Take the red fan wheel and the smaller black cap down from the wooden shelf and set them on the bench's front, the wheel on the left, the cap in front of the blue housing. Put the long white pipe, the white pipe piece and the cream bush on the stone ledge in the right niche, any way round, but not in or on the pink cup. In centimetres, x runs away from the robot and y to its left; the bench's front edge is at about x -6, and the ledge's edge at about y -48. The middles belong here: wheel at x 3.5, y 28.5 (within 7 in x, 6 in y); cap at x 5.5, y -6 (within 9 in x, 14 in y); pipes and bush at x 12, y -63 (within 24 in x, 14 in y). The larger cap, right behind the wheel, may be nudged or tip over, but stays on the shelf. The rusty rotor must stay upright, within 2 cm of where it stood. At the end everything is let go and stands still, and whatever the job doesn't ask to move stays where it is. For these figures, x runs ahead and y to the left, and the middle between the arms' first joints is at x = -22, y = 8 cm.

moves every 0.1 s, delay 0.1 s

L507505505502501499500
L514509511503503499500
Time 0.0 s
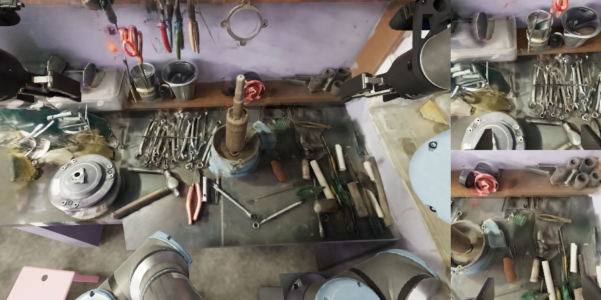C559 R576588335496588547600501506087 L422585330498587550600501503088

L530519523506505498494
L543527533509508497494
L557536543512510496489
L567542551514512495489
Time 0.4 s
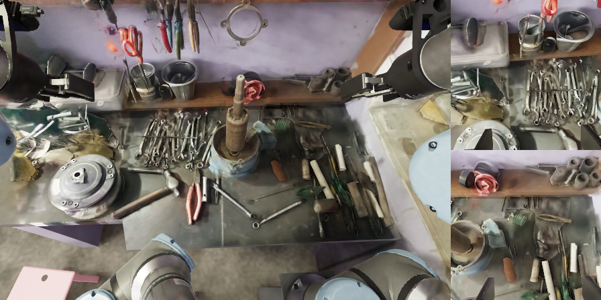C559 R576588335496588547600501506087 L429590336501584555600499499084

L575546555516513494487
L579549557517514494489
L581550558517514494488
L583551558517515494489
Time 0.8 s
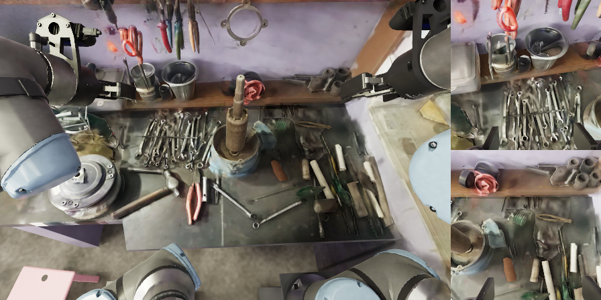C559 R576588335496588547600501506087 L446601350511575565599496487073

L583551558517515494488
L584551558517515494490
L583552558517514494489
L582552558516514495491
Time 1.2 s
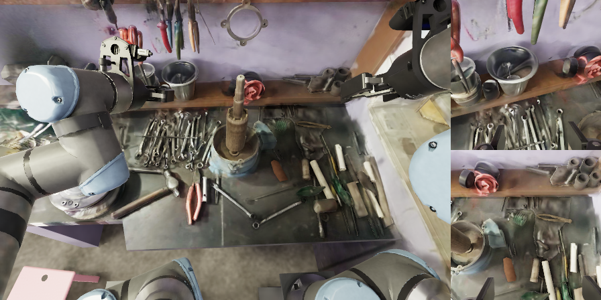C559 R576588335496588547600501506087 L463612363522566572597494476064

L579554559515513496491
L576556560514513498493
L571559562513512500495
L568560565512511502500
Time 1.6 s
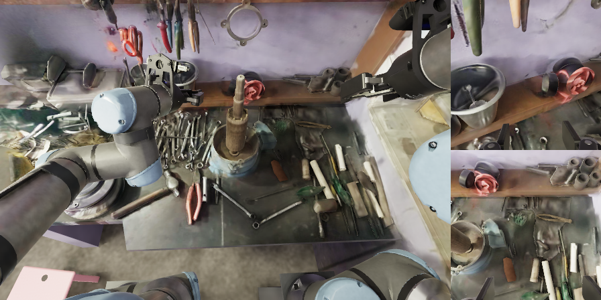C559 R576588335496588547600501506087 L482624378532556577593495465056

L562560564511510504500
L557559563510508506500
L548553555508507506500
L541548549507506506500
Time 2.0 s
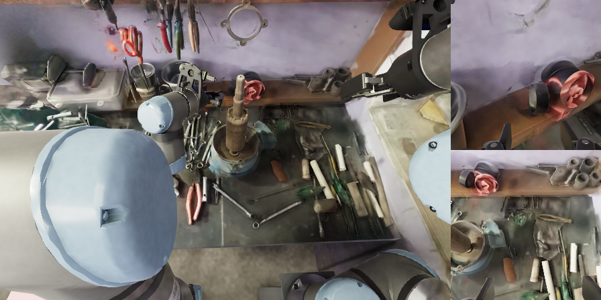C559 R576588335496588547600501506087 L497638394537549579590501457053

L531537538505504505500
L524529529504503504500
L516519519503502502500
L510511512
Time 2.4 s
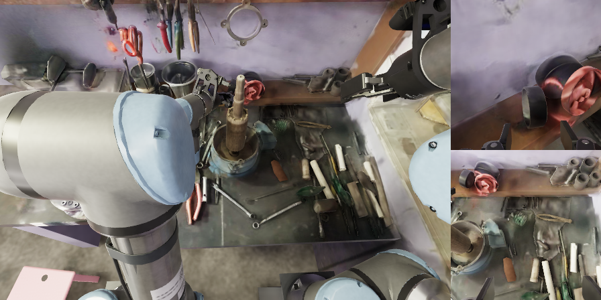C559 R576588335496588547600501506087 L505648404538547579588507453053

L505506506
L503503503
L501501502
hold
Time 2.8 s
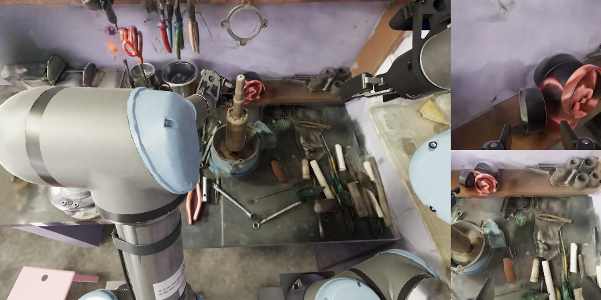C559 R576588335496588547600501506087 L507650406539547580588508453053

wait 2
L504504506
L507508512
L511513520
L514517526
L515518529
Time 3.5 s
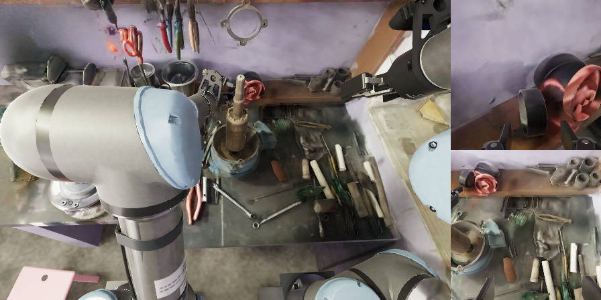C559 R576588335496588547600501506087 L508652409539546580588509452053

L515519530
L513517526
L511514522
L508510515
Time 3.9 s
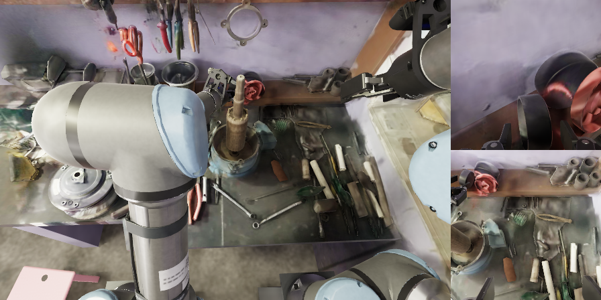C559 R576588335496588547600501506087 L512656415539546580588509452053

L505506509
L503504505499500500460
L502502503499500500460
L501502502499500500460
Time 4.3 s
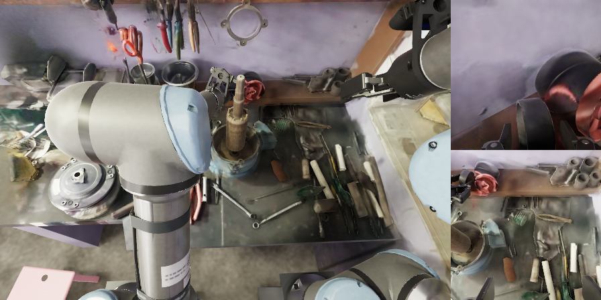C559 R576588335496588547600501506087 L513658418539546580588509452053

hold
L500501501500500500460
L500501500500500500473
L500501500500500500474
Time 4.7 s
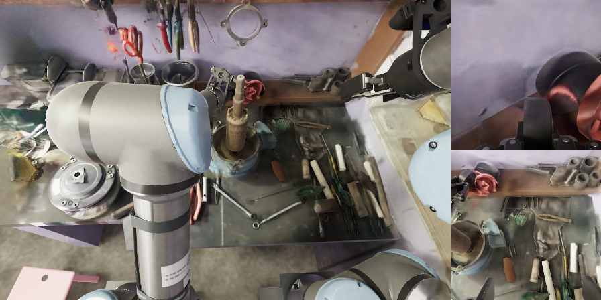C559 R576588335496588547600501506087 L513658419539547579588509452027

L500501500500500500474
L498493495500500500474
L495485490
L487479475500502500490
L479475463500504500490
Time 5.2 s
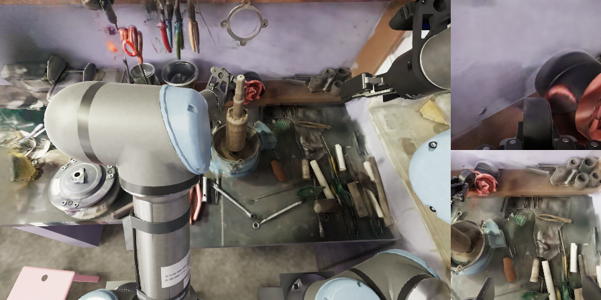C559 R576588335496588547600501506087 L513657418539547579587509452027

L468472445500507500490
L459469430500510500490
L454469417499513501490
L451470409498516502490
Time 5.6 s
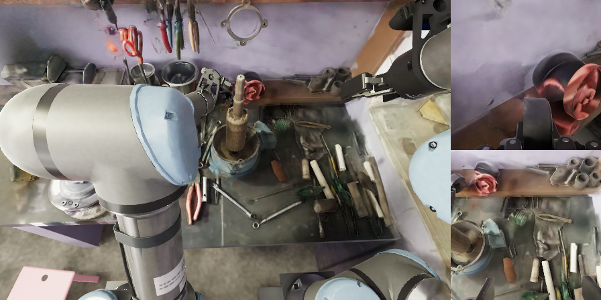C559 R576588335496588547600501506087 L505650404544547577584509447027

L455477406496522503490
L459484406495527505490
L467492412493530506490
L474498419492532506490
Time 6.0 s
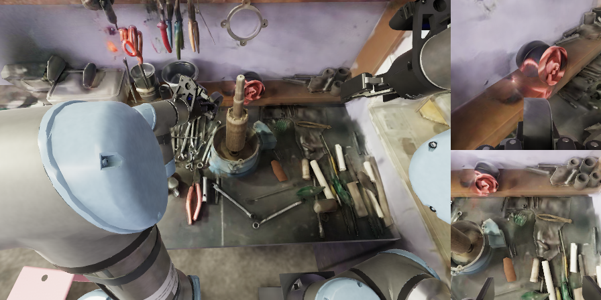C559 R576588335496588547600501506087 L494645382555552565572509431027

L480503427492533506490
L485507432491533507490
L487510432491535507490
L489512431490537508490
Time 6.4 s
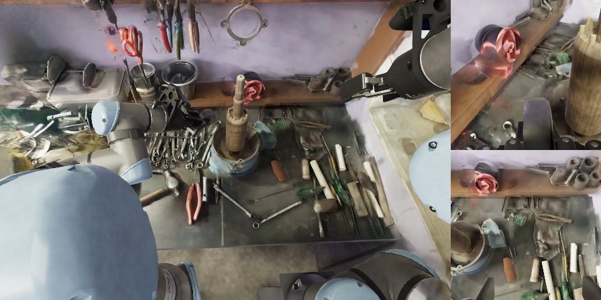C559 R576588335496588547600501506087 L489646366566560546553507415027

L493516420490543508490
L497520409491548507490
L508524400494549503490
L518526395496549498490
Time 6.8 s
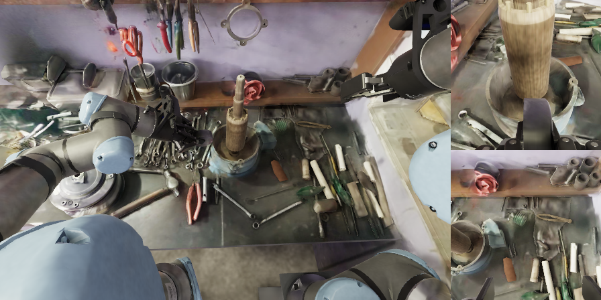C559 R576588335496588547600501506087 L487652346572568513516502401027

L532528396501544492490
L543530399504540486490
L552532403507535481490
L558533407508531478490
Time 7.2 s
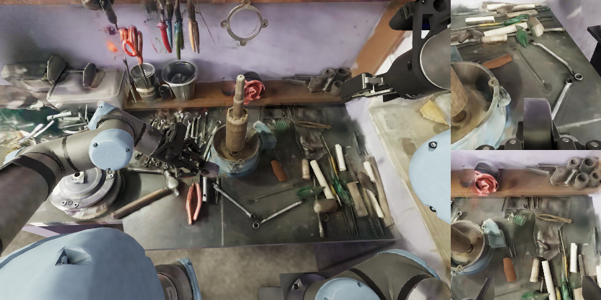C559 R576588335496588547600501506087 L494658324576564488483502401027

L557535417508527478490
L554538425507523480490
L544542442505517485490
L534546457504512489490
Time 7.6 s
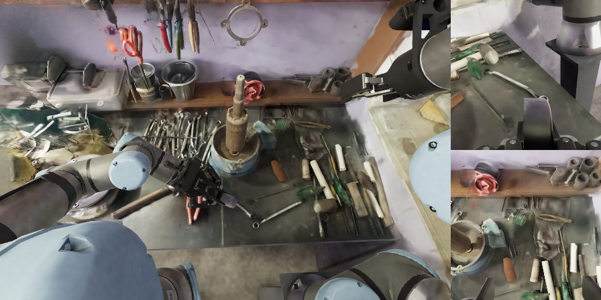C559 R576588335496588547600501506087 L509668302582550472460514410027

L523542472502507493490
L516537482501504496490
L510525490501502498490
L506516494
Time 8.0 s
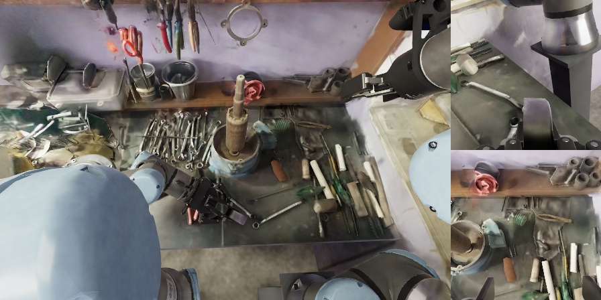C559 R576588335496588547600501506087 L514677296582546468455518412027

L503508497
L501504498
L501502499
hold
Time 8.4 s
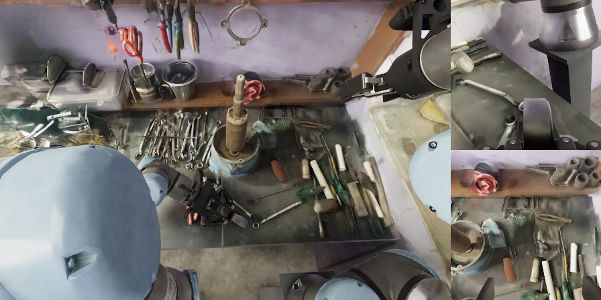C559 R576588335496588547600501506087 L515680295583546468455519413027

hold
hold
hold
R500505500499495498500 L500500499500500500524
R500510499499490496500 L500500499500500500524
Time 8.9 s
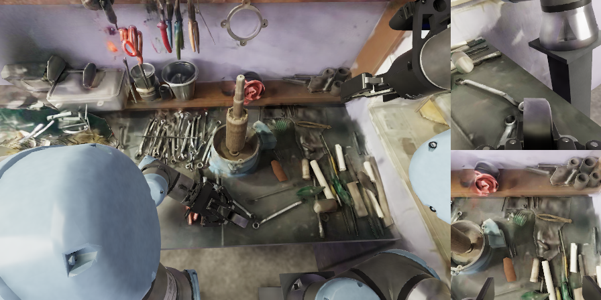C559 R576588335496588547600501506087 L515680295583546468455519413027

R501521499497480491494 L500500499500500500524
R501531499495471487494 L500500500500500500524
R502541498494461483489 L491495503500500500520
R502549498493454481489 L482490507500500500505
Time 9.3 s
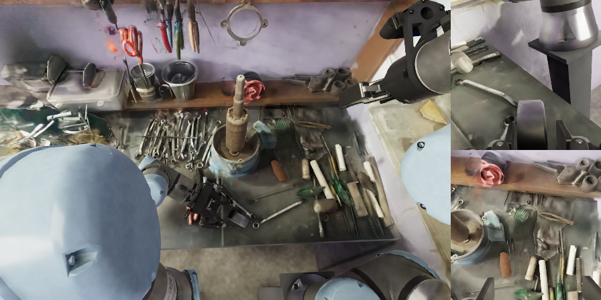C559 R576592335496589545598495520085 L515680295583546467455519413048

R502554497492449479488 L466479515500499501500
R502556497492447478489 L454469521499497502500
R502557497492446477488 L447452530498489507500
R503557497492445477490 L444438536496481511500
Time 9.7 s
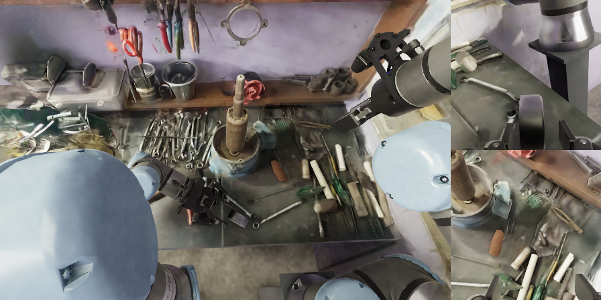C559 R576604334495593537579481558074 L509676298583547468456518412050

R503558497491445477488 L444425541495473516500
R503558497491445477490 L445417544493467520500
R503558497491445476489 L447411544492462522500
R503558497491445476490 L449408544492459523500
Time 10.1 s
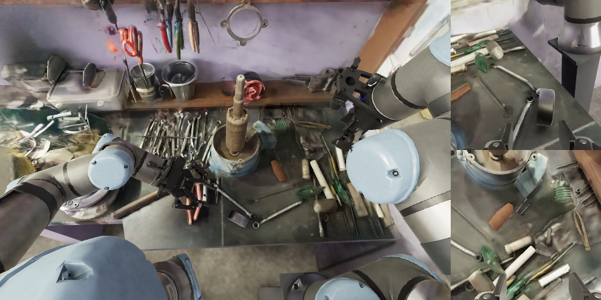C559 R577618333498596529541475588064 L495659307581555482472510405050

R503558497492445476488 L452404542491456522500
R503557497492445477490 L454402541491454521500
R503558498493444477489 L457398538491451520500
R503558499494444477491 L460396536491449519500
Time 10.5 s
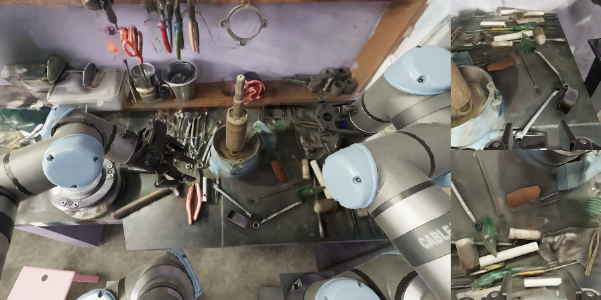C559 R578632333506597523492477597054 L483637318572570505506501400050

R503558500495444477491 L464398533492449518500
R503559501497444477492 L468400530493449516500
R502559503499444478493 L474410525494454514500
R502559504501444479494 L478419521495459511500
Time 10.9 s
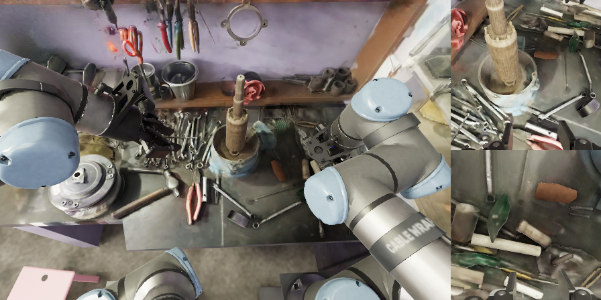C559 R578646333514596524445487583045 L474613326553581525547497412050

R501557506504445481495 L483436516497468509500
R501555507506447483500 L487450512498475506500
R501548507507454486500 L492467508499483504500
R500542507507459489500 L495480505499490503500
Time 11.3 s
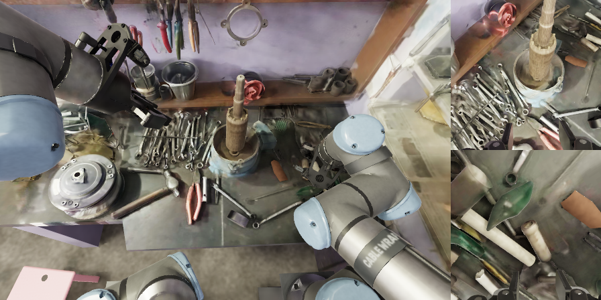C559 R578660334516593533413497549040 L470597331537586536570499429050

R500532505506468492500 L497489503499494501500
R500525504505476494500 L498495501
R501516502504484496500 L499497501
R501510501502491498500
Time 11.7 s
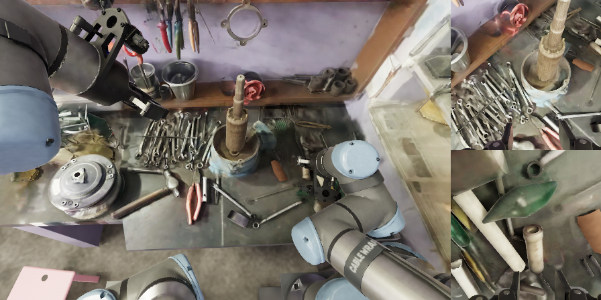C559 R578668336511590542402502522039 L469593332534587537575500434050

R501505500501495499500
R501503500
hold
hold
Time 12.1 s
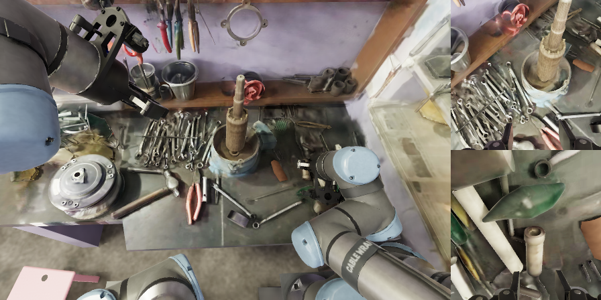C559 R578670336510589544401503516039 L469593332533587537575499434050

hold
hold
hold
R500509498500499498500
R499517496500498497500
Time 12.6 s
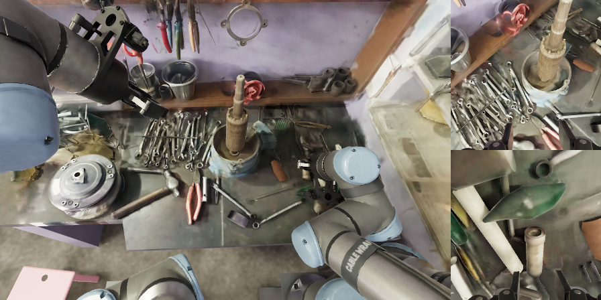C559 R579670336510589544401503516039 L469593332533587537575499434050

R499527496500498496500
R500534496500497496500
R501536497500498497500
R501536498
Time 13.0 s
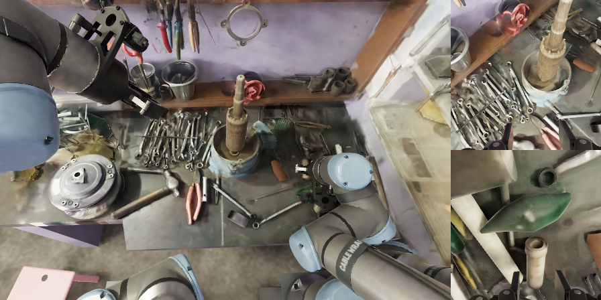C559 R578676335512589544401506514039 L469593332533587537575499434050

R501529498
R501523499
R501515499
R500509500
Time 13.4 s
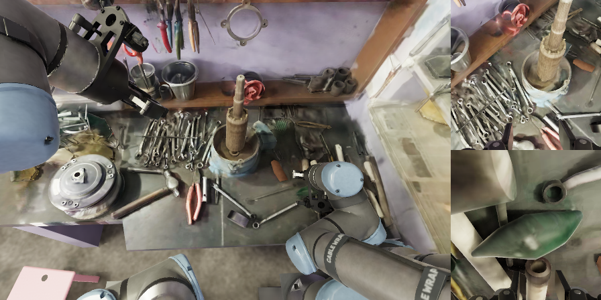C559 R579684335512589544401507513039 L469593332533587537575499434050

R500504500500500500460
R500502500500500500460
R500501500500500500460
hold
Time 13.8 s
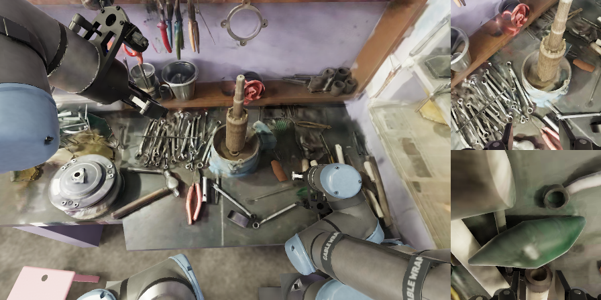C559 R579685335512589544401507513033 L469593332533587537575499434050

R500500500500500500473
R500500500500500500473
R500490500500500500473
R500481500
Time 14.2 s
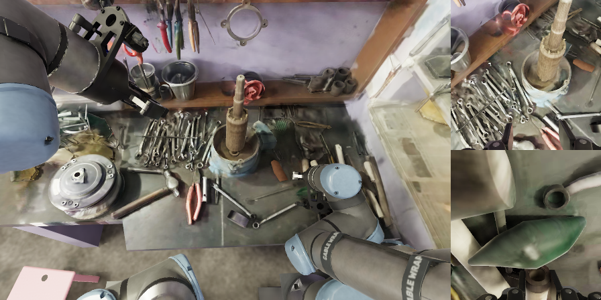C559 R579685335512589544401507513027 L469593332533587537575499434050

R501459498500503500490
R503439497501506501490
R509425487503517502490
R515417477504528502490
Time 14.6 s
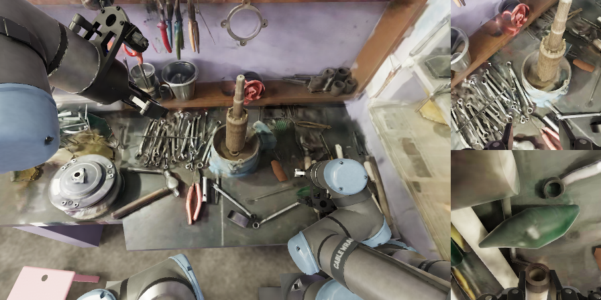C559 R579675334514589544402507516027 L469593332533587537575499434050

R524415466505539502490
R532416458506547502490
R549425452506553501490
R563433449505558500490
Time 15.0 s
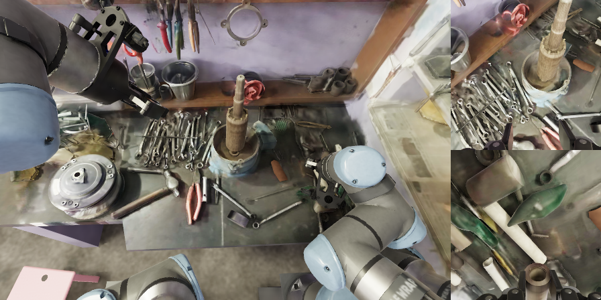C559 R584658328524588541410505543027 L469593332533587537575499434050

R580449449504558498490
R592463450502558497490
R601475452500556496490
R606484453499555495490
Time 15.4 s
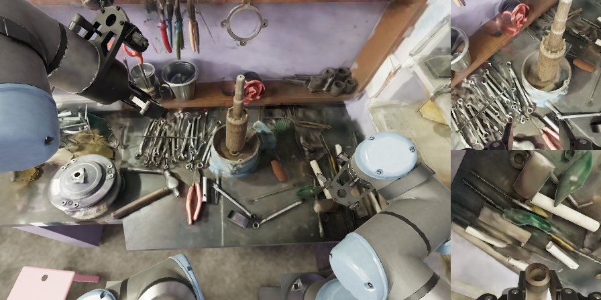C559 R605644315544587525445504584027 L469593332533587537575499434050

R604493458498549497490
R600499463497544499490
R588507473497533503490
R577513481498524507490
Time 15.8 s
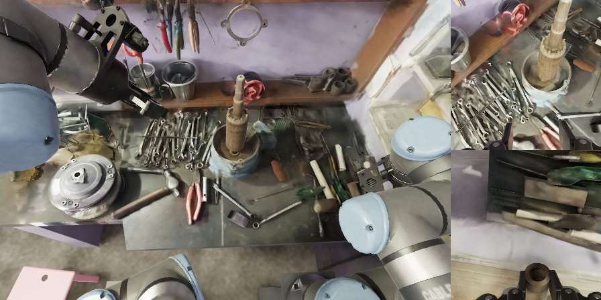C559 R627643306551586506479506598027 L469593332533587537575499434050

R557517489499515507490
R541519494500509506490
R525514497500505504490
R514509499
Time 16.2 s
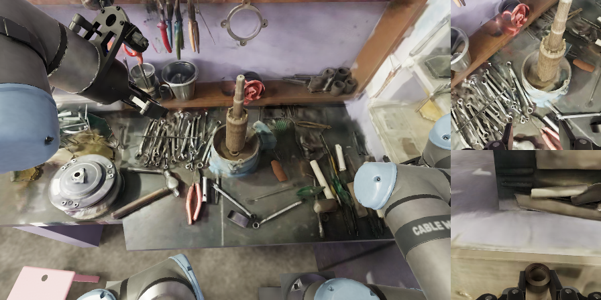C559 R642647302547588496494507600027 L469593332533587537575499434050

R508505500
R504502501
R502500501
R500500500
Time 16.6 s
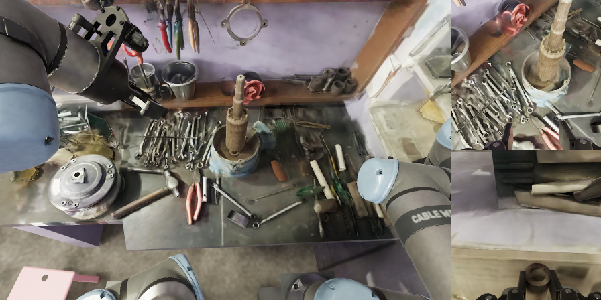C559 R644649302545589496496507600027 L469593332533587537575499434050

hold
R499499500
R499498500
R499498500
R499499500500500500514
R499499500500500500514
R499499500500500500514
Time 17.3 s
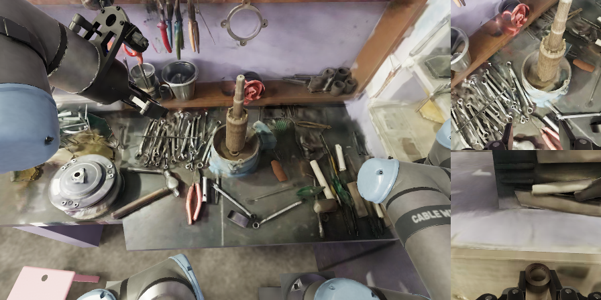C559 R644649302545589495496507600027 L469593332533587537575499434050

R499498501500500500514
R493491500500500498513
R486483500500500497500
R477475504501503495500
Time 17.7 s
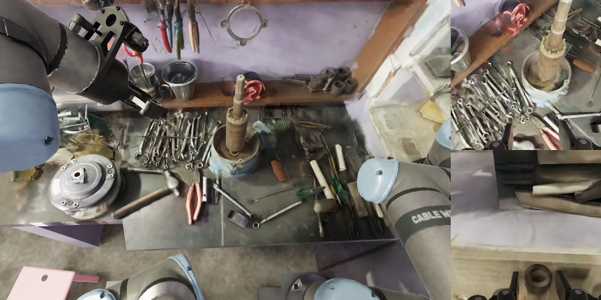C559 R644648302545589495496508600041 L469593332533587537575499434050

R469471508501506494500
R461478520502518495500
R456486531502529495500
R451496543503542496500
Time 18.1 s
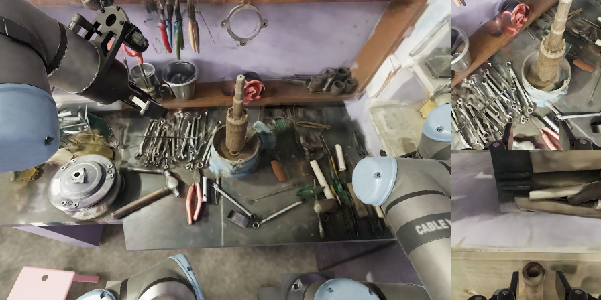C559 R637643304548587493502507600041 L469593332533587537575499434050

R447504552503550496500
R447511558503556497500
R448515563503559497500
R454522567503560497500
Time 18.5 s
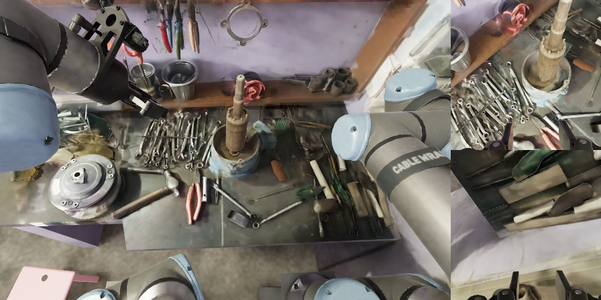C559 R623644317543586474546504589041 L469593332533587537575499434050

R459528571503561497500
R470536575502561496500
R479543579502561496500
R490548580501559496500
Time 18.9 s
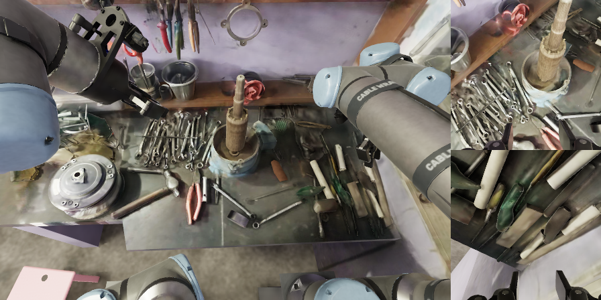C559 R615649332530586459580501560041 L469593332533587537575499434050

R499552580501556497500
R504550572501549497500
R507546564500543498500
R507537550500534498500
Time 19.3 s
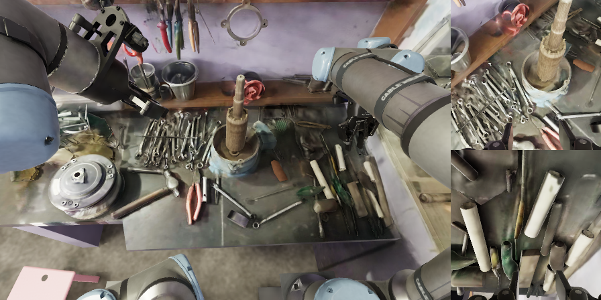C559 R613661350511586451598498518041 L469593332533587537575499434050

R506529539500526499500
R505518526500517499500
R503511516500510499500
R502505509500505500500
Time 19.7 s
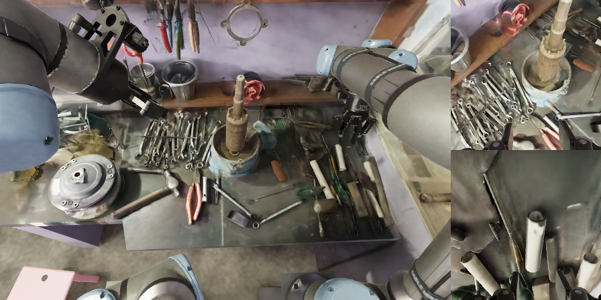C559 R615669361499586449600497494041 L469593332533587537575499434050

R501502505
R500500503
hold
hold
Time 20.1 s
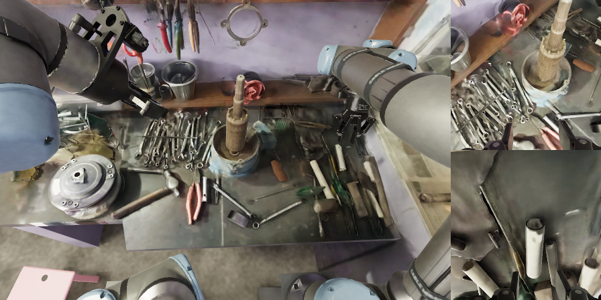C559 R615670362498586449600497491041 L469593332533587537575499434050

hold
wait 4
R500509501500500498500
R500517502500500497500
R501528503500500496500
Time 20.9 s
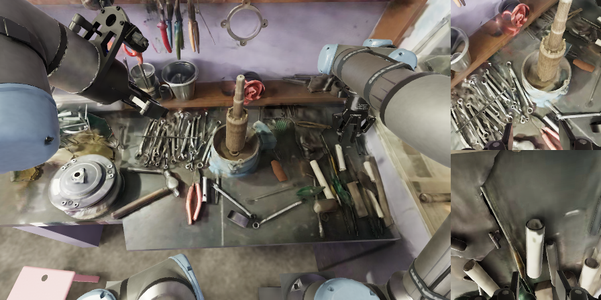C559 R615670363498586450599496490041 L469593332533587537575499434050

R501537503500499496500
R502539502
R502539501
R502533500
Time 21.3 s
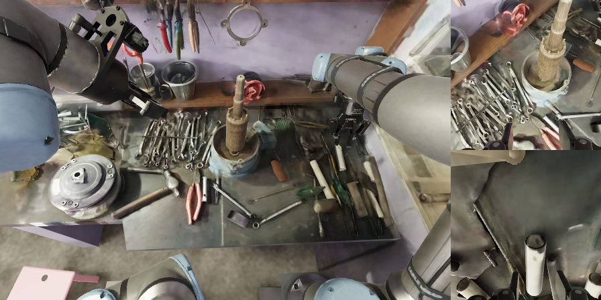C559 R615678363501586450599494491041 L469593332533587537575499434050

R501526500
R501518499
R500511499
R500506499500500500460
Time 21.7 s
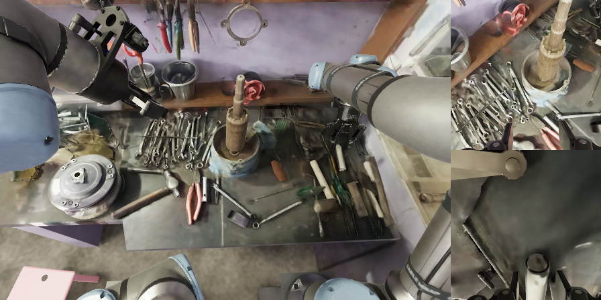C559 R616684364502586450599493491041 L469593332533587537575499434050

R500504499500500500460
R500503499500500500460
R500502499
R500502499499500500471
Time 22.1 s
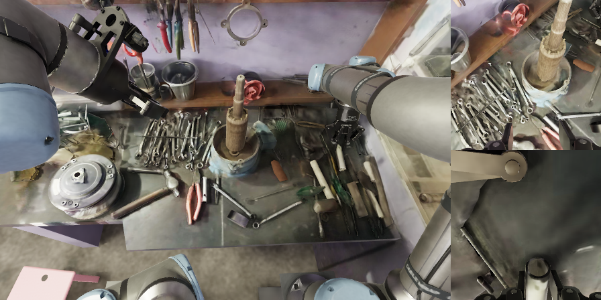C559 R616685364502587450599493491026 L469593332533587537575499434050

R500501499499500500476
R500501499499500500476
R500501499499500500476
hold
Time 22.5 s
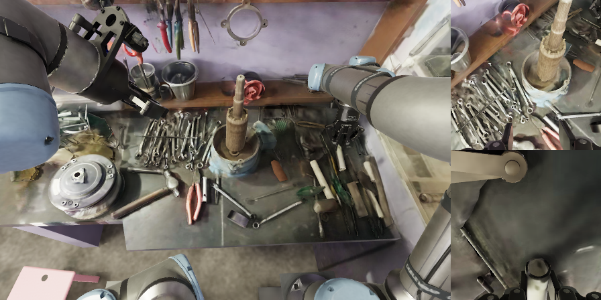C559 R616685364502586450599493491024 L469593332533587537575499434050

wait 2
R499491499
R497481499
R494459495500497500490
R491440493500493501490
R490429481499481502490
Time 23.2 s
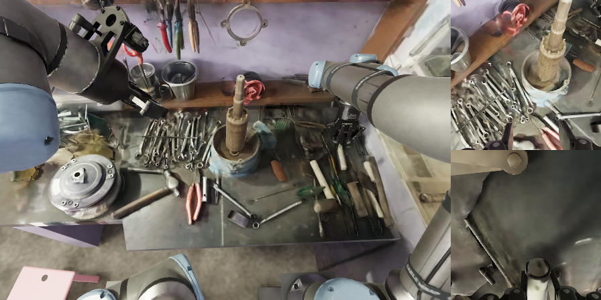C559 R615681363502586449599493492024 L469593332533587537575499434050

R491424470498471502490
R493423458497459503490
R495425448495450503490
R502432443495444502490
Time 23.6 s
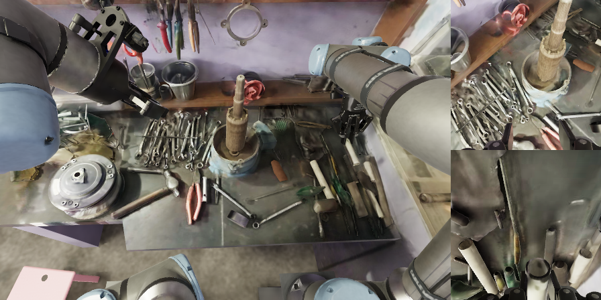C559 R613663357511585449599495513024 L469593332533587537575499434050

R508439441496441502490
R518451440497440500490
R526460440498439499490
R536472441499439498490
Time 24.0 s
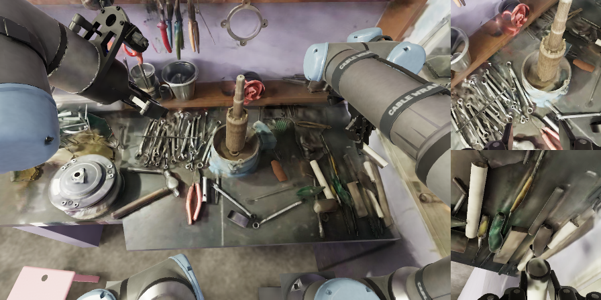C559 R614648343533584457582497558024 L469593332533587537575499434050

R543481442500438496490
R548489444501439496490
R552495445502440496490
R552500453503448498490
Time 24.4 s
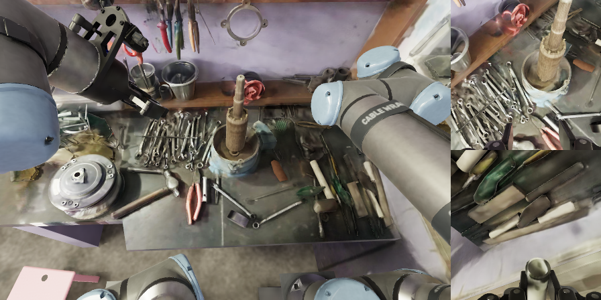C559 R624642329551584480542496591024 L469593332533587537575499434050

R552505460503456499490
R551510471502468502490
R550514481502478505490
R541517488501486505490
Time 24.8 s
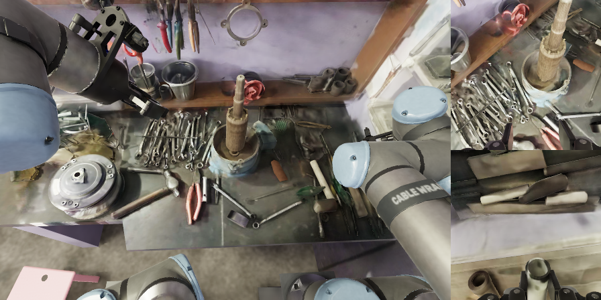C559 R636643320554584502505494600024 L469593332533587537575499434050

R532519493501492505490
R520516496500495503490
R512511497500497502490
R506507498
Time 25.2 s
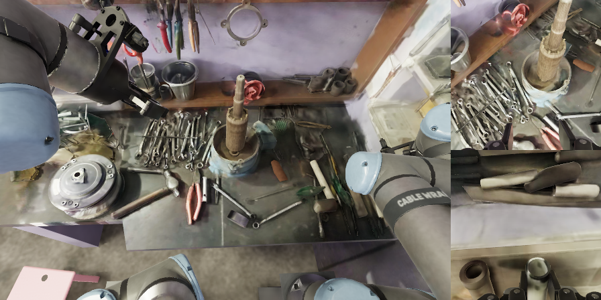C559 R645647318550586508496493600024 L469593332533587537575499434050

R503504499
R501502499
R501502499
hold
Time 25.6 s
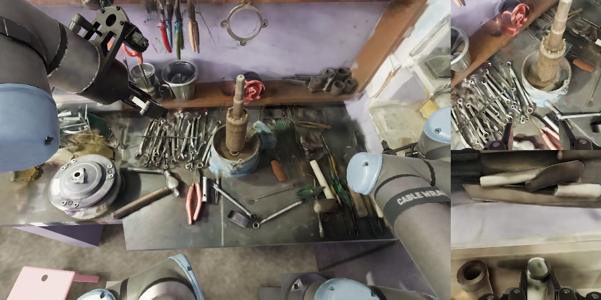C559 R646648318550586508495493600024 L469593332533587537575499434050

hold
hold
R500501499500500500517
R500501499500500500517
R500501499500500500517
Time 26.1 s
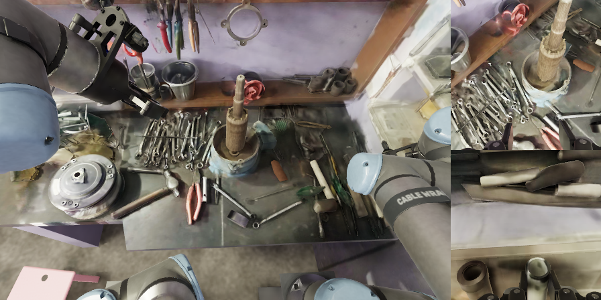C559 R646648318550586508495493600024 L469593332533587537575499434050

R500500499500500500517
R493492499500501498514
R486484498500501497500
R473478500500504496500
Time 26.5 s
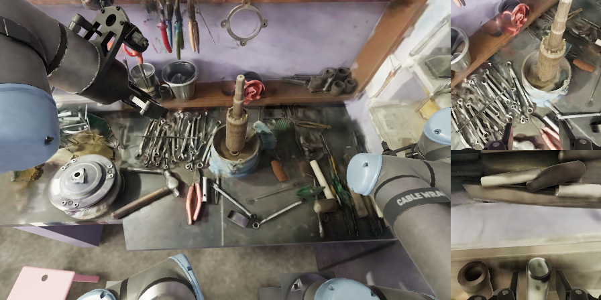C559 R645648317550586508496493600041 L469593332533587537575499434050

R462473501500507495500
R448480507499517497500
R437488511498525499500
R423498517498536501500
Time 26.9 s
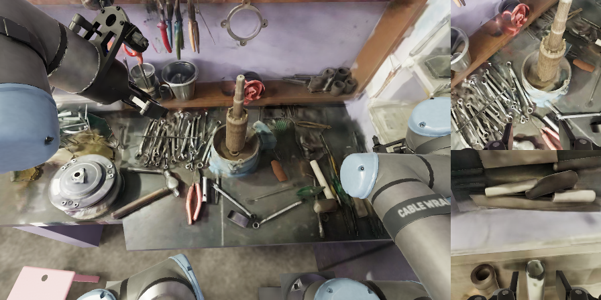C559 R637643318553585504502494600041 L469593332533587537575499434050

R412505521497545502500
R407515525497552503500
R406522528497556503500
R415532531497559503500
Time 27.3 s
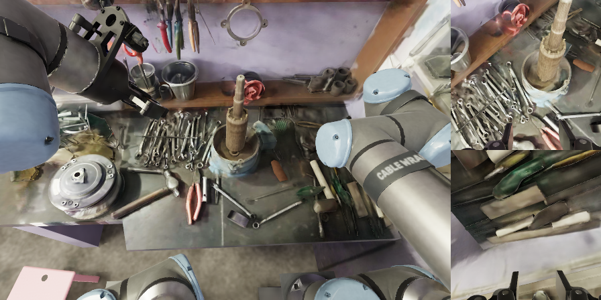C559 R617645323548586485536496593041 L469593332533587537575499434050

R423541534498560502500
R438549536498558502500
R450555537498556501500
R464555534499549501500
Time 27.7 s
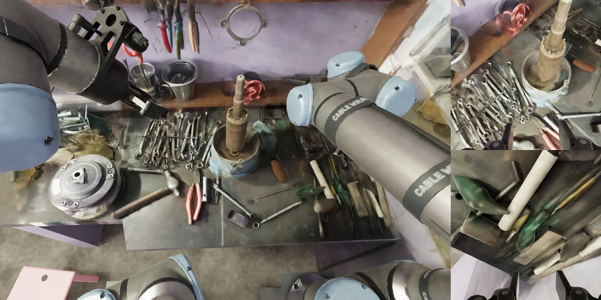C559 R598654330533587463576499565041 L469593332533587537575499434050

R474552532499543500500
R483543525500534500500
R489534520500526500500
R493522514500517500500
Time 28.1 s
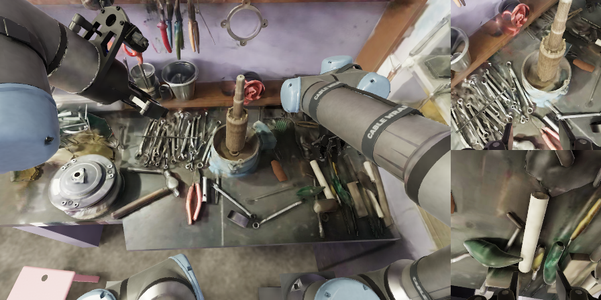C559 R591666337516587453594500533041 L469593332533587537575499434050

R496513509500510500500
R498507505500505500500
R499503503
R499501502
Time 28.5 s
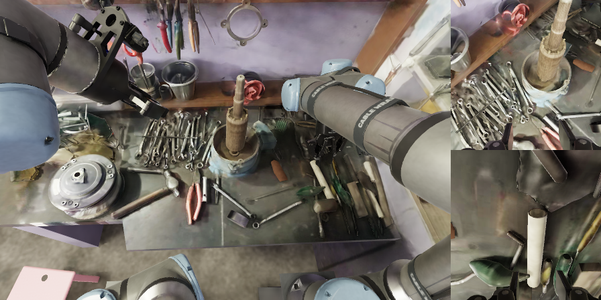C559 R590671340511586451597500522041 L469593332533587537575499434050

hold
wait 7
R501508501
R501517502
R502527502500501500500
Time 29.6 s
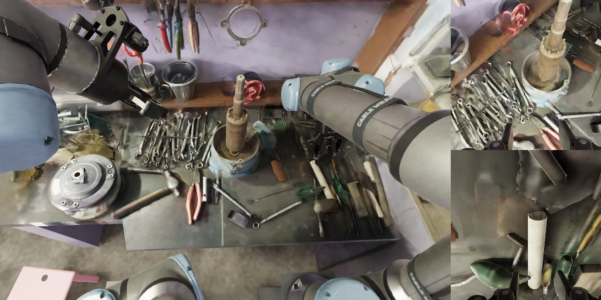C559 R590671341511587451598500522041 L469593332533587537575499434050

R502536502
R502538501
R502538500
R501532500
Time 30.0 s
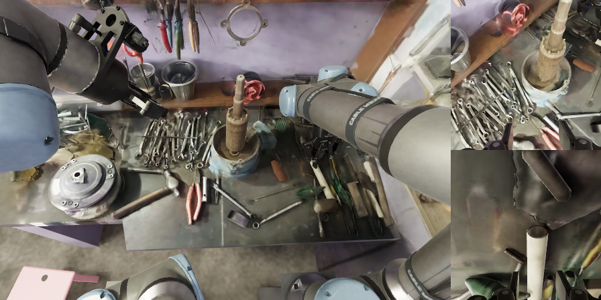C559 R590679341511587451598500522041 L469593332533587537575499434050

R501525499
R501517499
R501511499
R501506499500500500460
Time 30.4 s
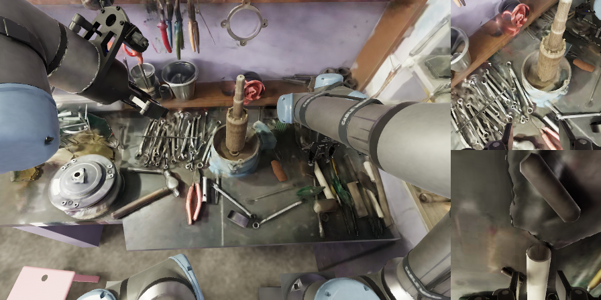C559 R590685341511587451598500521041 L469593332533587537575499434050

R501504498500500500460
R501502498500500500460
R501502498
R501501499500500500471
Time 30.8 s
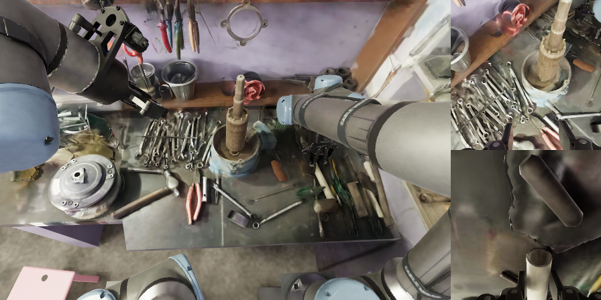C559 R590686341511587451598500521025 L469593332533587537575499434050

R501501499500500500478
R501501499500500500478
R501501499500500500478
hold
R504491499
R508482499
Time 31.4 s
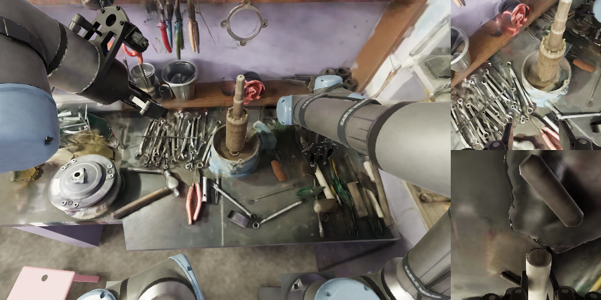C559 R590686341511587451598500521022 L469593332533587537575499434050

R516462499499498500490
R522443500500496500490
R524428497499485499490
R524419493498475499490
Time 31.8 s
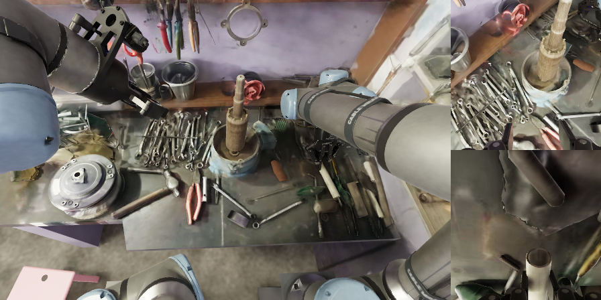C559 R593679341511586451597500523022 L469593332533587537575499434050

R524415489497462498490
R523414486497453498490
R531423485497447497490
R539432485497443497490
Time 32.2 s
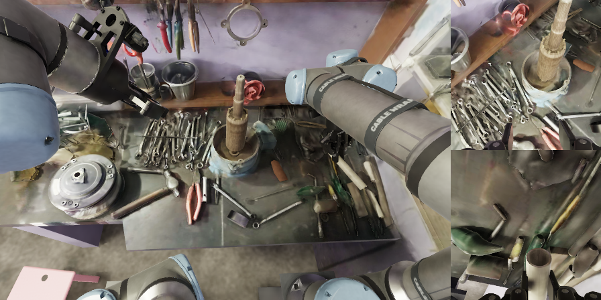C559 R599659339526585454587500549022 L469593332533587537575499434050

R553449484497441497490
R564462485497440497490
R575476487498440497490
R582485487498441497490
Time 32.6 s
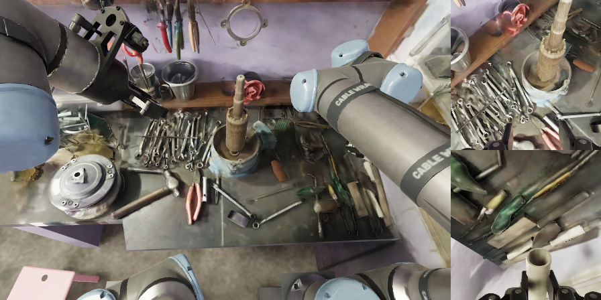C559 R611646335546584471554500584022 L469593332533587537575499434050

R582494488499448498490
R580500489500455500490
R573508491500467503490
R566513493500477506490
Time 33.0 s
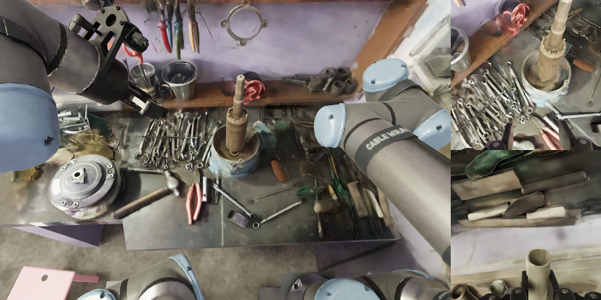C559 R630644333554584493512500599022 L469593332533587537575499434050

R550516495500486506490
R537519496500492505490
R523515497500496503490
R513511498
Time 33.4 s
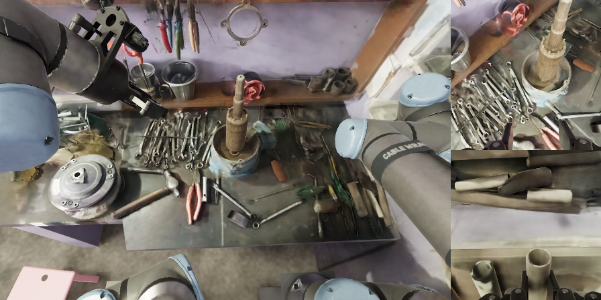C559 R643647332551586501497500600022 L469593332533587537575499434050

R507506499
R503503499
R501502499
hold
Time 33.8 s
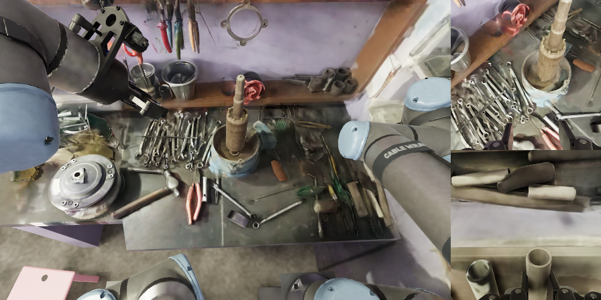C559 R645649332550587502495500600022 L469593332533587537575499434050

hold
R500501499500500500517
R501501500500500500517
R501500500500500500517
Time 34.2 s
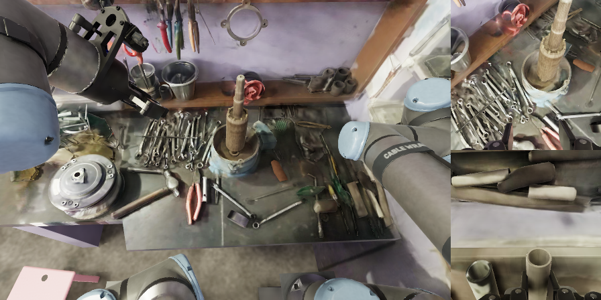C559 R645649332550587502495500600022 L469593332533587537575499434050

R501500500500500500517
R494492499500500499514
R487485499500500497500
R472476500501501499500
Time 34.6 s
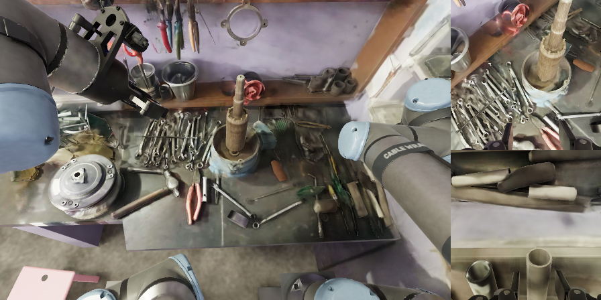C559 R645649332550586502495501600039 L469593332533587537575499434050

R460470502502501500500
R442476506504502509500
R427484510505503518500
R412494514507504528500
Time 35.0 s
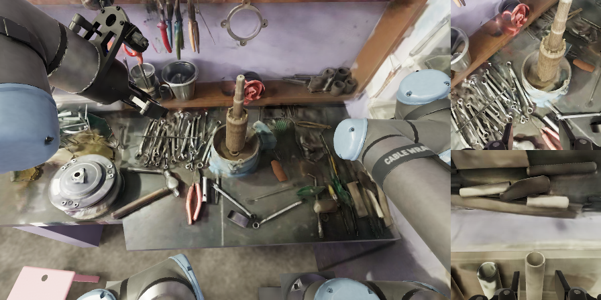C559 R636644332549587502496499600039 L469593332533587537575499434050

R401500517508504535500
R397504528509504540500
R396506538509504542500
R405507556508503542500
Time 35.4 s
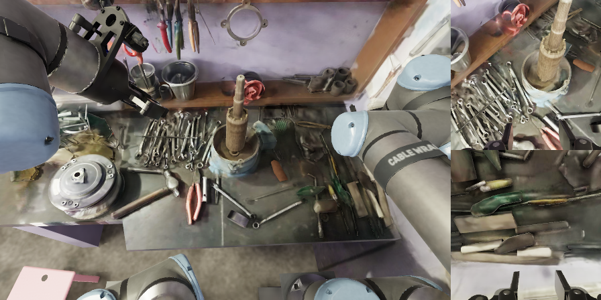C559 R614644336524597507501493600039 L469593332533587537575499434050

R415508570506501542500
R432508585505500539500
R446508595504498536500
R459509603503497533500
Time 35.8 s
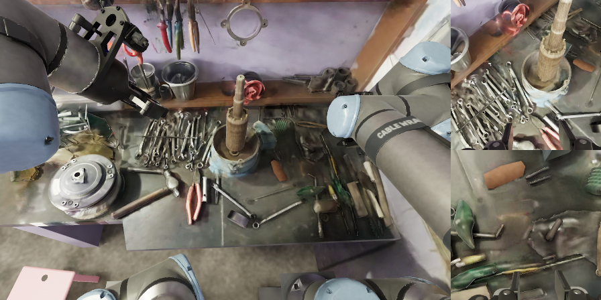C559 R592646352490599512506489599039 L469593332533587537575499434050

R469509607503496531500
R474510609502496529500
R477510610502496528500
R469512604500496526500
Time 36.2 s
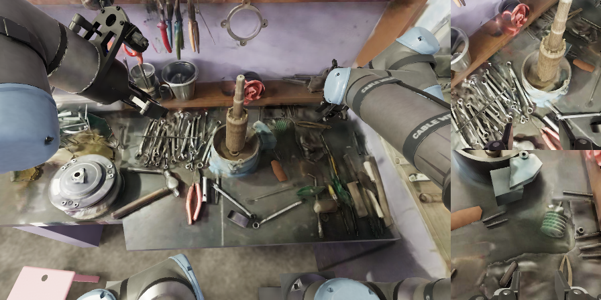C559 R583648377464592513506488599039 L469593332533587537575499434050

R461513598498497523500
R448515582496497518500
R437516568493498513500
R434515551492498508500
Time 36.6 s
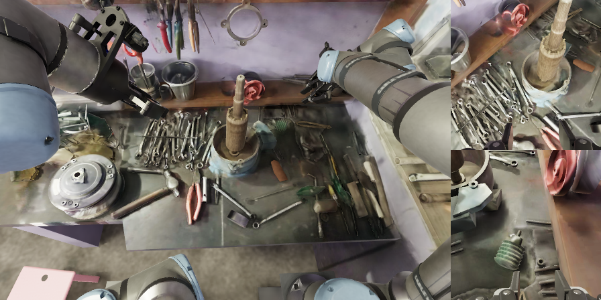C559 R572652403445583510505491600039 L469593332533587537575499434050

R436514538492499505500
R447511526493499503500
R458509518494499502500
R472505511496500501500
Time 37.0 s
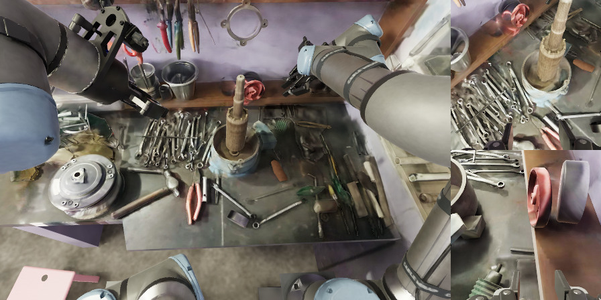C559 R559655411442581505504498600039 L469593332533587537575499434050

R483503507
R490501504
R495500502
R497500501
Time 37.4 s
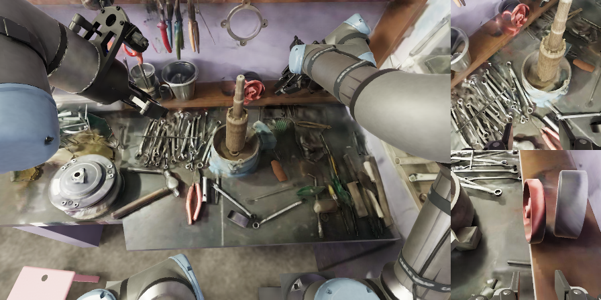C559 R554656413441581502504500600039 L469593332533587537575499434050

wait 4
R490503501
R480506501
R471507501500500500495
R465509500500500500495
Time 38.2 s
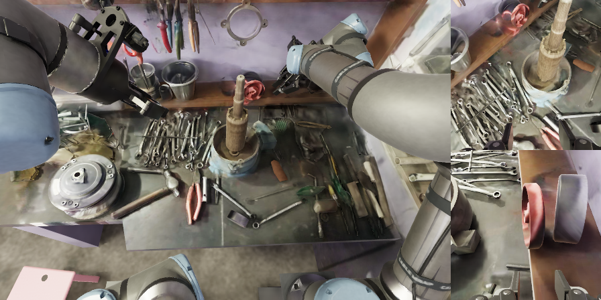C559 R551656413441581503504500600039 L469593332533587537575499434050

R465508500500500500495
R466506500
R470504500
R474503500
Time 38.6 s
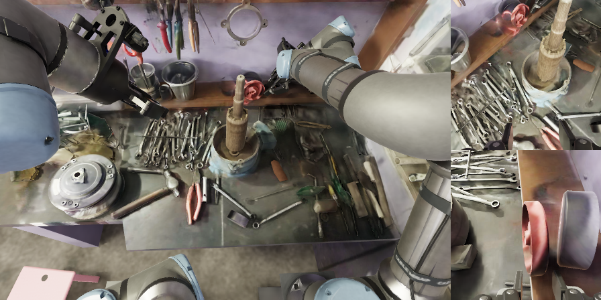C559 R543658413441581503504500600034 L469593332533587537575499434050

R482502500
R488502499
R494502499500500500466
R497502499500500500466
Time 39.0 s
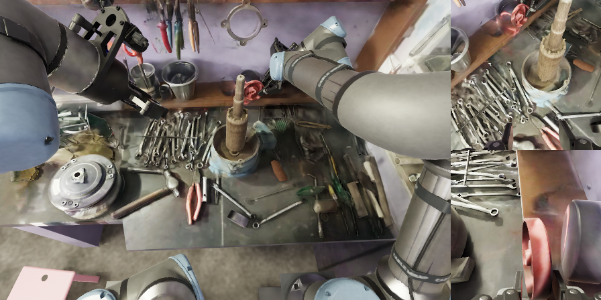C559 R538658413441581503504500600034 L469593332533587537575499434050

R499502499500500500466
hold
R500501499499500499478
R500501499499500499483
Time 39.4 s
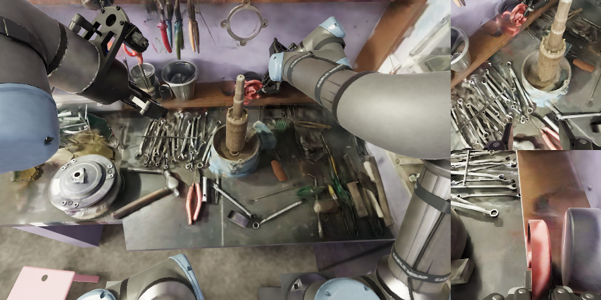C559 R537658413441581503504500600016 L469593332533587537575499434050

R500501499499500499483
R500501499499500499483
hold
hold
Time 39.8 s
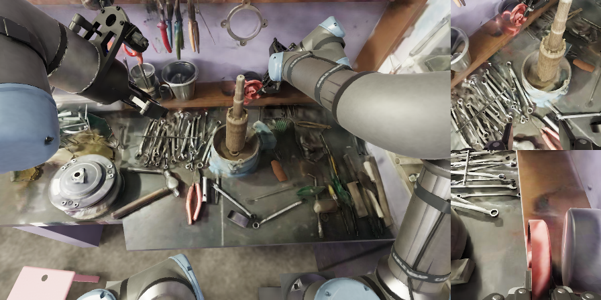C559 R537658413441581503505500600016 L469593332533587537575499434050

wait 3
R504493496
R509484492
R523475483
R537467475501501500490
R548463458500502499490
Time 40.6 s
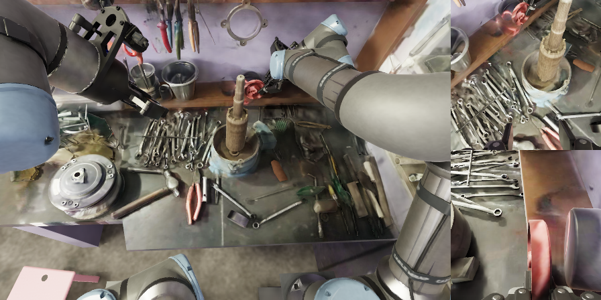C559 R539656411442581502504501600016 L469593332533587537575499434050

R554462444500504498490
R549467426500505496490
R543472412500506494490
R529480400500505493490
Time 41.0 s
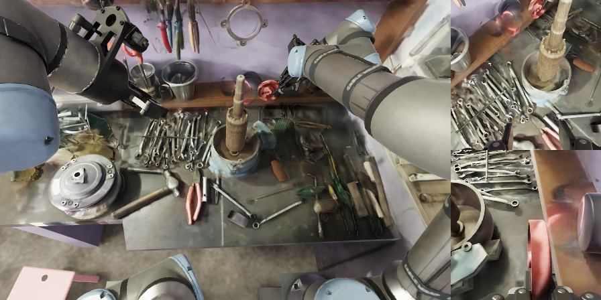C559 R551647399443582503507501600016 L469593332533587537575499434050

R517486393500504494490
R502494390500502495490
R491499389500501496490
R480504390500499498490
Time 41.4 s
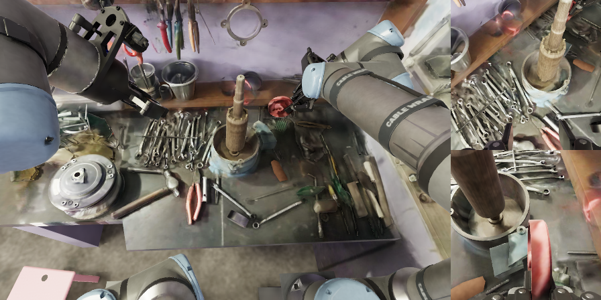C559 R556643371448585505511500599016 L469593332533587537575499434050

R474507390500498499490
R465509393500497499490
R458511396499496500490
R447514403499496500490
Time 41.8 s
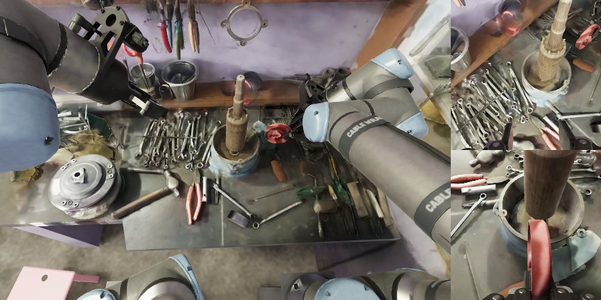C559 R550645348449586504509500600016 L469593332533587537575499434050

R438517409498495500490
R427520421497495501490
R418522430497495501490
R410523443496495501490
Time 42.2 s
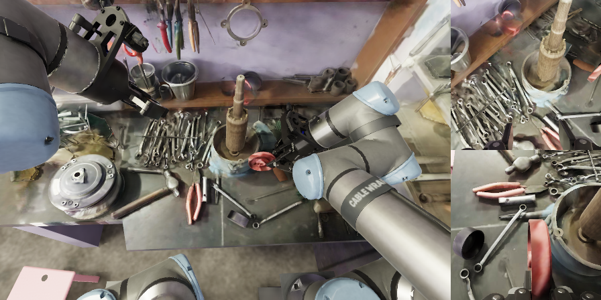C559 R535648326448586501505502600016 L469593332533587537575499434050

R403524452496495501490
R399524460495495501490
R396525465495495501490
R394525468495495502490
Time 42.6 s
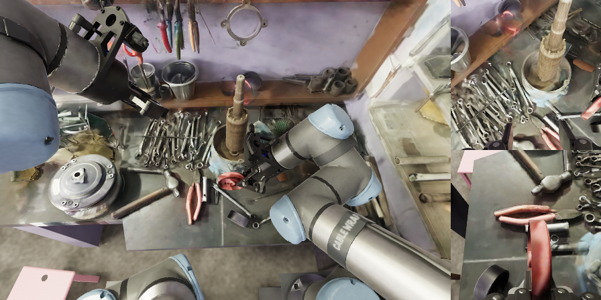C559 R509655313448585495500506600016 L469593332533587537575499434050

R393525469495495502490
R395527471495495502490
R396527472495495502490
R407533476495496503490
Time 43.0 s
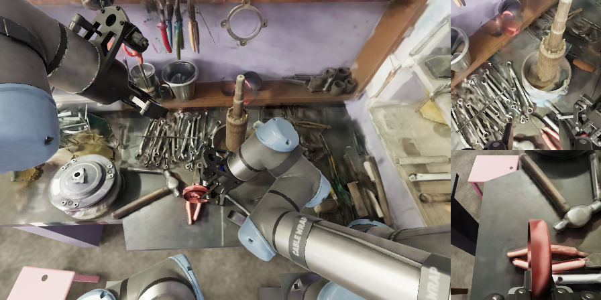C559 R487661306447584490497510599016 L469593332533587537575499434050

R417539479496497504490
R435544484497498504490
R450547488498499505490
R467542492499500504490
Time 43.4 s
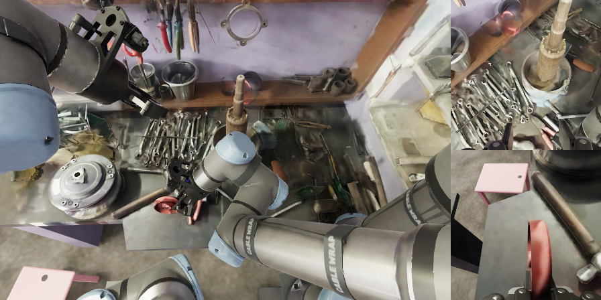C559 R467670301445582485494514599016 L469593332533587537575499434050

R479537494500500503490
R489525494
R495516493
R498509491500500501529
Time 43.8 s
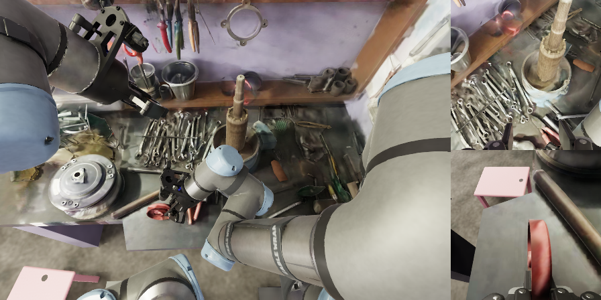C559 R460679299443580485493514599016 L469593332533587537575499434050

R500504490500500500529
R500502489500500500529
R500500489500500500529
R500500492500500500522
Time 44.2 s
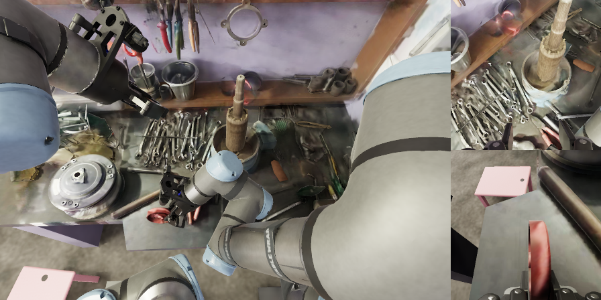C559 R460680297443580485493514599031 L469593332533587537575499434050

R500499494500500500507
R500499497
hold
hold
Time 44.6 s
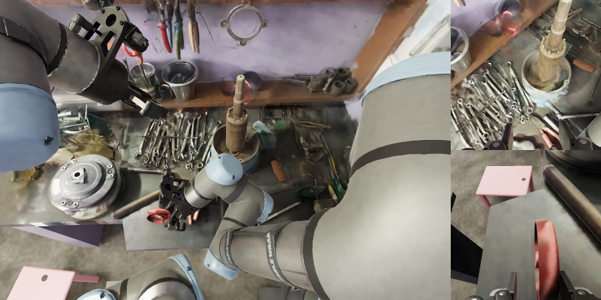C559 R460681295443580484493514599045 L469593332533587537575499434050

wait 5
R506493502
R511485503
R521470507
R530458509
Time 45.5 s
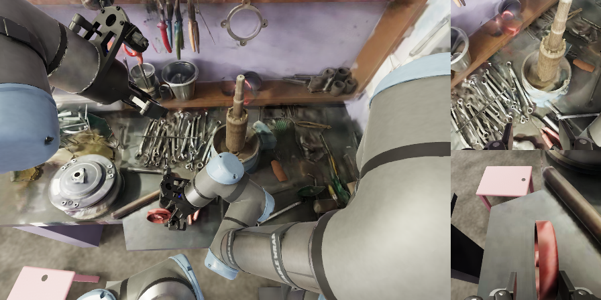C559 R461679295443580485493514599046 L469593332533587537575499434050

R533444510
R534435509
R529434506
R523436504
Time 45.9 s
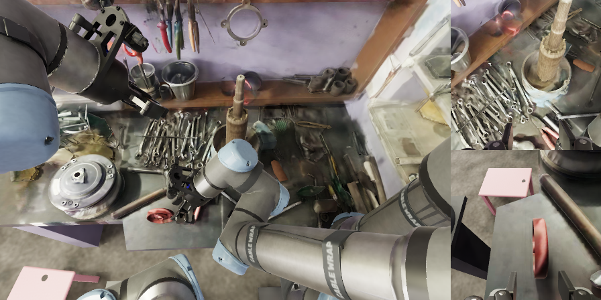C559 R468667298443581485493514599046 L469593332533587537575499434050

R517447503
R512458502
R508472501
R504483501
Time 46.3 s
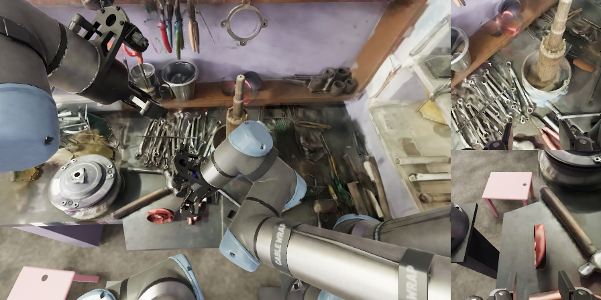C559 R473652298443581485493514599046 L469593332533587537575499434050

R502490500
R501495500
R500497500
hold
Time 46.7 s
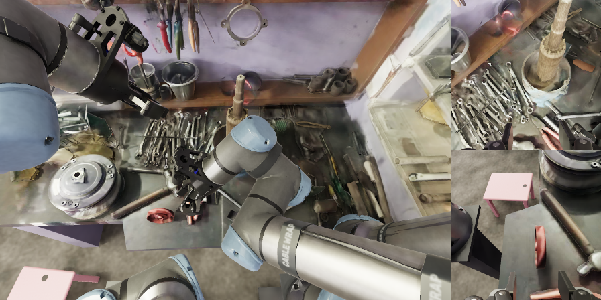C559 R474650298443581485493514599046 L469593332533587537575499434050

hold
hold
hold
hold
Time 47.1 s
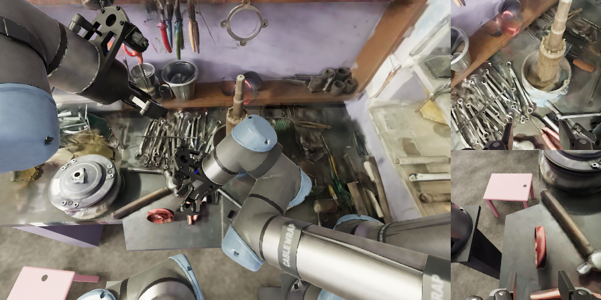C559 R474650298443581485493514599046 L469593332533587537575499434050

hold
hold
hold
hold
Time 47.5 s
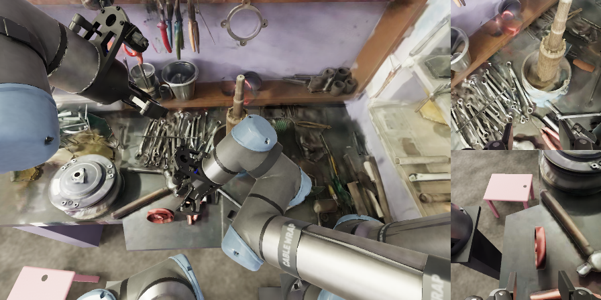C559 R474650298443580485493514599046 L469593332533587537575499434050

hold
hold
hold
hold
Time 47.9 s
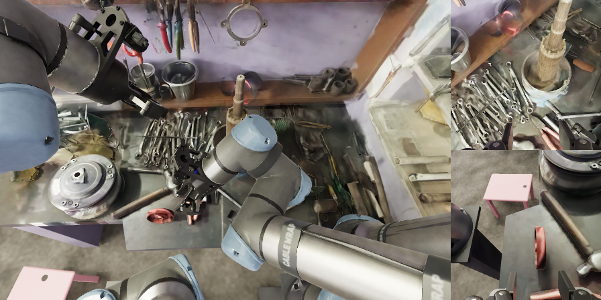C559 R474650298443580485493514599046 L469593332533587537575499434050

done
